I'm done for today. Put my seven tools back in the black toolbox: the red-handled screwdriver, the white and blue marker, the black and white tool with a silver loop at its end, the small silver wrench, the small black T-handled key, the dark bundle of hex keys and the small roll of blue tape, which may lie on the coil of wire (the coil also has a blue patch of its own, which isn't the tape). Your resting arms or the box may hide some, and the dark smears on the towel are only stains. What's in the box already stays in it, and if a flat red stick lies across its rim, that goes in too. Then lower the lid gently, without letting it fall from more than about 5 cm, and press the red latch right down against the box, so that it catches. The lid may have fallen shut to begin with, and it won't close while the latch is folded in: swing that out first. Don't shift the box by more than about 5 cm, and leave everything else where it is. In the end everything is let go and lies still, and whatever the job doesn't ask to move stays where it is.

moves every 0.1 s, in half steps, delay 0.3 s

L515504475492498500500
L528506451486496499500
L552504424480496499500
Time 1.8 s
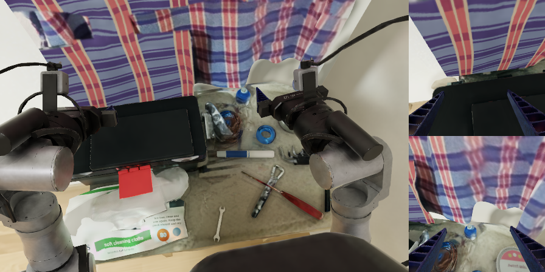C561 R546633362472528592596498530104e578653252 L431632342496557582600501505104e431640247

L563508405474494497500e333380478
L560516385466494502495e335328482
L564522375462492502495e390322501
L560524373464492502495e441342515
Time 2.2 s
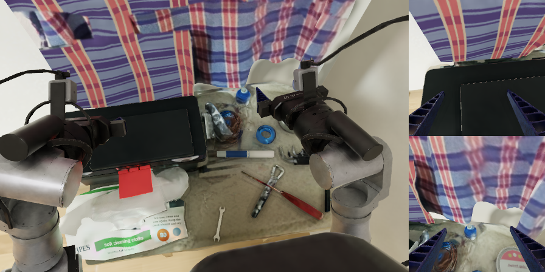C561 R546633362472528592596498530104e578653252 L439633331495566575600498508104e424634247

L558520383468494502500e483378525
L548518416478496501500
L535520444484498501500
L522524467490500500500e502476506
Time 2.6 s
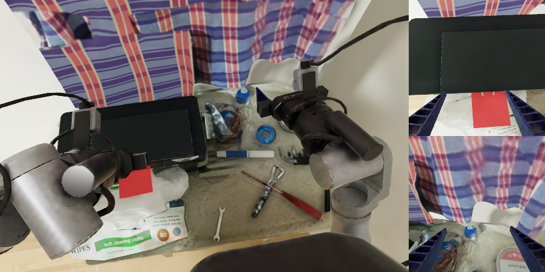C561 R546633362472528592596498530104e578653252 L454638303493585553599499515097e404604248

L509520488e494476496
L500512496
hold
hold
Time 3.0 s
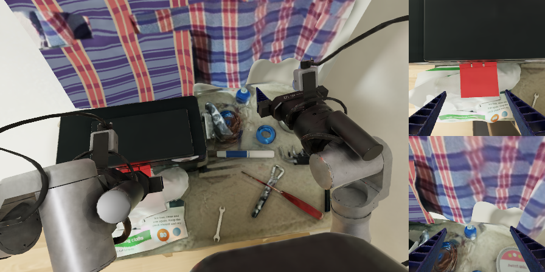C561 R546633362472528592596498530104e578653252 L459643296492588546599500517097e405597250

hold
L506526508500500500495
L511552515500500500495
L505558512498500500492
L497546514498500500494e494490496
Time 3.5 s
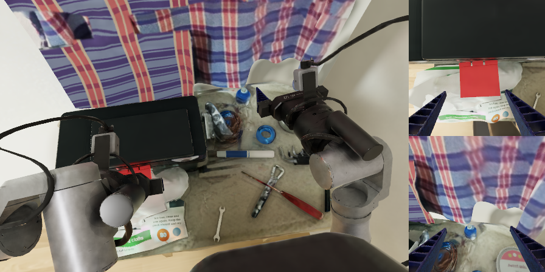C561 R546633362472528592596498530104e578653252 L459645297492588548599500517095e404596250

L498528510498500500495e494470496
L494512508
L498506504500500500492
L498502500500500500495
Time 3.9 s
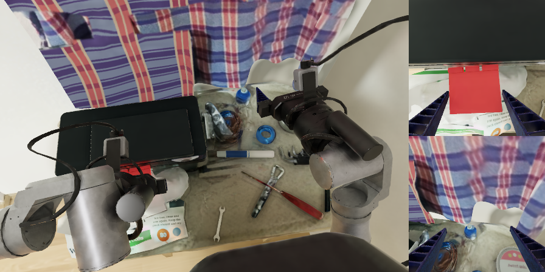C561 R546633362472528592596498530104e578653252 L460654299493588547599499516087e404598250

L498502500498500500492e500482502
L500502500498500500492e500482502
L498500502500498502492
L498500502502498502495
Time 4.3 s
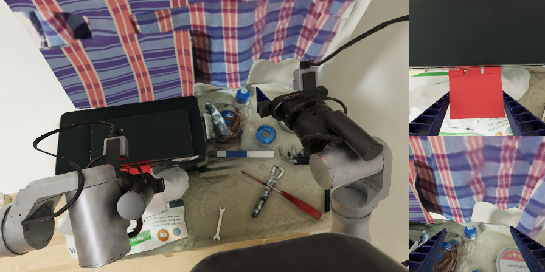C561 R546633362472528592596498530104e578653252 L460655300493588546599499516078e404596249

L498490502502500500495
L498480502502500500506
L498448510504500502500
L497422516506500502500e504440502
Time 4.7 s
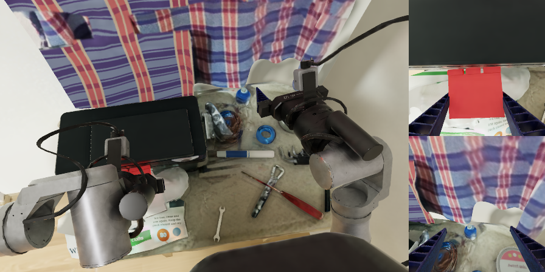C561 R546633362472528592596498530104e578653252 L460654300493588546599500516078e404593250

L495406530510500502500e504430500
L492402540510500502500
L491402554510498500500
L489406562512498501500
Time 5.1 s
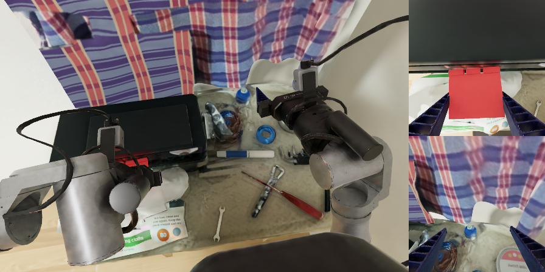C561 R546633362472528592596498530104e578653252 L459643302492587549599500516078e404587250

L489416572512498501500e518454507
L488424574508498500500e522454509
L486432581508498500500
L486440587510498502500
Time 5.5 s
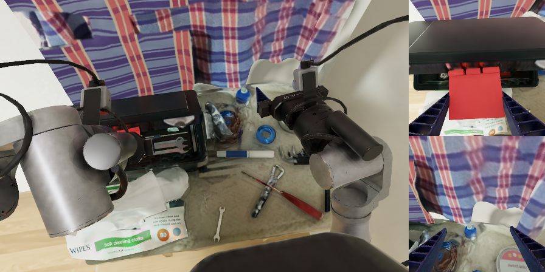C561 R546633362472528592596498530104e578653252 L457622314491583555599500515078e407578252

L483452593510496502500
L483460597508498500500
L483472599508498500500
L483480601510498500500
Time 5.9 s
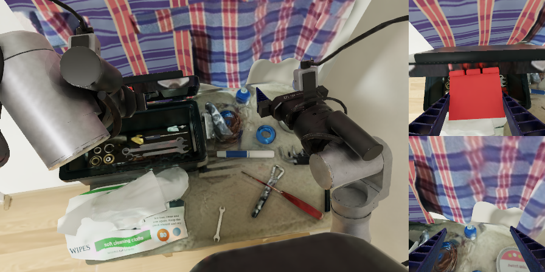C561 R546633362472528592596498530104e578653252 L454610332490579560599501516078e413573256

L486490583508498500500
L489496566506498500500
L492498544
L495496528
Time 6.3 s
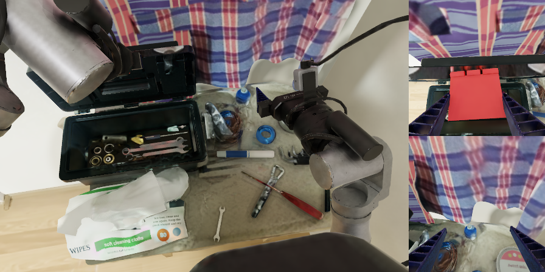C561 R546633362472528592596498530104e578653252 L451607352490576565599500516078e419573261

L497496514
L498494506
L498494502
L500494502
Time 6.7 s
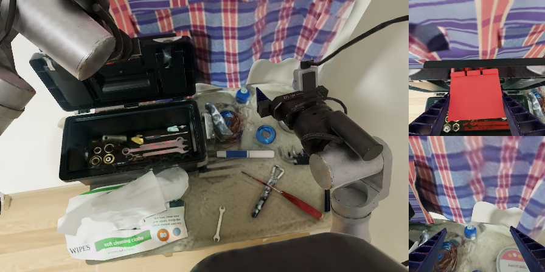C561 R546633362472528592596498530104e578653252 L450607358490575565599500516078e423574264

L500494502
L498494502
L500496502
L500496502
hold
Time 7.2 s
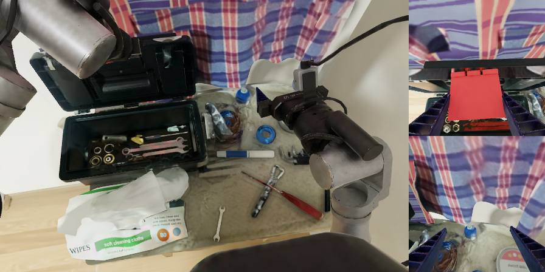C561 R546633362472528592596498530104e578653252 L450607358489575565599500516078e423574264

hold
hold
hold
R509510474492492498494 L500500500500500500515
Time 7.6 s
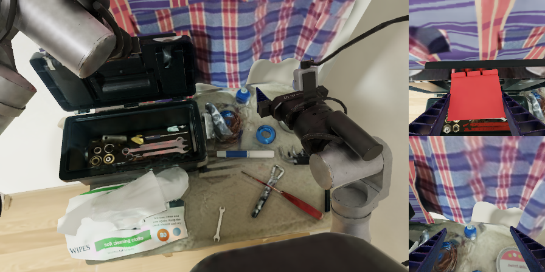C561 R546633362472528592596498530104e579653251 L450606359489575566599500516078e423573264

R519520449486486495494 L500500500500500500515
R538528422479480489487 L505488484500500500510
R543538400473474485490e596476471 L507474470
R551538394473472483485e598470465 L512452459
R549542392473472483489 L513442449
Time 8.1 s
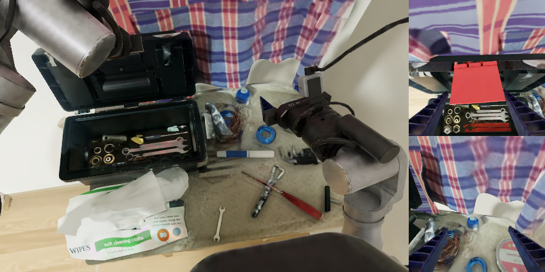C561 R548637351463539584592499540094e587651249 L449605358488574566599500517092e423572263

R549540392473474481485 L488472455
R547540392473472479489 L464512466
R547540394475472479485e583446448 L434544457
R549540394475474477489e583438438 L421550446
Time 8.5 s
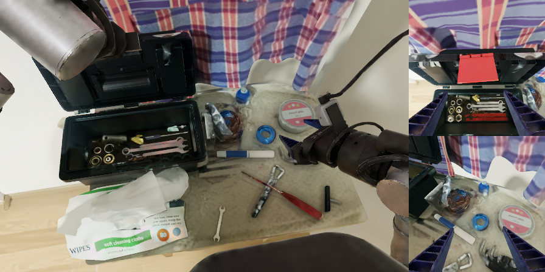C561 R557646328453560565580499559076e605645241 L450596349489574567599500517092e418570258

R549546390477472475485 L411554442
R545546392477472475489 L413554442
R536540414481480479489e541450446 L413556442
R527534435489484485494e539448448 L413556444
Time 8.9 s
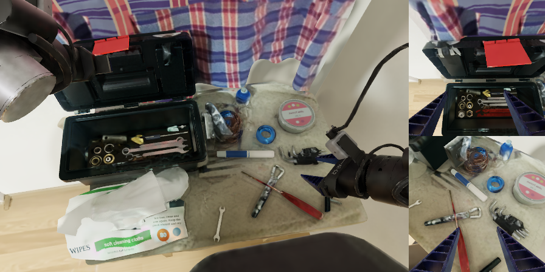C561 R565653308452576545567499574059e617636233 L435603341488574567599500517092e407572248

R518530461492490492500 L411556442
R509524480496496496500 L411556442
R502512494e519470485 L415566444
R498504496e523462489 L419576446
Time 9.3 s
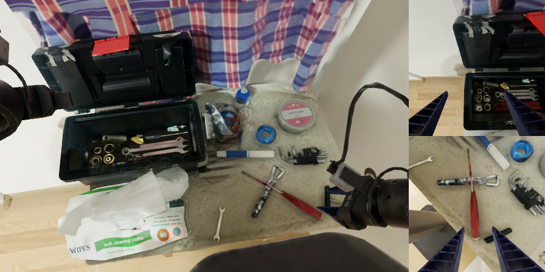C561 R572661292457586529556500583047e624628223 L416613329489573567599500516092e395573228

R502504496 L444576459
L467568472
L491550486
Re512478499 L498536492
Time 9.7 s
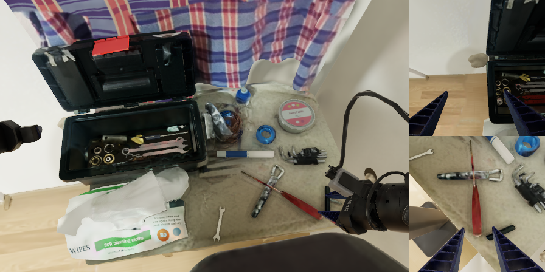C561 R572663291458586528555500584047e627624220 L398627319488573567599500517092e393569210

Re512478499 L504520498
L504512496
L502506498
L502506498
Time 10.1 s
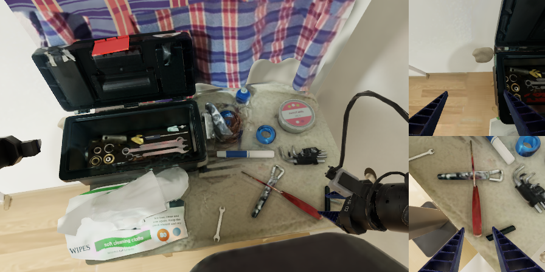C561 R572663291458586528554499584047e628622219 L396633317488574567599501517092e393568208

L502506498
L502504498
L502504498
hold
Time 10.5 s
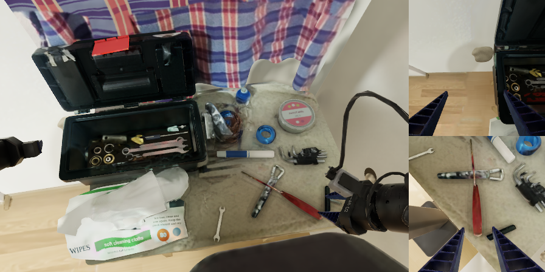C561 R572664290458586528555500584047e628622219 L396634317488574567599500517092e393568208

hold
hold
hold
R477534513500496500500
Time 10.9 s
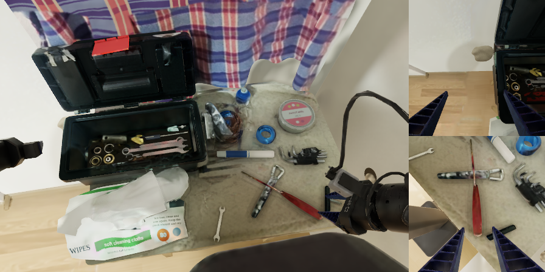C561 R572664290458587528555500584047e628622220 L396634317489574566599500517092e393568209

R455570524500492500500
R459564518498492500500
R471542511
R486524509
R490514506
R496504504
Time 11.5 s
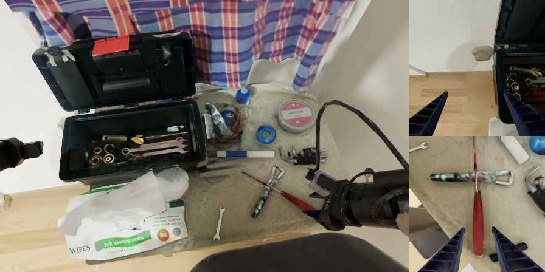C561 R566675294458587525551500586047e626625224 L396634317489574566599500517092e393568209

hold
hold
hold
hold
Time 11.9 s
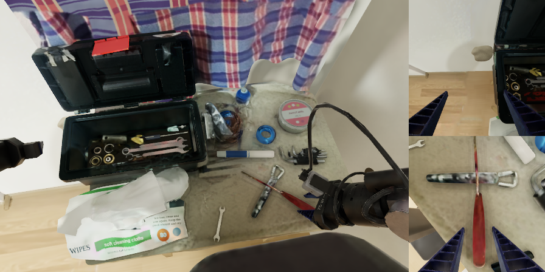C561 R565677295457587525551500586047e626626225 L396634317489574566599500517092e393568209

R494512506
R490526508
R490524504
R494516504
R496508504500500500460
R498502502500500500460
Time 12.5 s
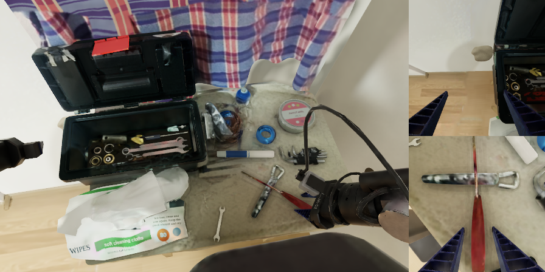C561 R563681296457587525551500586047e625628225 L396634317489574566599500517092e393568209

R500500500500500500468
R500500500500500500480
R500500500500500500480
R500500500500500500480
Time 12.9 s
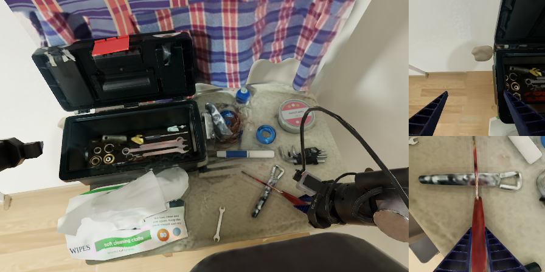C561 R563682296457587525551500586021e624628226 L396634317489574566599500517092e393568209

R496472502502496500490
R490444504502494500490
R484404509504490498490
R477382511506486496490
R469374519510484496490
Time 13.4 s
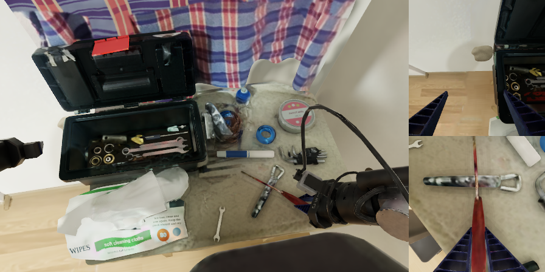C561 R562676296457587525550500587021e625626230 L396634317489574566599500517092e393568209

R463378520508482496490
R440396533508482496490
R422412544510482496490e478406615
R402444547508480498490e456426614
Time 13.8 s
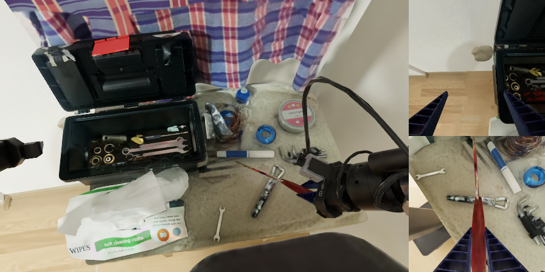C561 R555652298455587522540497592021e626615246 L396634317489574566599500517092e393568209

R393468553506482498490
R385488552506484498490
R385496554506484498490
R385500552504484498490
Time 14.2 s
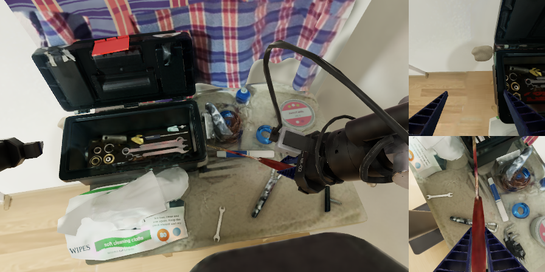C561 R536639308453586521527491596021e618604269 L396634317489574566599500517092e393568209

R385498554504486498490
R385500552504486498490e397482553
R387500553506486498490e398478541
R387500557506486498490
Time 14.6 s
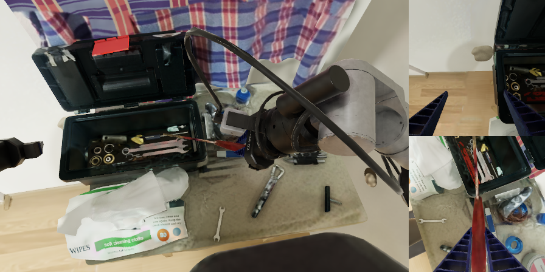C561 R511639319452585520516487598020e596604286 L396634317489574566599500517092e393568209

R385500554504486500490
R389510557504488500490
R393522557506488500490
R410556548504490500490
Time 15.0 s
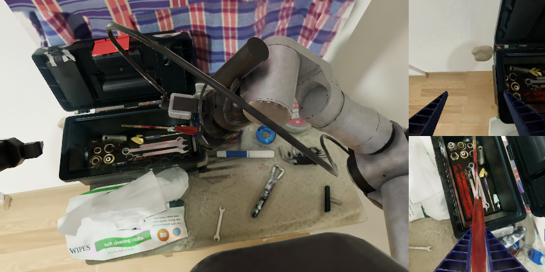C561 R487639330450585517505483598020e574601293 L396634317489574566599500517092e393568209

R428584539502492500490
R461612524
R483624513
R500610502
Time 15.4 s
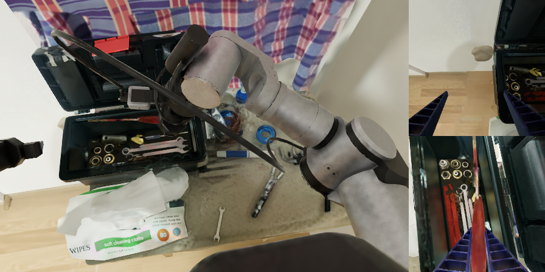C561 R467649340448584515496479598021e556602293 L396634317489574566599500517092e393568209

R502586498
R502556500
R504542498
R502522500
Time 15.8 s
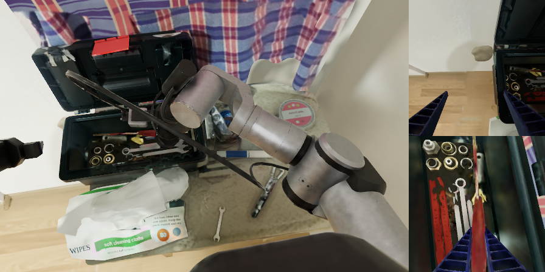C561 R464668341448584516496479598021e551609290 L396634317489574566599500517092e393568209

R502516500
R500508500500500500514
R502504500500500498511
R502502500500500498509
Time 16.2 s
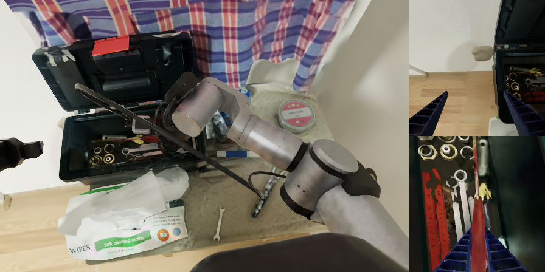C561 R464675341448584516496480598021e550612289 L396634317489574566599500517092e393568209

hold
hold
hold
hold
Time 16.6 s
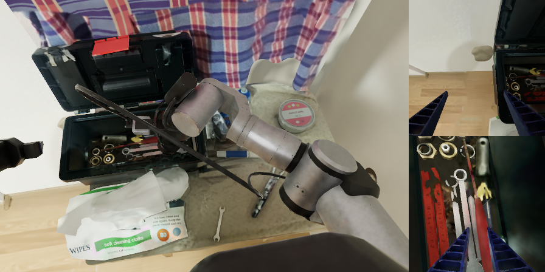C561 R465676341448584515496480598031e550612289 L396634317489574566599500517092e393569209

hold
hold
hold
R500470500
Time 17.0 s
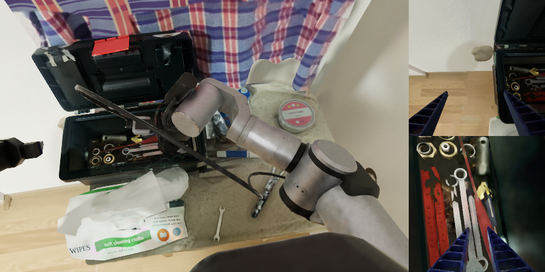C561 R465676341448584515496480598031e550612289 L396634317489574566599500517092e393569209

R500440500
R504398498502502502500
R514378495500506500500
R545384482500520498500
R574404470498532496500
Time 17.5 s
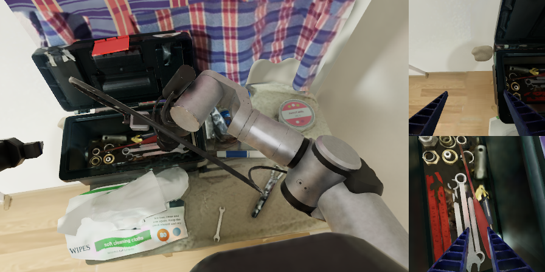C561 R466665341450585516497480598031e552608291 L396634317489574566599500517092e393569209

R600444459498540494500
R612474453496546494500
R619494448494546492500
R617498450492548494500
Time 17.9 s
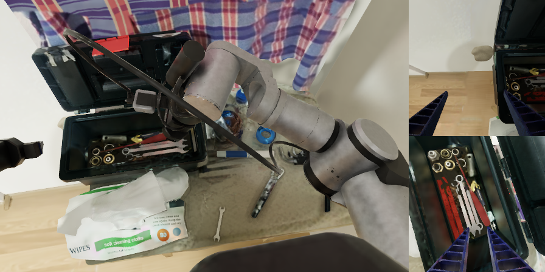C561 R480646336457587525521482596031e564601294 L396634317489574566599500517092e393569209

R619500450492548496500
R621500448490548496500
R621500448490548496500e583472480
R619500450490550498500e587460474
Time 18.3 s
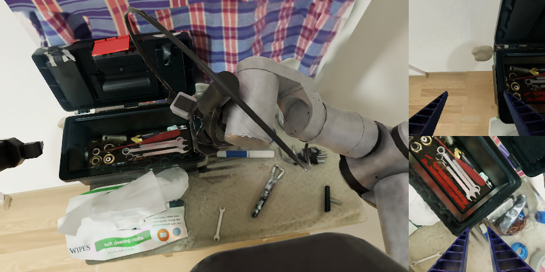C561 R506645326473590533555486583031e580601292 L396634317489574566599500517092e393569209

R620500452490550498500
R621502450490550500500
R623502450490550500500
R623502448490550502500e600446429
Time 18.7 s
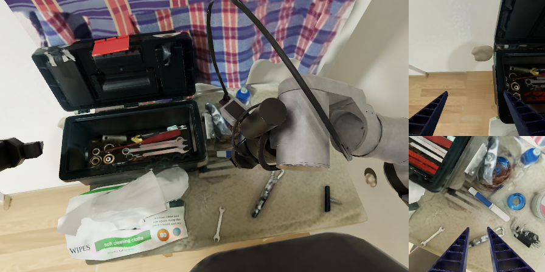C561 R531645315488593533582490557031e598596287 L396634317489574566599500517092e393569209

R621502448490552504500e603426409
R623502450490552504500
R619514450490552504505
R619524450492552504505
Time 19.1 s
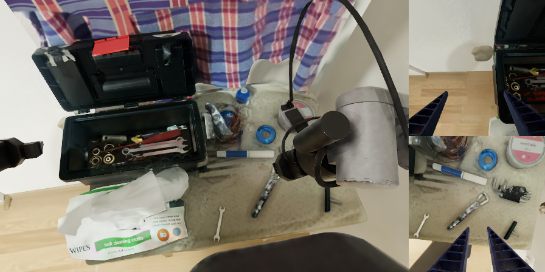C561 R557645305498596529597495522031e616586272 L396634317489574566599500517092e393569209

R600560455492542504500
R584592462492534502500
R548594470492520502500
R519580483496508500500
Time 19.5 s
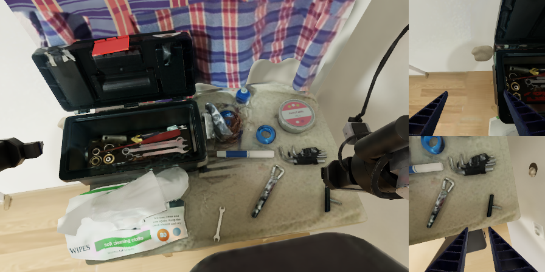C561 R579651296503597524599500487035e628570250 L396634317489574566599500517092e393569209

R500556490
R498536490
R498516496
R498506496
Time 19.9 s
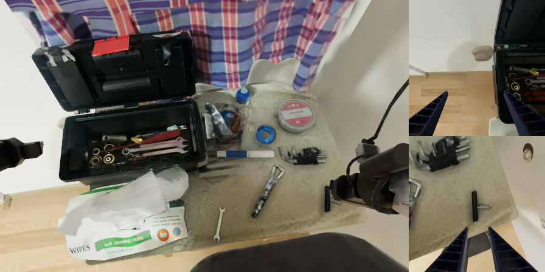C561 R586667293505598521597500477035e628566246 L396634317489574566599500517092e393569209

hold
hold
hold
R498534506498498500500
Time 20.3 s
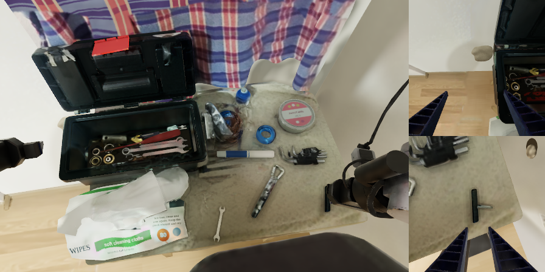C561 R585669293505598521597500477035e629570248 L396634317489574566599500517092e393569209

R493564514498496500500
R494562508
R500546506
R502530504
R502518500
R502508500500500500465
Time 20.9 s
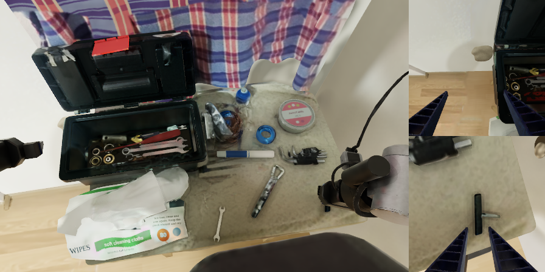C561 R584680295504598520598500479035e630581252 L396634317489574566599500517092e393569209

R502502500500500500465
R500500500500500500479
R500500500500500500488
R500500500500500500488
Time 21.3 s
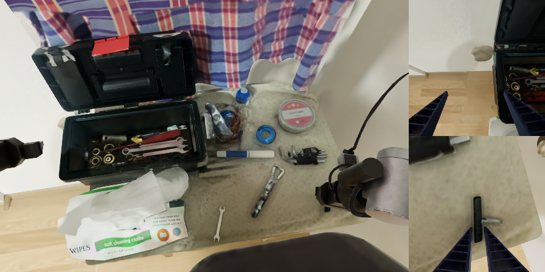C561 R585682296504598520598500479017e630583252 L396634317489574566599500517092e393569209

R500500500500500500488
R500472500502498500490
R500444500502496500490
R498404504504492500490
R498382504506490500490
R489374511510488498490
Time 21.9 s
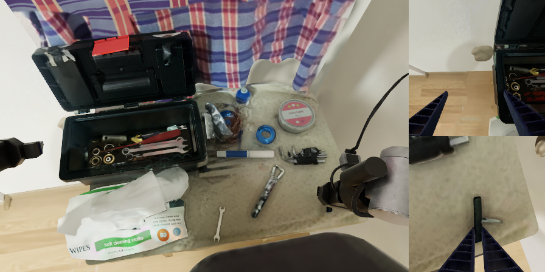C561 R585677295504598520598500480013e630577250 L396634317489574566599500517092e393569209

R479378513508490498490
R441410527508490498490
R406440543508490498490
R380470546508490504490
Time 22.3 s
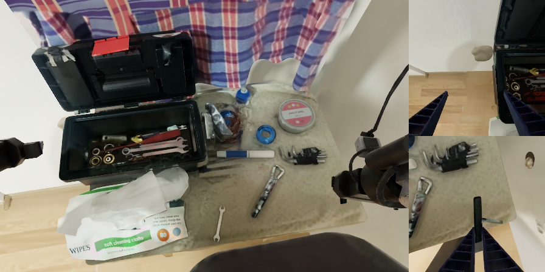C561 R583653295503597523599500487013e627568249 L396634317489574566599500517092e393569209

R374486548508490504490
R376496542504490500490
R380496542504492500490
R380496542504492500490e394494579
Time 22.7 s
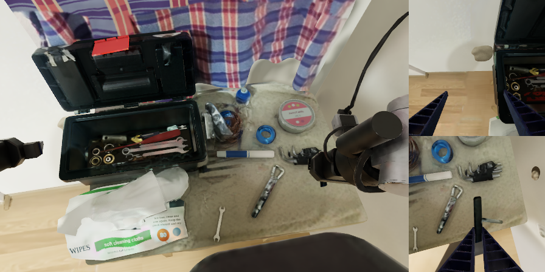C561 R562646304502596528600500492013e619586268 L396634317489574566599500517092e393569209

R382498542504494500490e395478563
R384496544504494498490
R384498542502494498490
R386498542504494500490
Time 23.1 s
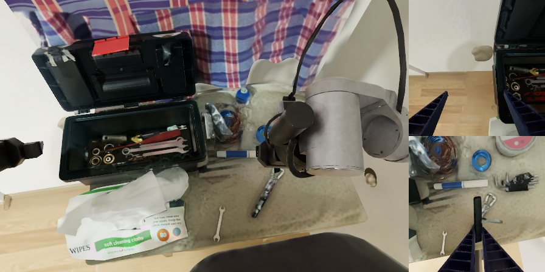C561 R537645313500595531600501497013e597592287 L396634317489574566599500517092e393569209

R386498542504494500490e395470519
R384498542504494500490e393462509
R386496544504494498490
R386498544504494500490
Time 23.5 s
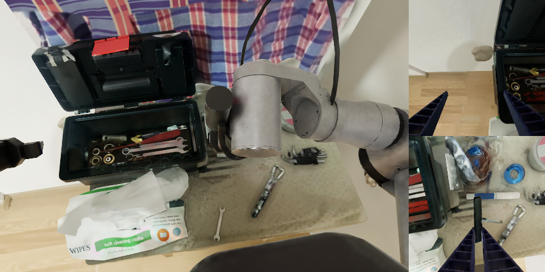C561 R512646321499595532600501502013e574590294 L396634317489574566599500517092e393569209

R386498544504496500490
R390514543504496500490e380486466
R394528541506494500490e378496454
R434568531506494500490
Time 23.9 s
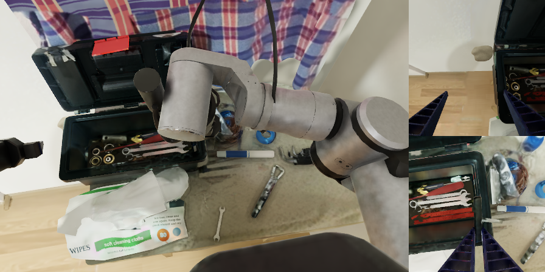C561 R490646329497594535600500507013e553586293 L396634317489574566599500517092e393569209

R465602518506494500490
R492602508502494498490
R498580498502494500490
R504552502
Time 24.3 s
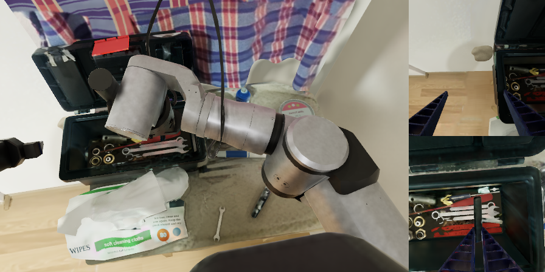C561 R472659336494592539599500513013e534590287 L396634317489574566599500517092e393569209

R502538498500496500490
R498520500
R498514498
R498506500502498500514
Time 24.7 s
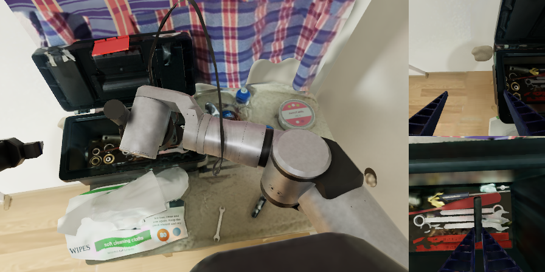C561 R471671336493592540599500516013e534597286 L396634317489574566599500517092e393569209

R500504500502498500510
R500500500500500500507
hold
hold
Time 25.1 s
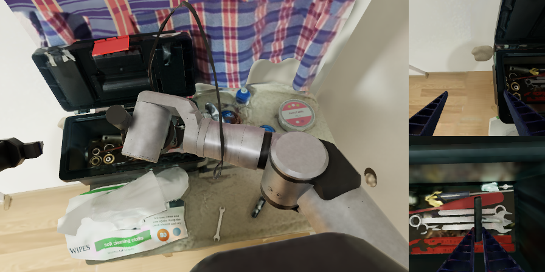C561 R471673336493591540598500518022e534598286 L396634317489574566599500517092e393569209

hold
hold
R500470498
R500440498
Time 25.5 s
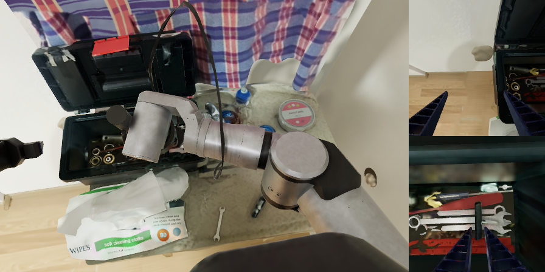C561 R471673336493591540599500517022e534597287 L396634317489574566599500517093e393569209

R516402507
R532382508
R567398513502500502513
R594424511502498502513
R620462512500500500518
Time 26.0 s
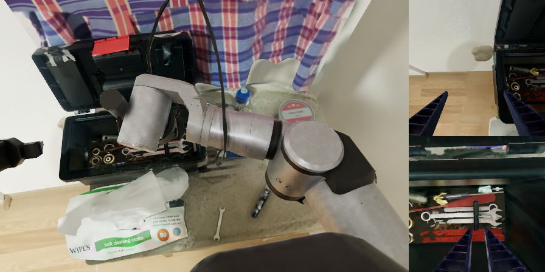C561 R475655336494592539599500517022e541590289 L396634317489574566599500517093e393569209

R624488510500500500512
R630502510498500500517
R630504510498500500512
R630504512500500500518
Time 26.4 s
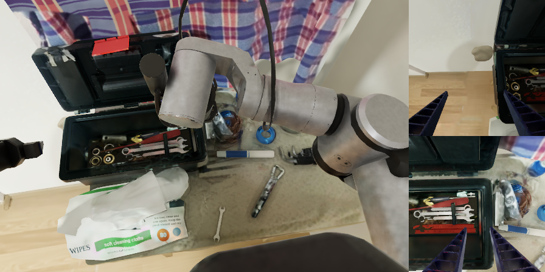C561 R498645339493591540599500517044e562584294 L396634317489574566599500517093e393569209

R630504510500500500513
R628516510500500500517
R626528510500500500512
R604566507498500500513e578538462
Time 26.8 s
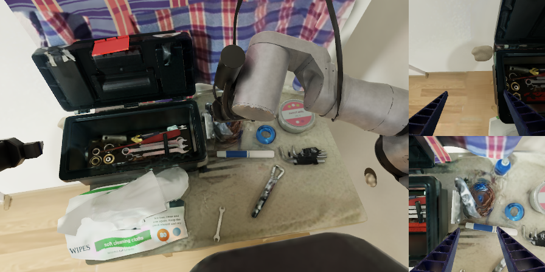C561 R525645342493591540598500518066e587585291 L396634317489574566599500517093e393569209

R582594506498502500508e558552467
R544596498
R520580499
R504558498
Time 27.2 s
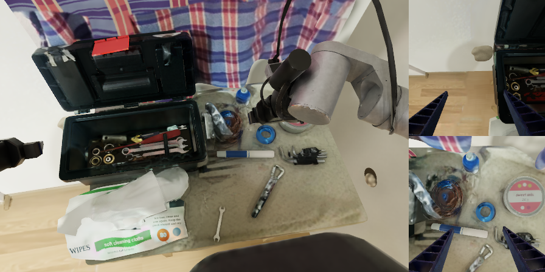C561 R546657344492591540598500518084e603589285 L396634317489574566599500517093e393569209

R504540498
R502518500
R502508498
hold
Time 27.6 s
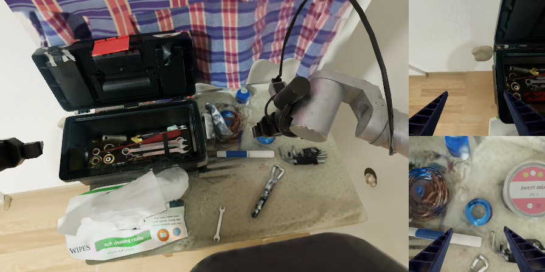C561 R548668344493591540598500518084e605595283 L396634317489574566599500517093e393569209

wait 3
R501532516
R499560530
R501562524
R501546518
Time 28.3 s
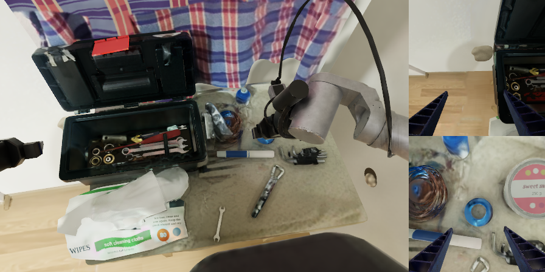C561 R548670345493591540598500518084e605597283 L396634317489574566599500517093e393569209

R501526512
R502516506
R502506504502500500460
R502504502500500500460
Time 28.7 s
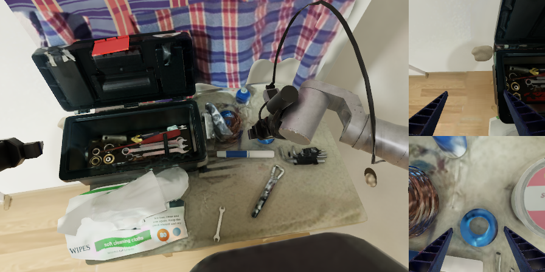C561 R548681349493592540598500517084e601602284 L396634317489574566599500517093e393569209

R502502500500500500460
R502500500500500500460
R500500500500500500460
R502500500500500500460
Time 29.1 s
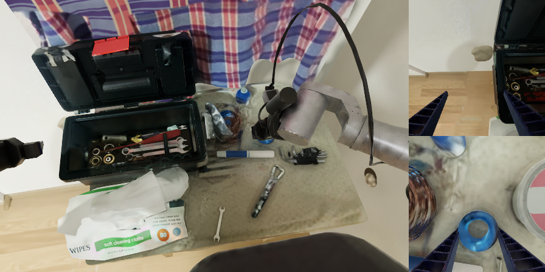C561 R548682350493591540598500518059e601603284 L396634317489574566599500517093e393569209

hold
R502472500
R500444500
R496400506
R496378504
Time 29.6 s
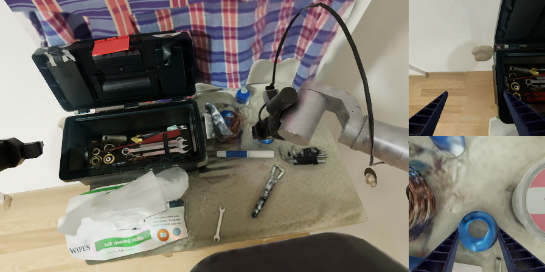C561 R549681349493592539598500517060e601601284 L396634317489574566599500517093e393569209

R494368508
R492372504
R448406495e463478520
R408442488e434496533
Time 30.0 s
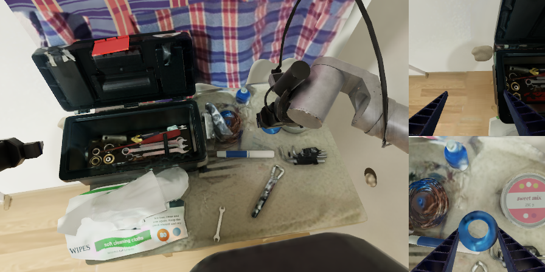C561 R548659349493592539598500517060e601593286 L396634317489574566599500517093e393569209

R379476476
R379488480
R377498476
R381496476
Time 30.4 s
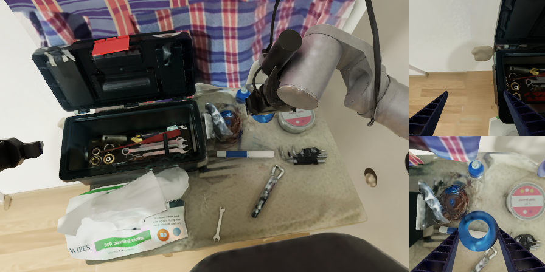C561 R533645347493591540599501517060e591589290 L396634317489574566599500517093e393569209

R381496476
R379496478
R379496478
R381496478
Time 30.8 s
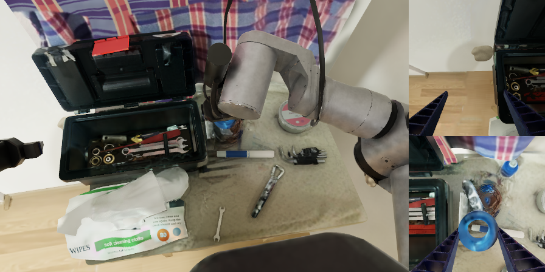C561 R507646341492591540598501518060e570589294 L396634317489574566599500517093e393569209

R385504478
R385512480
R428558489
R470600497
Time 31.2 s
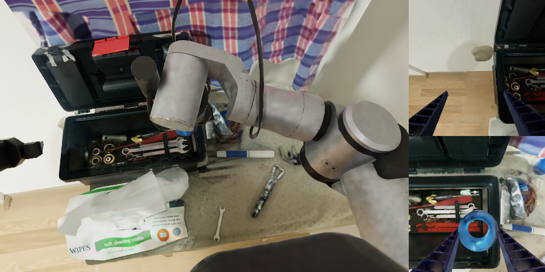C561 R482646336492591540598501518060e548589292 L396634317489574566599500517093e393569209

R498602500
R500578496
R502552502
R500538500
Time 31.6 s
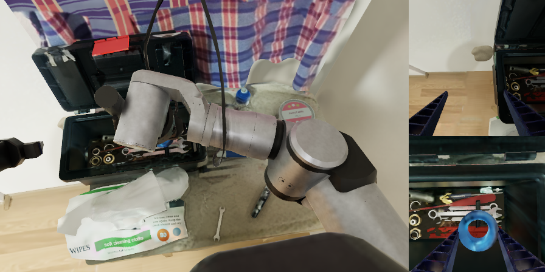C561 R471662334492591540598500518060e537594288 L396634317489574566599500517093e393569209

R500520500
R500512498
R498506500500502500514e496488500
R498502500500500500511e496486500
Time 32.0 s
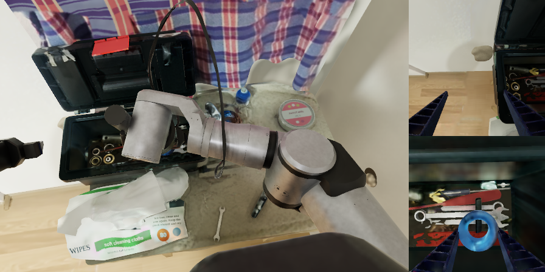C561 R472670334493591540598500518060e536599287 L396634317489574566599500517093e393569209

R502494506502500498509
R500498502
R498498500
hold
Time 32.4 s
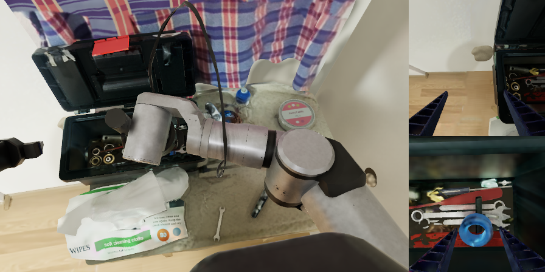C561 R472671334493591540599500517069e536598287 L396634317489574566599500517093e393569209

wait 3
R500470500498512500500
R502440500494524500500
R506404502492538502500
R514384501490550502500
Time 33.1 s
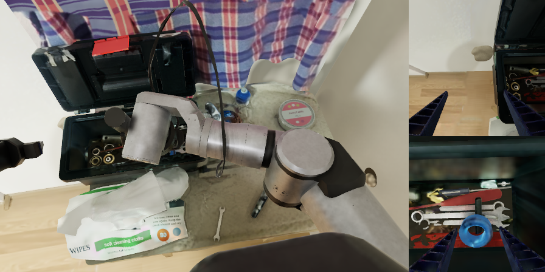C561 R472669334495592539599499514069e534595286 L396634317489574566599500517093e393569209

R540388502490552504500
R566404501490554504500
R600436503490548504500
R614464498490542506500
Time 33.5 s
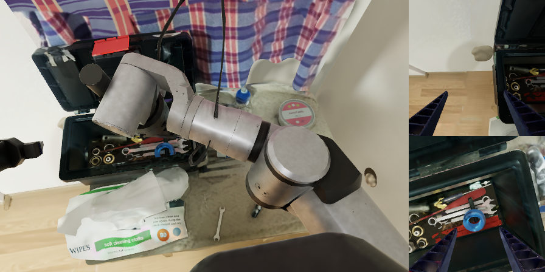C561 R476648333506595532598500482069e531586285 L396634317489574566599500517093e393569209

R628490498492536504500
R624500494494532504500e630492534
R628504494494530504500e631486520
R634504499494530502500
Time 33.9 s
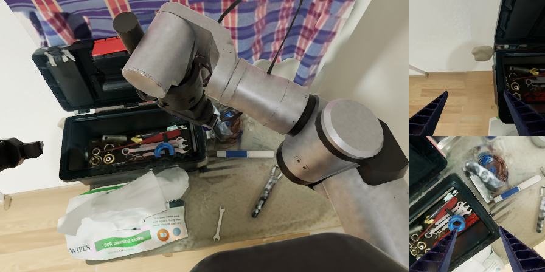C561 R500638333512597522586501450069e547580291 L396634317489574566599500517093e393569209

R630506494494532504505
R628504494494534506505
R628502494494532506500e615486474
R628502494496532506500e610480463
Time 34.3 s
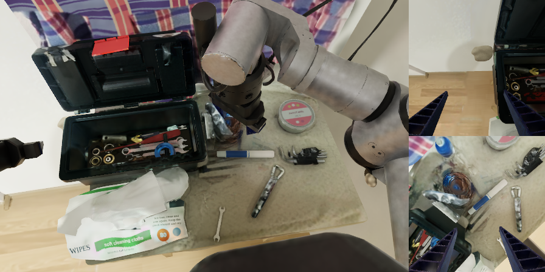C561 R527639332513598514572500431071e573579293 L396634317489574566599500517093e393569209

R632504496498534506500
R630510494496534506500
R620532496496542508500
R612554495496548510500
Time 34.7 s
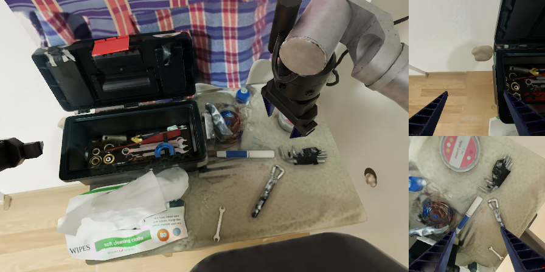C561 R554639331511599508553501415074e595578287 L396634317489574566599500517093e393569209

R584590494495550512500
R556614497495552512500
R528604491496538508500
R512582495498528506500
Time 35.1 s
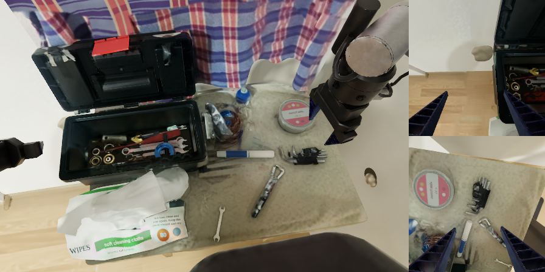C561 R574647331506600503527501404074e609579279 L396634317489574566599500517093e393569209

R504554498500518504500
R504536496498512502500
R502518498
R502508500
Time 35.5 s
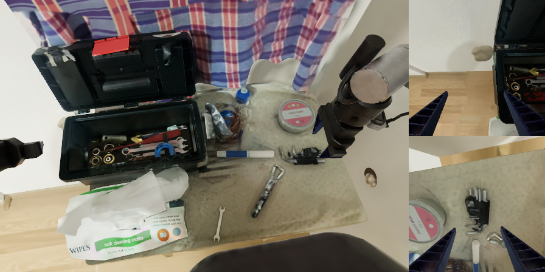C561 R579666331500600500500500400074e615585275 L396634317489574566599500517093e393569209

hold
hold
hold
R502534500500496498500
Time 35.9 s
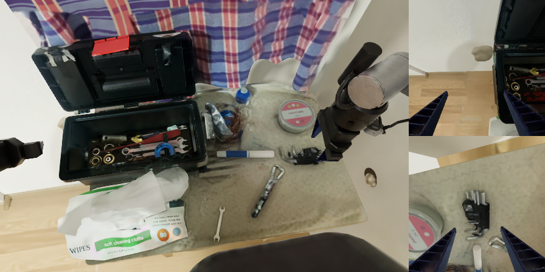C561 R579668330499600500498500400074e615587276 L396634317489574566599500517093e393569209

R502568502500494498500
R500568496
R502548496
R502528500
R502518500
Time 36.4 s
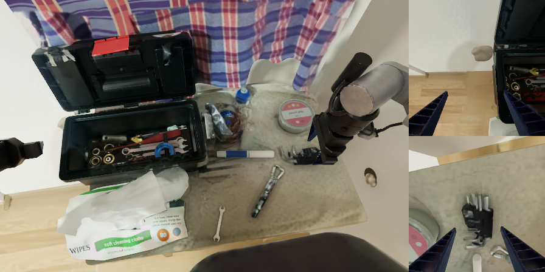C561 R579678331500600500500500400074e614590276 L396634317489574566599500517093e393569209

R502508500500500500460
R502504498500500500460
R502502500500500500460
R502502500500500500460
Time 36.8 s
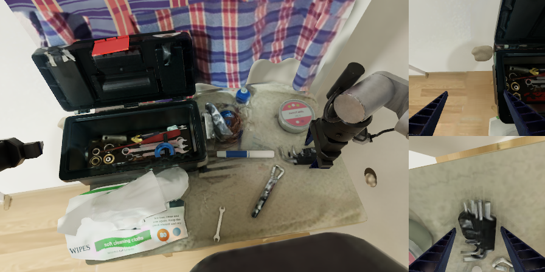C561 R579682331500600500500500400060e613593277 L396634317489574566599500517093e393569209

R502502500500500500460
R502502500500500500460
R502472500502494500490
R502442500504490500490
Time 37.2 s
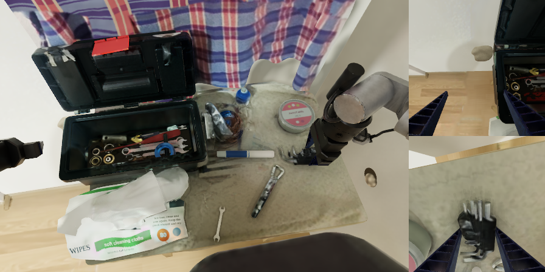C561 R579682331500600500500500400054e613592277 L396634317489574566599500517093e393569209

R496396504506484502490
R494372504508480502490
R496360508510478500490
R496362506508478500490
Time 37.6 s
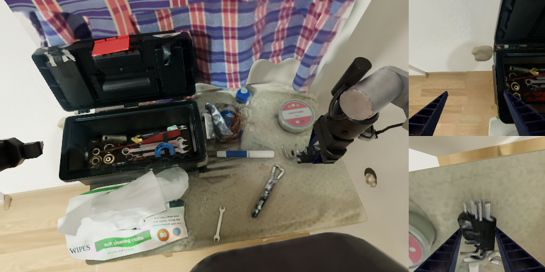C561 R579672330500600501507501400054e615588275 L396634317489574566599500517093e393569209

R462384508508476502490
R429406511510476504490
R391450511508476504490
R373480512508478502490
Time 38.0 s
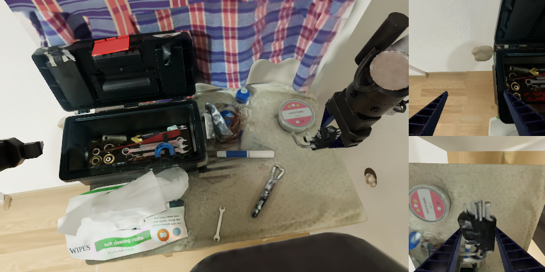C561 R577646331500600506523506403054e614579275 L396634317489574566599500517093e393569209

R365496507506476502490
R367494510508478502490
R367494512508480504490
R367494512506478504490
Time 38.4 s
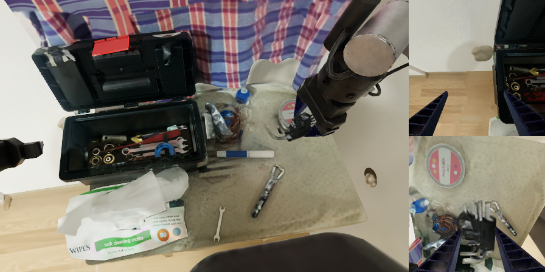C561 R553640333496599510539511409054e604578282 L396634317489574566599500517093e393569209

R369494514506480502490
R369494514506480504490
R369494512506480504490
R369494512506480504490
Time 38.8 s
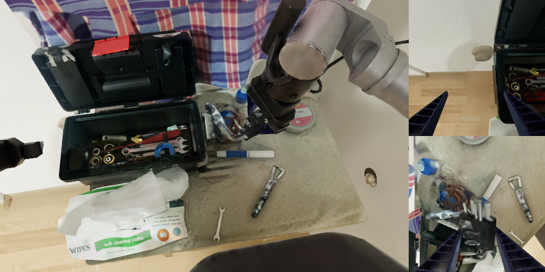C561 R525640335492599513552515416054e586580291 L396634317489574566599500517093e393569209

R367492512506480504490
R369492514506482504490
R373506514506482504490
R379518514506484504490
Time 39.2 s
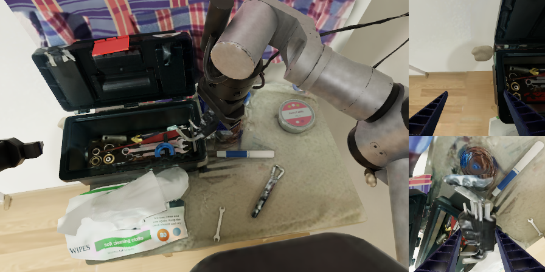C561 R497640337487598515564520426054e562581293 L396634317489574566599500517093e393569209

R431566511502492504490
R478606507
R504610504
R496582494
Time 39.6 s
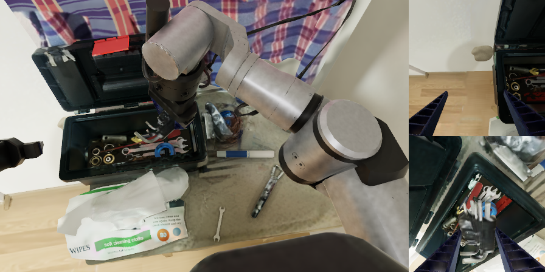C561 R475644338482597516572524435054e541583290 L396634317489574566599500517093e393569209

R498552498
R500538498
R498520500
R500510500
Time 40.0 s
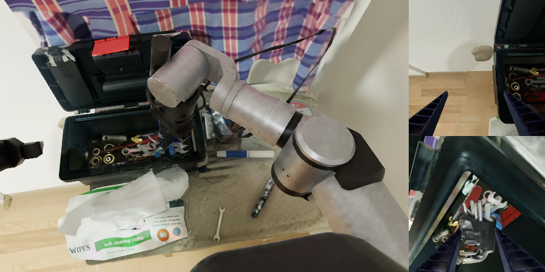C561 R475665339482597516572524435054e539592289 L396634317489574566599500517093e393569209

R498502500502500500514
R498500500502500500510
R498498502500500500508
hold
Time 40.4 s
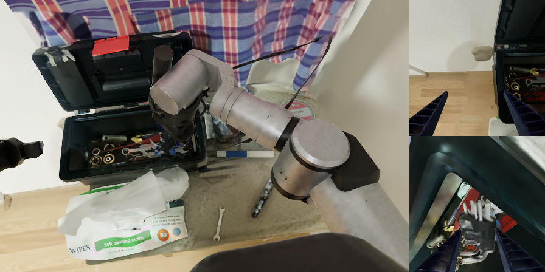C561 R475668339482597516572524435055e539594289 L396634317489574566599500517093e393569209

hold
hold
hold
hold
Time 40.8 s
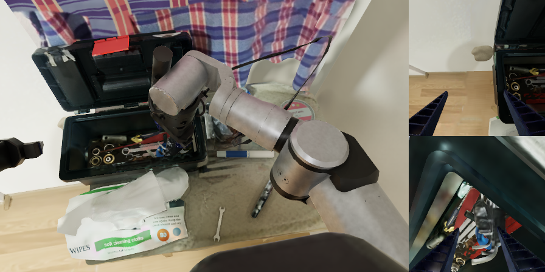C561 R474668339482597516572524435063e539594289 L396634317489574566599500517093e393569209

hold
hold
hold
hold
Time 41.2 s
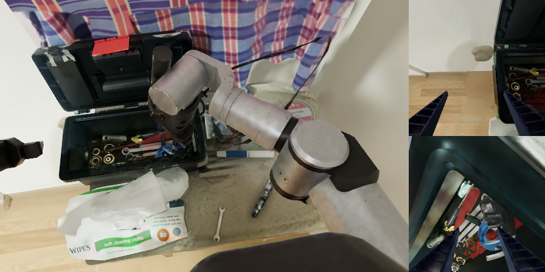C561 R474668339482597516572524435063e539594289 L396634317489574566599500517093e392569209

R502470500 L530502503496510500500
R502438500 L558504505494520502500
R526406505504496498500 L596504511492532502492
R552392507504492494500 L620506512488540503492
R588414512504488490500 L629504514488542505490
R610442511507486488500 L627504514488542507494
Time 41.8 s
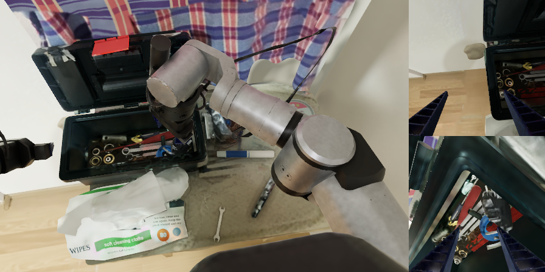C561 R477657339483597516573524436063e543589290 L407636317497577563600502503090e392571214

R629472514507486486500 L627504514490544508491
R630488510507484486500 L625504516492544508494
R632494510507484486500 L623504514492542510492e535542596
R632494510509484484500e598504493 L623506514491542512494e547540600
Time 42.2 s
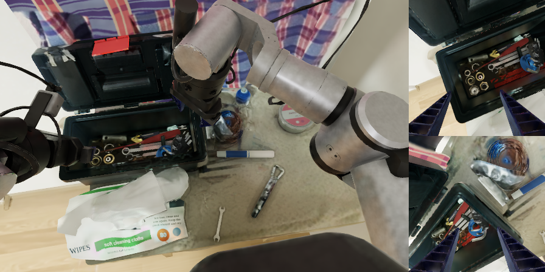C561 R498642342489598519580520444063e559581293 L434638320511583554596506471077e394578229

R632494510509486484500e597504487 L623504514493542512491
R630494510509484488500 L621504514493542514494
R634492513511486489500 L621506514495542514492
R634494513511486487500 L621506516497542514494
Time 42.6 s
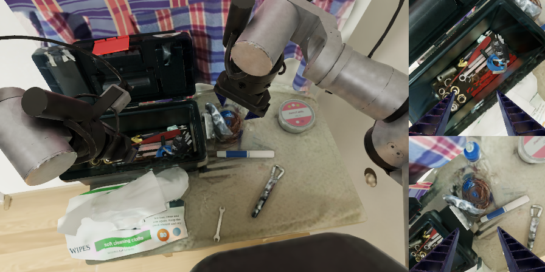C561 R523641344496597524587515453063e578580293 L457640322519588544583510445068e402585246

R632494512511486487500 L621508514497542514491
R631492514511488489500 L621506514497542516494e609512565
R631492514511488489500 L619508514499542516492e615512556
R634492513511488489500 L623506514501542514494
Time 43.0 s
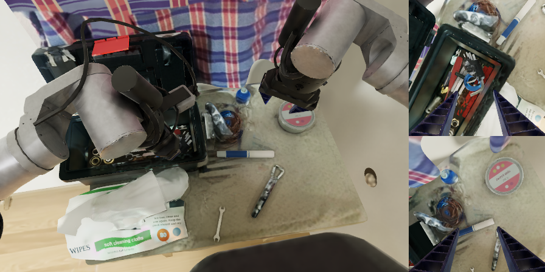C561 R550639347502595531593510465063e597579287 L483642324523591534560515421058e419587263

R634492513512488491500 L617518516503542514492
R634492513512488491500 L613530516503540514494
R608496507508492492500 L592562512503532512494
R584498506506494494500 L574586512504524508500
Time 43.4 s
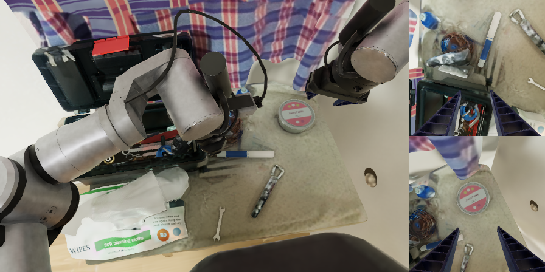C561 R581636351506591540597504477063e613576275 L513645327522594526525521405046e445589274

R554498505506496496500 L536588506500512506500
R538500502 L510576500
R516502499e506508494 L498552502
R508502498 L498536498
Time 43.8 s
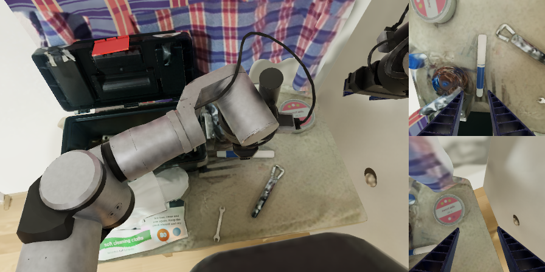C561 R598635352507589545598501482063e621574266 L528657329521595524506524403041e461593276

L498516502
L498506500
hold
hold
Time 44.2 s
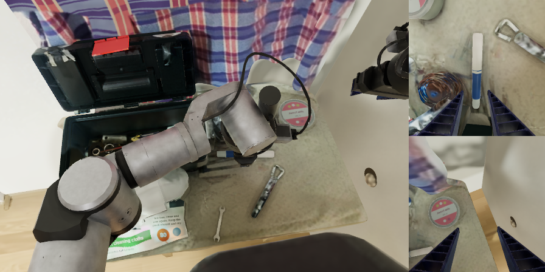C561 R601635352508588546598501482063e622575264 L528667329520595524505523403041e463598276

hold
hold
hold
L510534508502500500494
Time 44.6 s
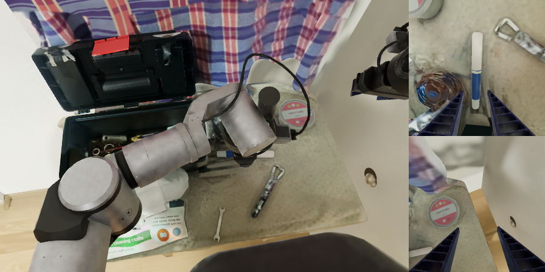C561 R601635352508588546598501482063e622575264 L528667329520595524505523403041e464598275

L519568515502498500494
L514568509
L506548510
L502528508
L502518504
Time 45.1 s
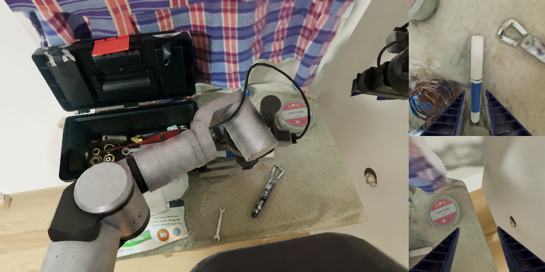C561 R601635352508588546598501482063e622575264 L532677331520595525506524403035e468602274

L500508504500500500465
L500504500500500500465
L500502500500500500479
L500502500500500500480e504490502
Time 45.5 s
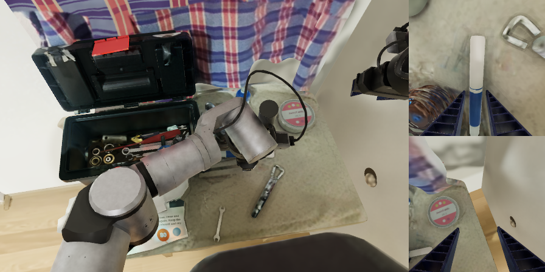C561 R601635352508588546598501482063e622575264 L532681332520595525506524403021e470604274

L500500500500500500480e504490502
hold
hold
hold
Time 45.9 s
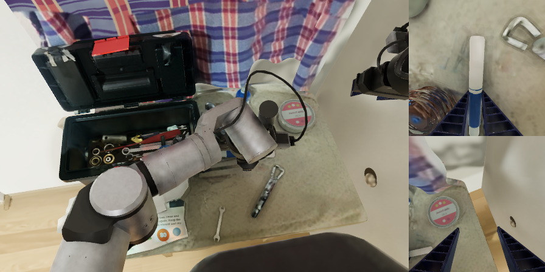C561 R601635352508588546598501482063e622575264 L532681332521595525506524403021e471604274

hold
L494472498498498500490
L488444497498496500490
L484404503498494500490
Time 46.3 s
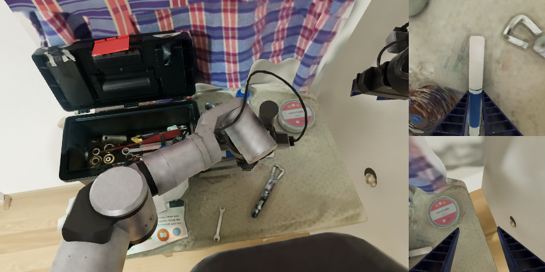C561 R601635352508588546598501482063e622575264 L532681332520595525506524403021e470602274

L482382497498492500490
L482370501500490498490
L482372499498492498490
L480372499498492500490
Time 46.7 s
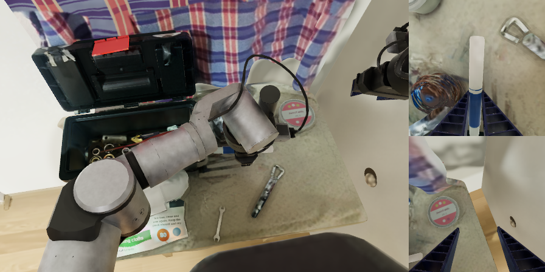C561 R601635352508588546598501482063e622575264 L528665331518596523511521403021e467595275

L478372501498490500490
L454384500498488498490
L432396501498486498490
L404436501496486498490
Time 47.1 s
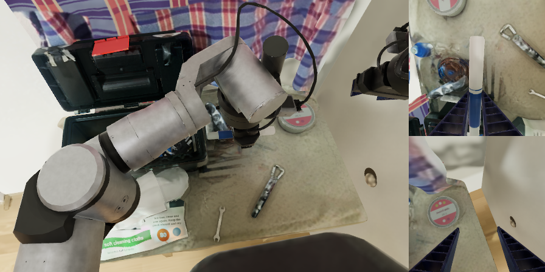C561 R601635352508588546598501482063e622575264 L523639330517596521517518403021e463582275

L392468501496486498490
L376494502494484500490
L380498498496486498490
L378500498496486498490
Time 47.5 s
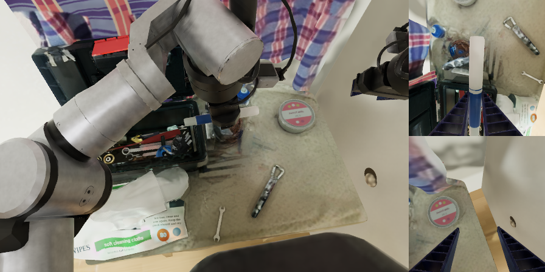C561 R601635352508588546598501482063e622575264 L507625330516597520526516405021e454575274

L380500498494486498490
L380498500494484498490
L378498500494484498490e436490467
L378500500496484496490e442488465
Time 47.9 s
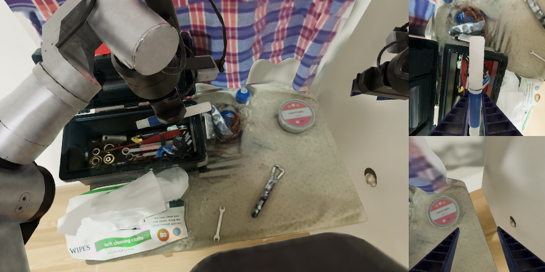C561 R601635352508588546598501482063e622575264 L478625330515597518538511408021e434575269

L374500504496484498490
L388530503494484498490
L400558501494480496490
L440594499494484496490
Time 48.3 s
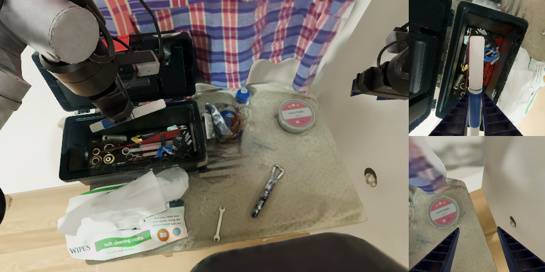C561 R601635352508588546598501482063e622575264 L452625330515598516548507412021e422576264

L474614499496486498490
L496626496496490498490
L498624496496492498490
L502602496496494498490
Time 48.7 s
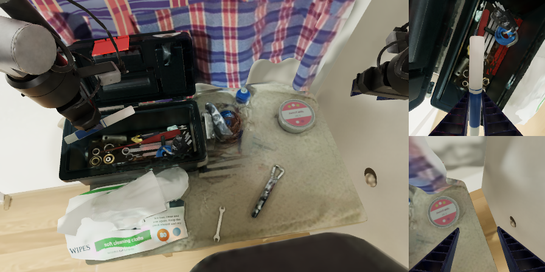C561 R601635352508588546598501482063e622575264 L439639331516598515557504418021e416581260

L502578496498494498490
L500552500
L500538498498498500490
L502520502
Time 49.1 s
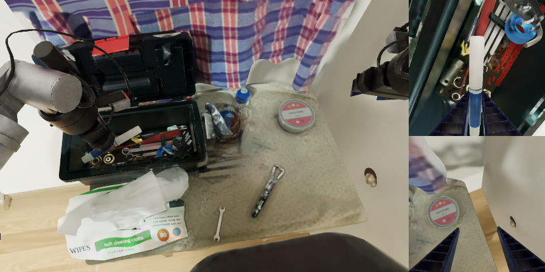C561 R601635352508588546598501482063e622575264 L439664330516598514563501422021e414592260

L500510502
L500502502500498500514
L500502502500498500512
L500500502500500500509
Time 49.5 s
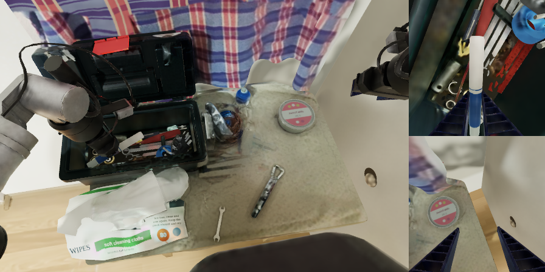C561 R601635352508588546598501482063e622575264 L439669330516598513563500423021e414595260

hold
hold
hold
hold
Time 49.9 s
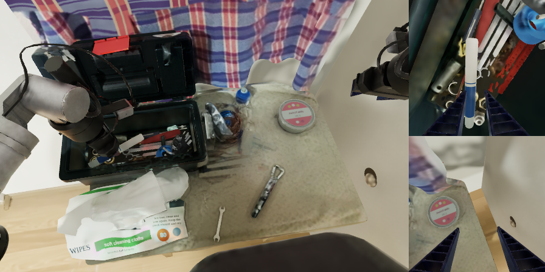C561 R601635352508588546598501482063e622575264 L439670330516598513564500423032e414595260

hold
hold
hold
hold
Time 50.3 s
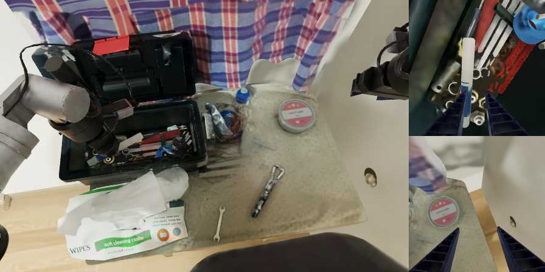C561 R601635352508588546598501482063e622575264 L439669330516598513564500423032e414594260

L500472500500494502500
L500444498498488502500
L516410491498482504500
L531394481496476506500
L564410463496480506500
L585436448496480506500
L597468437496486504500
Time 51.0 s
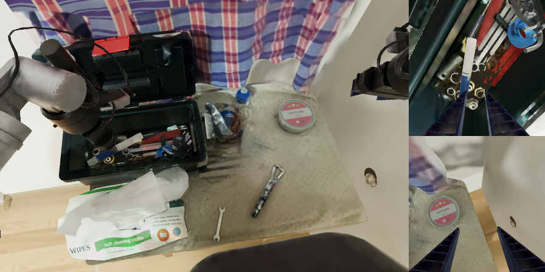C561 R601635352508588546598501482063e622575264 L442654328511599512574499433032e415588261

L601486435498490504500
L604498429496490504500
L604500429496490502500
L601500431496490502500
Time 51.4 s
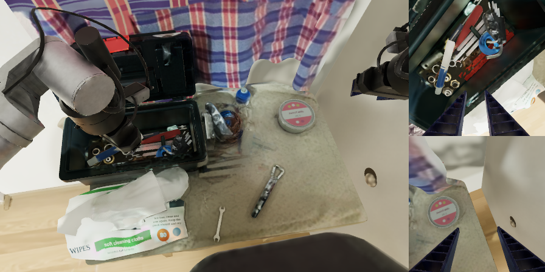C561 R601635352508588546598501482063e622575264 L458645318507599510583500444032e417582262

L599500431496490504500
L601500431498490504500
L601502431498490504500e567474525
L597516433496488504500e573478526
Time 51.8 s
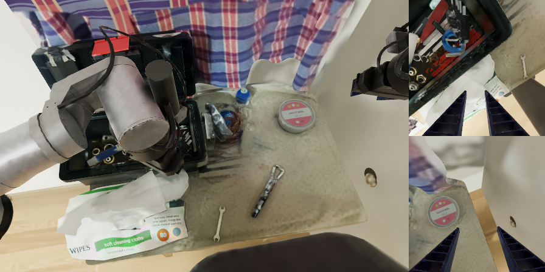C561 R601635352508588546598501482063e622575264 L482645302505600507589499454032e426581267

L591530436496484504500
L573566447494482502500
L556592463494482502500
L525590477492484504500
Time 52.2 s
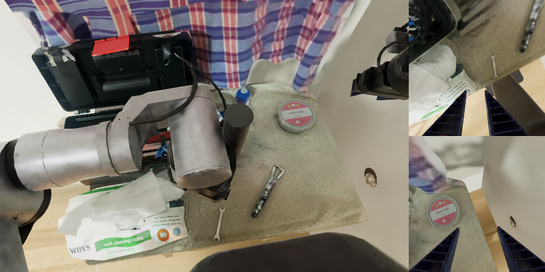C561 R601635352508588546598501482063e622575264 L501647289502600505593500463032e438579272

L506574490494488502500
L498552498498492502500
L500534496498496502500
L502516498
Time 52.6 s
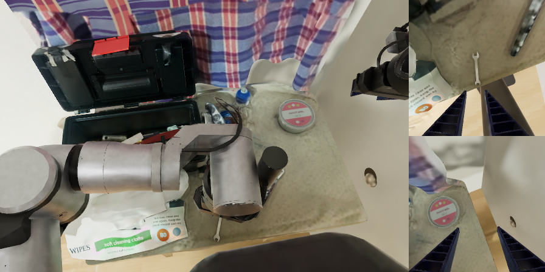C561 R601635352508588546598501482063e622575264 L510665283501600502597500476032e448586275

L498506500
hold
hold
L502534498498498498500
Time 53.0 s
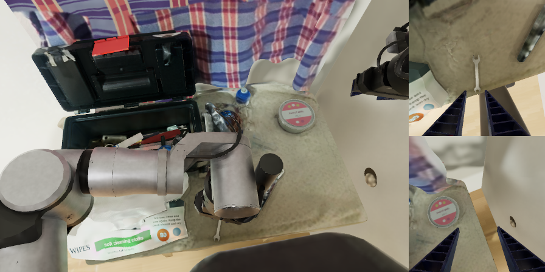C561 R601635352508588546598501482063e622575264 L510669282500600501597500477032e448590275

L504568498
L500568494
L500548496
L500528500
L500518498
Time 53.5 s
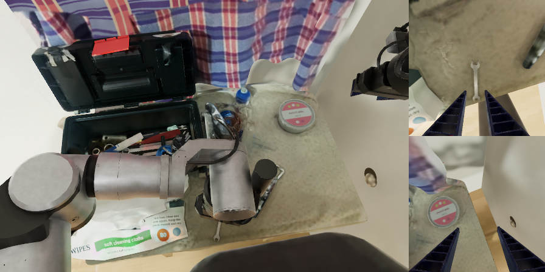C561 R601635352508588546598501482063e622575264 L511679282501600500598499478032e449594275

L500508500500500500468
L500504498500500500468
L500504498500500500482
L500504498500500500494
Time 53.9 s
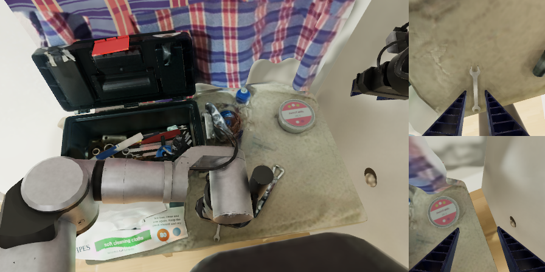C561 R601635352508588546598501482063e622575264 L511683282501600500598500478025e449597275

L500504496500500500494
L500504496500500500494
L500504498
L500504498
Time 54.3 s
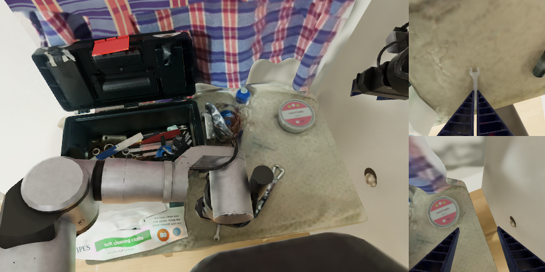C561 R601635352508588546598501482063e622575264 L511683283501600501598500478006e449597275

L500504496
L500504496
L500504498
L500504498
L500504496
L500504496
L500504498
L500474498
L500446498500504500494
L502402502504506498494
L500378500506508498494
L496370510508510498494
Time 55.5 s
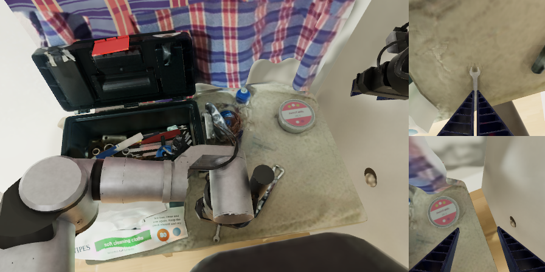C561 R601635352508588546598501482063e622575264 L511678282500600500597500477006e449593275

L489374515506510498494e486440491
L466390538506510498494e467448486
L445406557508512496494
L422442574508510496494
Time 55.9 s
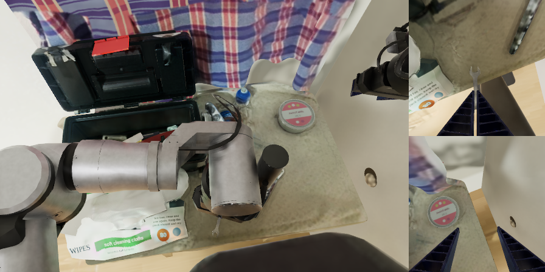C561 R601635352508588546598501482063e622575264 L509653283501600503596500471006e444582274

L414470582506510496494
L406492584504506498494
L406498584504506498494e451496478
L404502583504506498494e459496480
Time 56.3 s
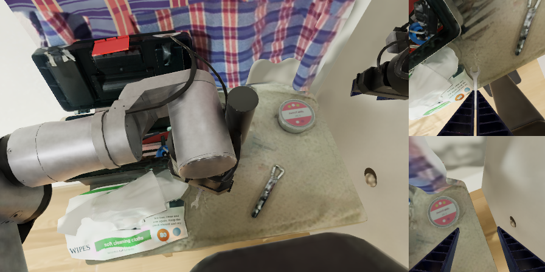C561 R601635352508588546598501482063e622575264 L497640295503600508593500462006e436575270

L402500585506506498495
L404506585504506498494
L404512583504506496494
L414542576504506496494
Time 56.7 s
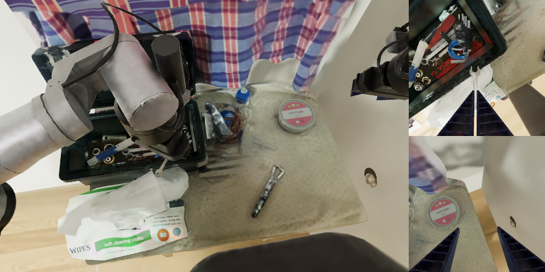C561 R601635352508588546598501482063e622575264 L475639315506599512589500454006e426576266

L421570568504508496494
L450602542504508496494
L469620523504506496494
L488606503500508498494
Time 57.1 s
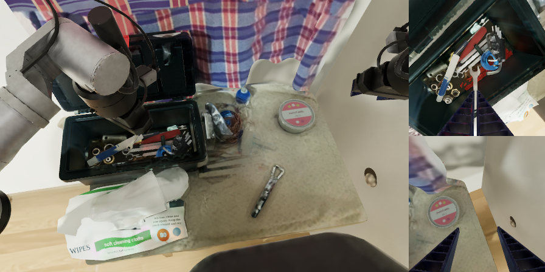C561 R601635352508588546598501482063e622575264 L459644330509599515586500448006e424580266

L496584496500504500494
L500554498
L500540496500502500494
L502522500
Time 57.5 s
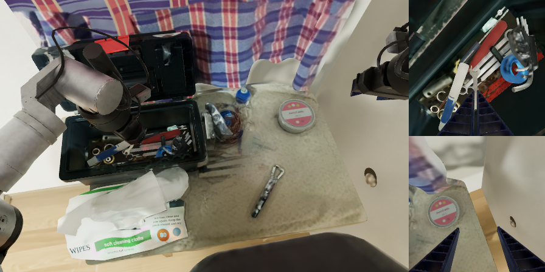C561 R601635352508588546598501482063e622575264 L453667335511598517583500444006e422591266

L500516496e500518498
L502506498500502498514e500514498
L504504498498502498511
L502500500500500500508
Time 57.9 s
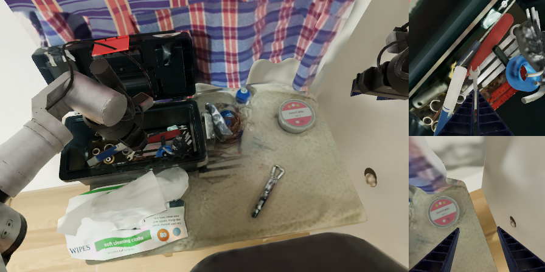C561 R601635352508588546598501482063e622575264 L453672335511598518582501443006e422594265

hold
hold
hold
hold
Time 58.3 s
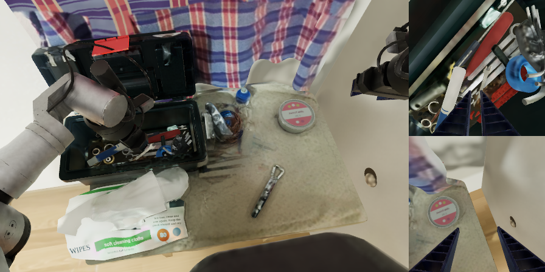C561 R601635352508588546598501482063e622575264 L453673334512598517582500443017e422596265

hold
hold
hold
hold
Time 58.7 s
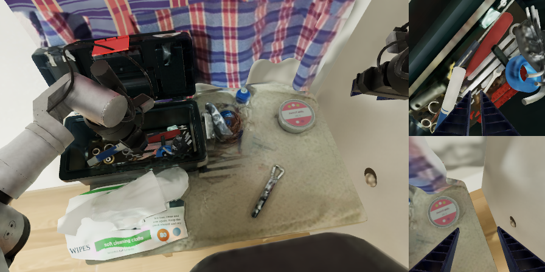C561 R601635352508588546598501482063e622575264 L453673334512598517582500443017e421596265

L500470500
L500440500498500498500
L518402497
L530382491498500496500
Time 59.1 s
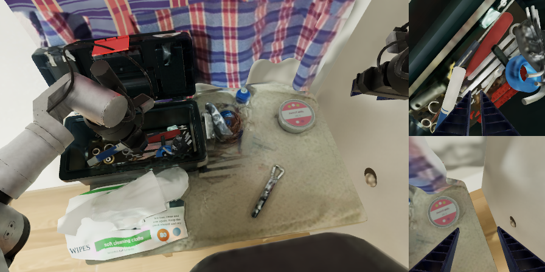C561 R601635352508588546598501482063e622575264 L453671334512598517582500443017e422594265

L571396481
L596422471498500496500
L620460456498504496508e531494518
L622482456500502496508e537504520
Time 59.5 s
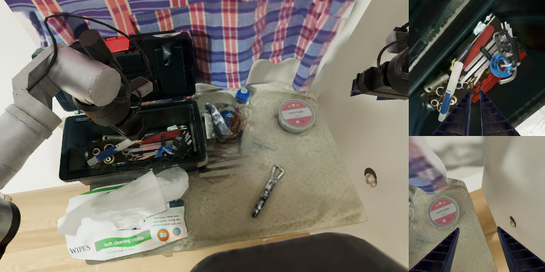C561 R601635352508588546598501482063e622575264 L458653332514598515582497443017e423587266

L629498450498504496509
L624498454498504498505
L626500454498504498506
L624500454
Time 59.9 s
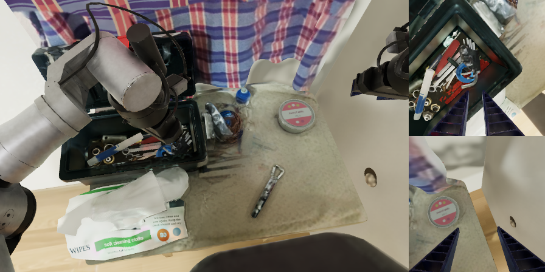C561 R601635352508588546598501482063e622575264 L482645324516598514583494444025e429584269

L624498454500502500506
L624498454500502498505
L622508456498502498507
L618520458498500498505
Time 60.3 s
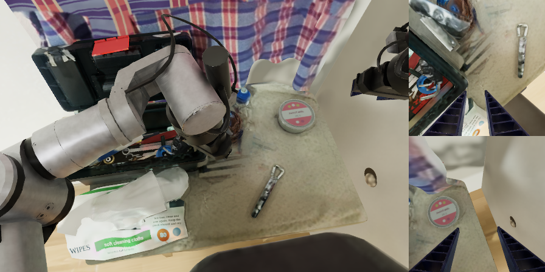C561 R601635352508588546598501482063e622575264 L511645313518598513582493444033e445584274

L600554465498500498505
L582584470498500496500
L543590482
L514580491496500500500
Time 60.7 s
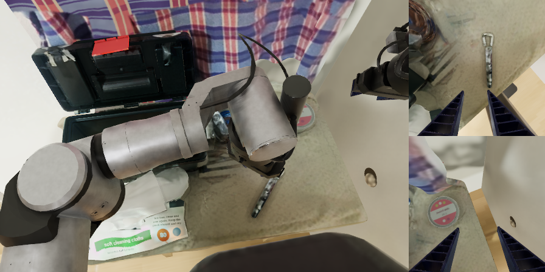C561 R601635352508588546598501482063e622575264 L536650305520597512582490443041e461586276

L500556498
L500536496
L500516500
L500508498
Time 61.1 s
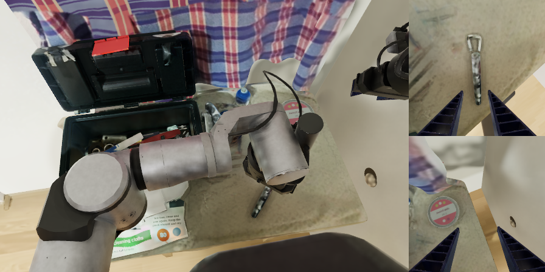C561 R601635352508588546598501482063e622575264 L541666302521597511582489444042e467593275

hold
hold
hold
hold
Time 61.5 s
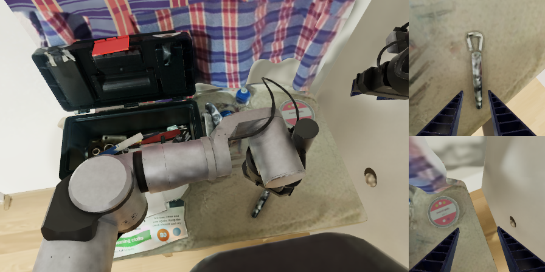C561 R601635352508588546598501482063e622575264 L541668302521597511582489444042e468596275

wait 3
L510534502500500498493
L520568503500500498493
L514566499
L508546502
L504528504
L502516502
L500506502500500500464
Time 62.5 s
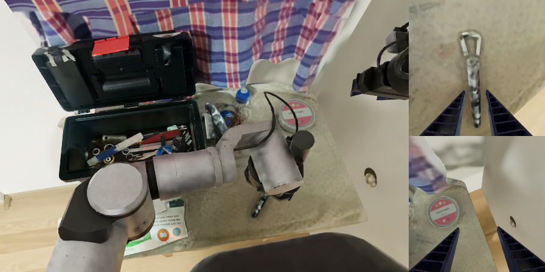C561 R601635352508588546598501482063e622575264 L545680303522597511582488443036e471601274

L500502500500500500464
L500500500500500500478
L500500500500500500481e502488502
L500500500500500500481e502488502
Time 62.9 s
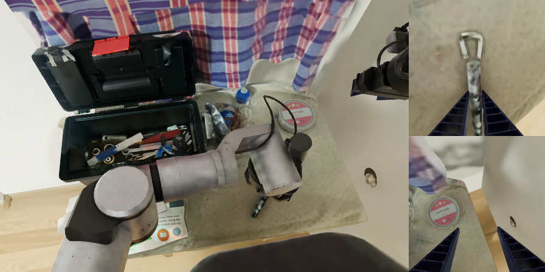C561 R601635352508588546598501482063e622575264 L545682303522597511582488444020e472602274

L496500502500500502481
hold
hold
hold
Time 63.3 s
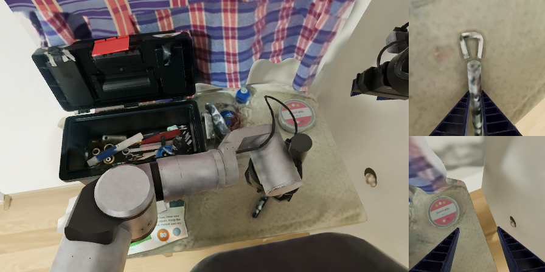C561 R601635352508588546598501482063e622575264 L545682303522597511582488443020e472601274

hold
hold
hold
hold
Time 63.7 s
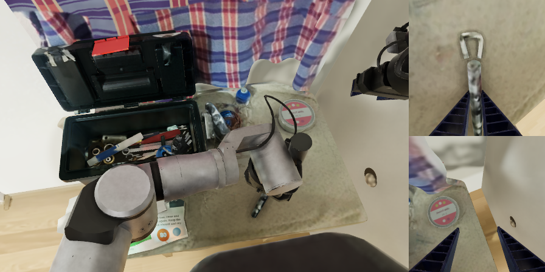C561 R601635352508588546598501482063e622575264 L545682303522597510582488444020e472601274

L484476503
L468450508500504500490
L453414516502508500490
L441394515502510502490
L435386519502510502490
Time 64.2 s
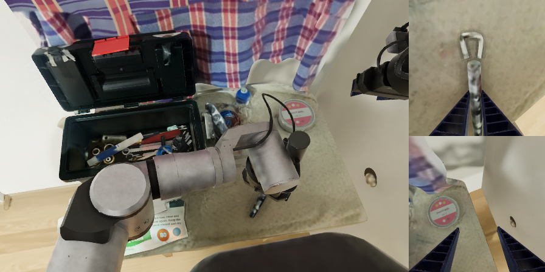C561 R601635352508588546598501482063e622575264 L541677304521597510581488443020e468598275

L435388519502510502490
L423398524502512502490
L413408528502514504490
L400430533502512504490
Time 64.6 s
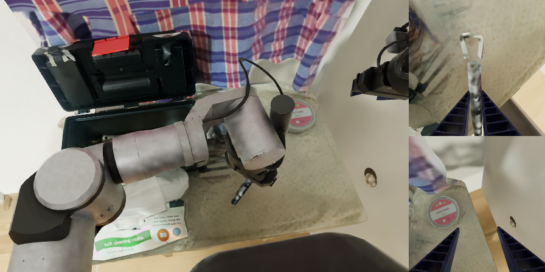C561 R601635352508588546598501482063e622575264 L527656307519598508577490437020e457587276

L394446537502514504490
L382470540500514504490
L380486542500512504490
L376496542502512504490
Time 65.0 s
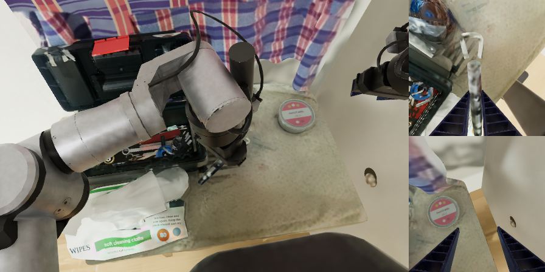C561 R601635352508588546598501482063e622575264 L506641313516598506569493428020e445580274

L378498542502514504490
L378502542502514506490
L378504542502512506490
L382530538502510504490
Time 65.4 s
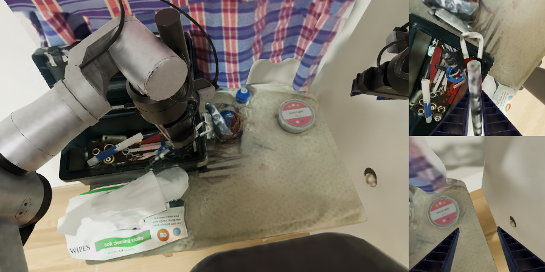C561 R601635352508588546598501482063e622575264 L480639321514599505560496420020e434579270

L388554537502510504490
L421592524500508504490
L451612516
L478604503
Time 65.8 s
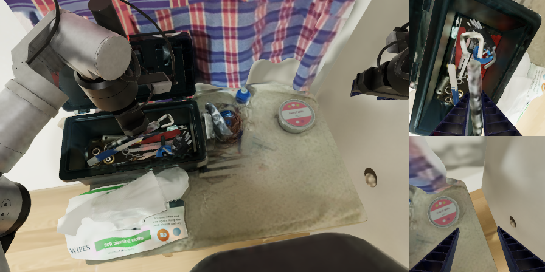C561 R601635352508588546598501482063e622575264 L456645329510599505551499414020e428583268

L492582500
L500554500
L500538500
L500522502
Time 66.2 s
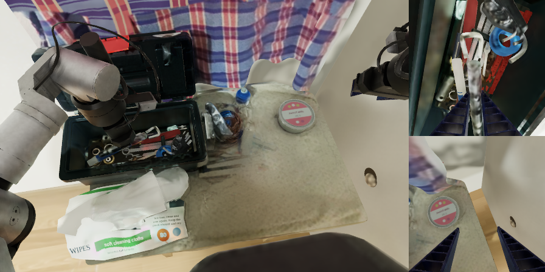C561 R601635352508588546598501482063e622575264 L450665332510599505550500414020e426591268

L500514500
L500504502500502500514
L500502502500502500510
L500500502500500500507
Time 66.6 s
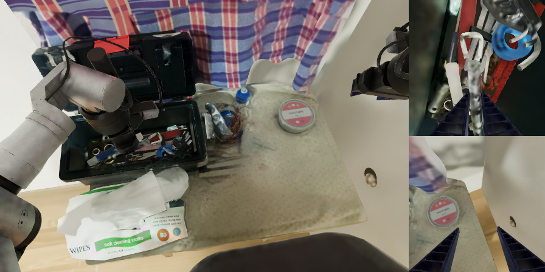C561 R601635352508588546598501482063e622575264 L450671331510599505550499414020e426594268

hold
hold
hold
hold
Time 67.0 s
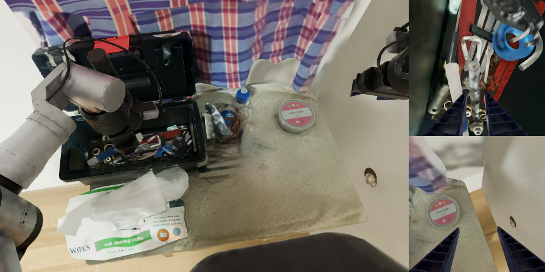C561 R601635352508588546598501482063e622575264 L449671331510599504550499413029e426595268

L502478502504490496500
L502456502506478490500
L500430502513468485500
L502414502517460483500
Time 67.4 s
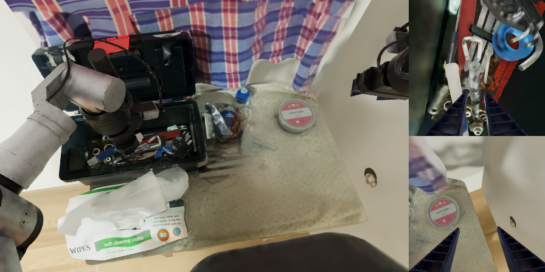C561 R601635352508588546598501482063e622575264 L450670331510599505553499415029e424593267

L502408502519458483500
L504408500519458483500
L504406504521460485500
L506406508521460489500e470478466
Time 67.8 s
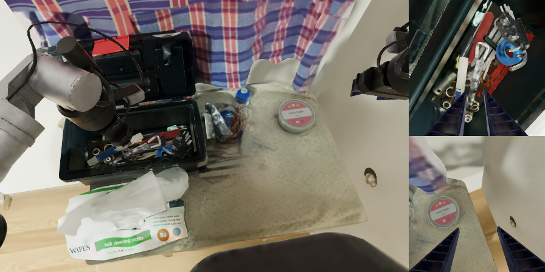C561 R601635352508588546598501482063e622575264 L449653332518596520575500434029e415587260

L505404518522458491513e483480479
L505402524524458491513
L502396538524458493526
L504392550524458495519
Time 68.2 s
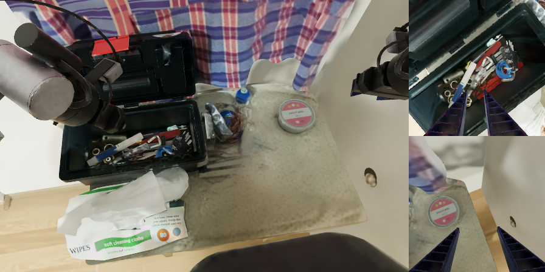C561 R601635352508588546598501482063e622575264 L450634334517590540593500462034e409581254

L505392556526458497531
L505394558526458499522
L504414546520466501523
L502432536514474501512
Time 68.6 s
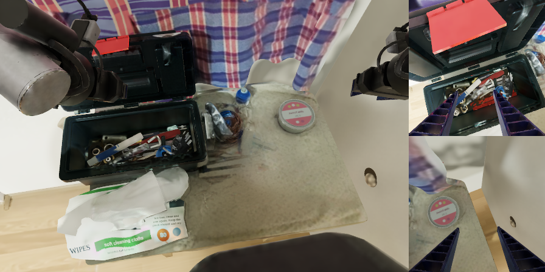C561 R601635352508588546598501482063e622575264 L450612344503580560600500494069e412574255

L499456524510482500510e529492519
L499472514506488500505e519496513
L502490506
L500496502
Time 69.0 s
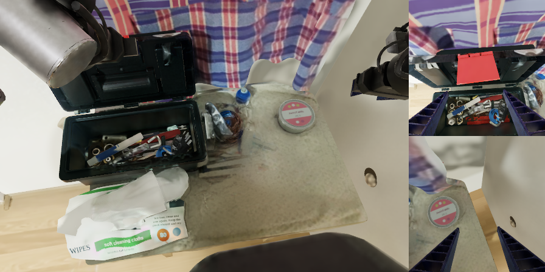C561 R601635352508588546598501482063e622575264 L450597352490572568599500515093e419569260

hold
hold
L497520520502500500495
L494538540502500500495
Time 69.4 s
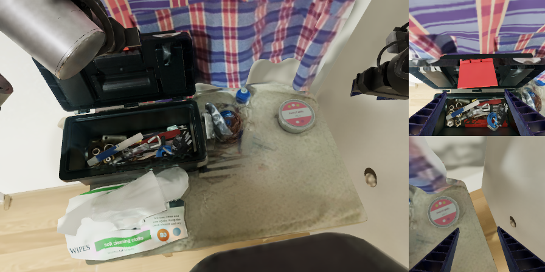C561 R601635352508588546598501482063e622575264 L450596353488572568599500517095e421569261

L494548538498500500493
L492538532
L495524520
L496514510
L498506504500500500495
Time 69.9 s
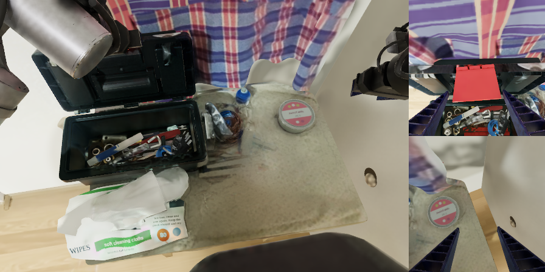C561 R601635352508588546598501482063e622575264 L450603360489571569599500517087e423572263

L498504502500500500495
L500502500500500500492
L500502500500500500492
L498502500500500500492
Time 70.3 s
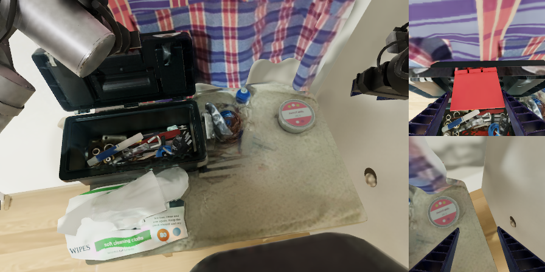C561 R601635352508588546598501482063e622575264 L449604361488572569599500517083e423573264

L496502500500500500492
L496502500500500500495
L496502500498500500495
L496502500498500500506
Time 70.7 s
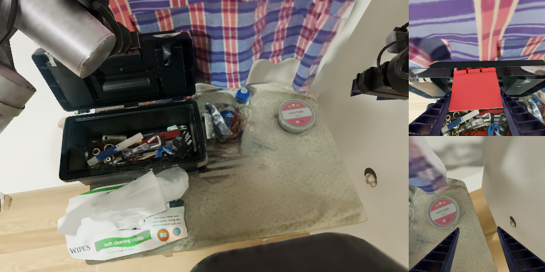C561 R601635352508588546598501482063e622575264 L449604361489571569599500516078e423573264

hold
hold
hold
L499498484
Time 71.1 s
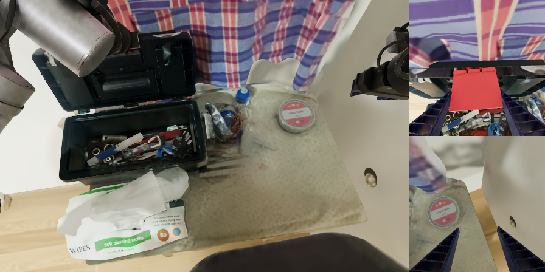C561 R601635352508588546598501482063e622575264 L449605361489572569599499516078e423573264

L501494470
L507492438
L512494414498500502500
L515504405496500502500
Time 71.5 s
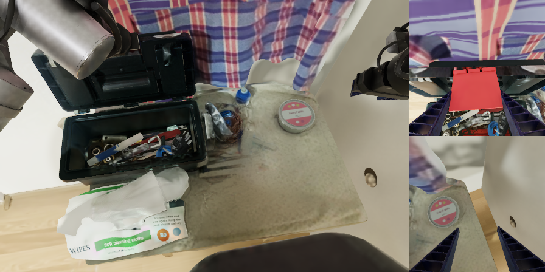C561 R601635352508588546598501482063e622575264 L450604359489572569599499516078e422573263

L515514405496500502500
L514526409496502502500
L514534411496502502500
L514544413494502500500
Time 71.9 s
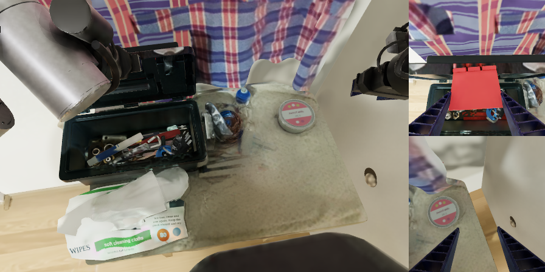C561 R601635352508588546598501482063e622575264 L453604340489573567598499518078e414571256

L512552416494502500500
L512562424492502502500
L511568428492502502500
L509576434492502500500
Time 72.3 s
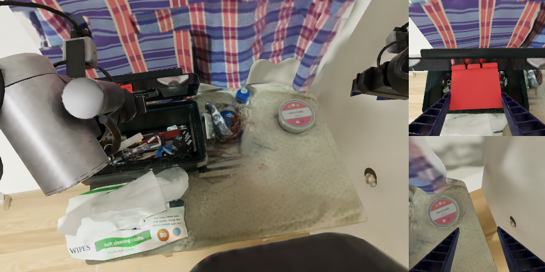C561 R601635352508588546598501482063e622575264 L456612324490575565598499517078e408572251

L509580440492502500500
L509586448494502502500e492516494
L508588454494502502500e494520500
L506586464494502500500
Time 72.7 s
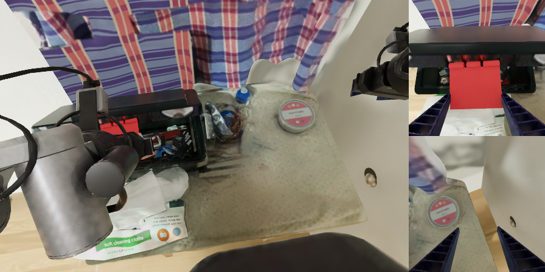C561 R601635352508588546598501482063e622575264 L458628309490579560598499517078e404576248

L505584470494502500500
L503580478
L503576482
L503558488
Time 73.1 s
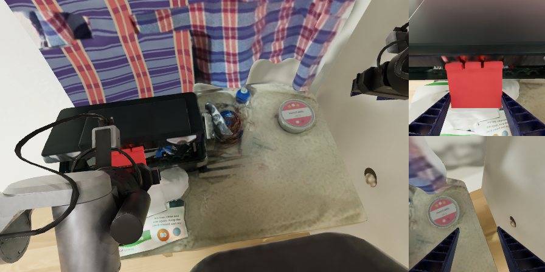C561 R601635352508588546598501482063e622575264 L459645302490581558598499517078e403581248

L502540492
L502524496
L502514498
L500506498
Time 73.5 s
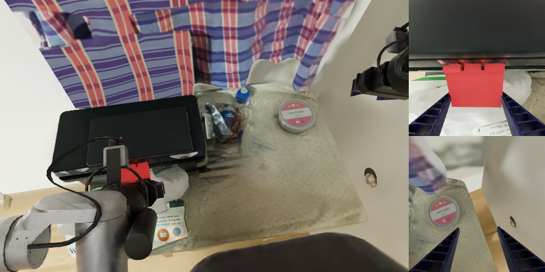C561 R601635352508588546598501482063e622575264 L459656300490581558599500517078e403588249

hold
hold
hold
L502500498498500500514
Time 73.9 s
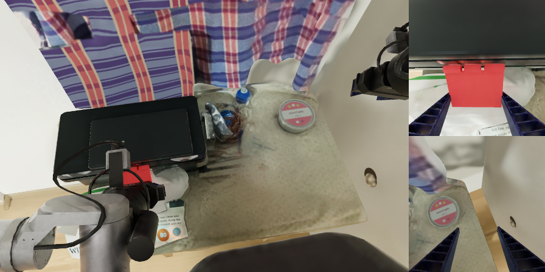C561 R601635352508588546598500482063e622575264 L459659300490581557599500517078e403590249

L502500498498500500511
L506480492488502497506
L509460482476502495500
L506456494488500495483
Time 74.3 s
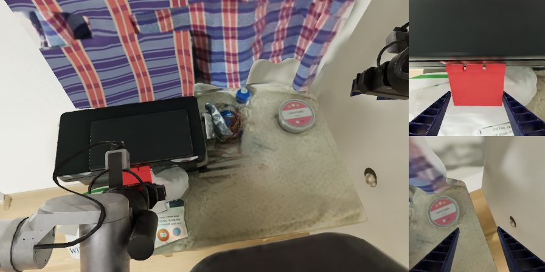C561 R601635352508588546598500482063e622575264 L459659300490582557598500517089e403588249

L506468498500500498483
L506486494500500500470
L506494498500500498479
L506508500502502498489
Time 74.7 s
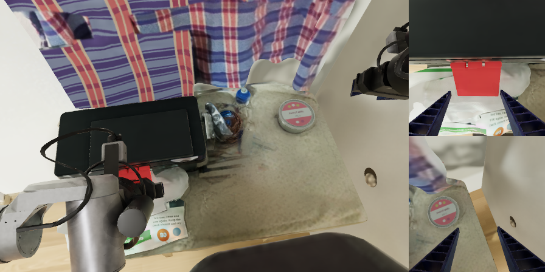C561 R601635352508588546598500482063e622575264 L459653297491587548599501517073e403584248

L504518502504502500500
L504530510508500500500
L501536520512500501500
L501530522508502500500
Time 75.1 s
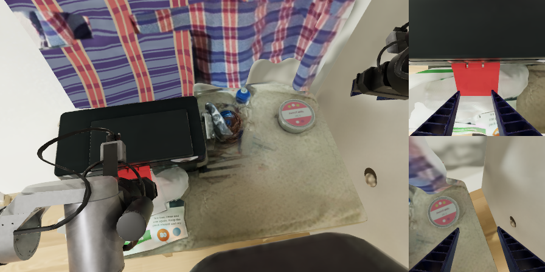C561 R601635352508588546598500482063e622575264 L459653298491586550599500517052e403585248

L501522524504502500500
L499512524
L499508518
L501504516
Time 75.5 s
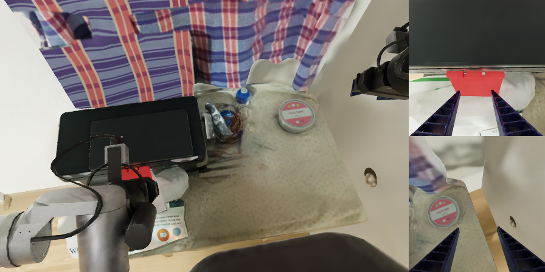C561 R601635352508588546598500482063e622575264 L458658303490582557599500517052e403589249

L501504514
L504504510
L501500512
L502496510
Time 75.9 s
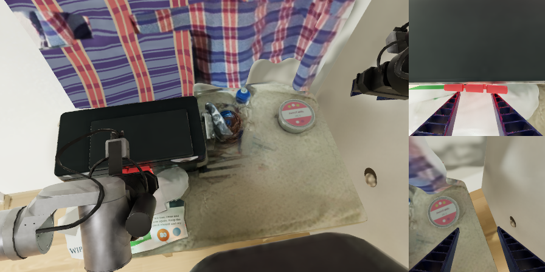C561 R601635352508588546598500482063e622575264 L458660306491582556599500516052e404589249

L500496508
L502496498
L502496490
L504498492
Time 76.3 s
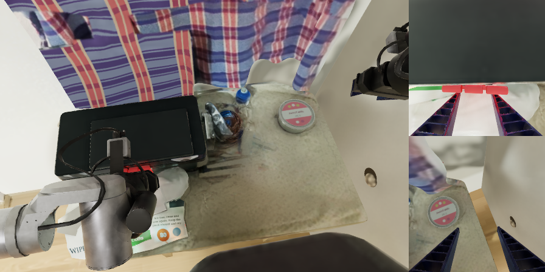C561 R601635352508588546598500482063e622575264 L458660307491582556599500516052e404590249

L506500494
L504500498
L506500498
L506500498
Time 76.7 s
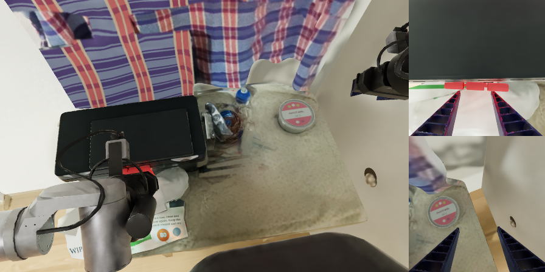C561 R601635352508588546598500482063e622575264 L458660306490582557599500517052e403590249

L506500498
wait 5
L502492492498500500510
L503482484496500500510
L503468474494500500527
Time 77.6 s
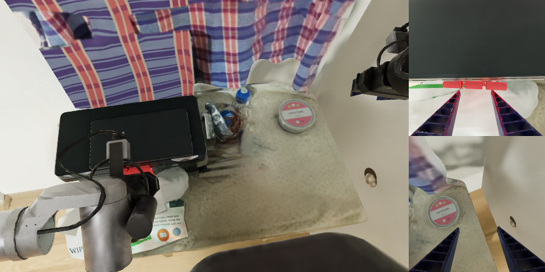C561 R601635352508588546598500482063e622575264 L458660305491582557599500517052e404589249

L504460468492500500522
L503468480494500500516
L500482492498500500506
L498494498
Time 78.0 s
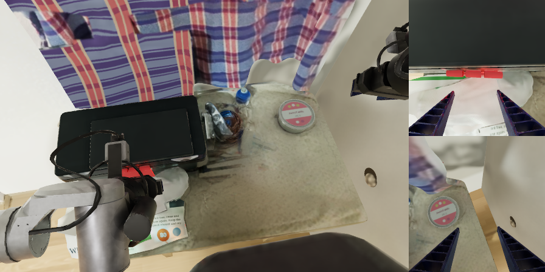C561 R601635352508588546598500482063e622575264 L460655300491585552599500517081e404586249

hold
hold
hold
hold
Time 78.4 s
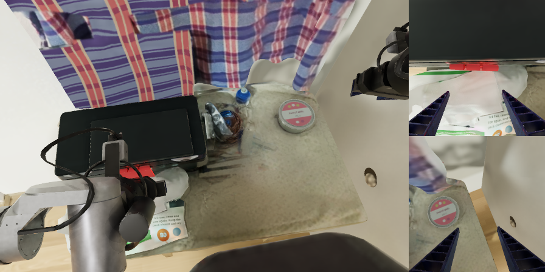C561 R601635352508588546598500482063e622575264 L460653299492586551599500517087e403584249

hold
hold
hold
hold
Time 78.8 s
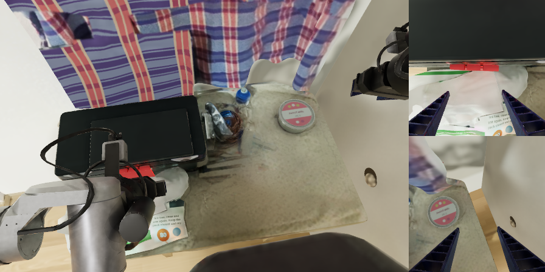C561 R601635352508588546598500482063e622575264 L460653299491586551599500517087e403584249

hold
hold
hold
hold
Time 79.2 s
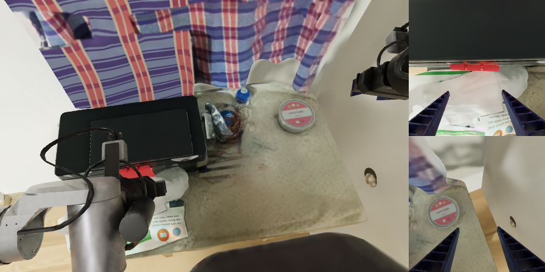C561 R601635352508588546598500482063e622575264 L460653299491586551599500517087e403584249

hold
hold
hold
hold
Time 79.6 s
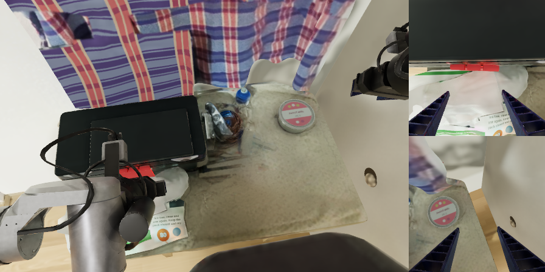C561 R601635352508588546598500482063e622575264 L460653299491586551599500517087e403584249

done
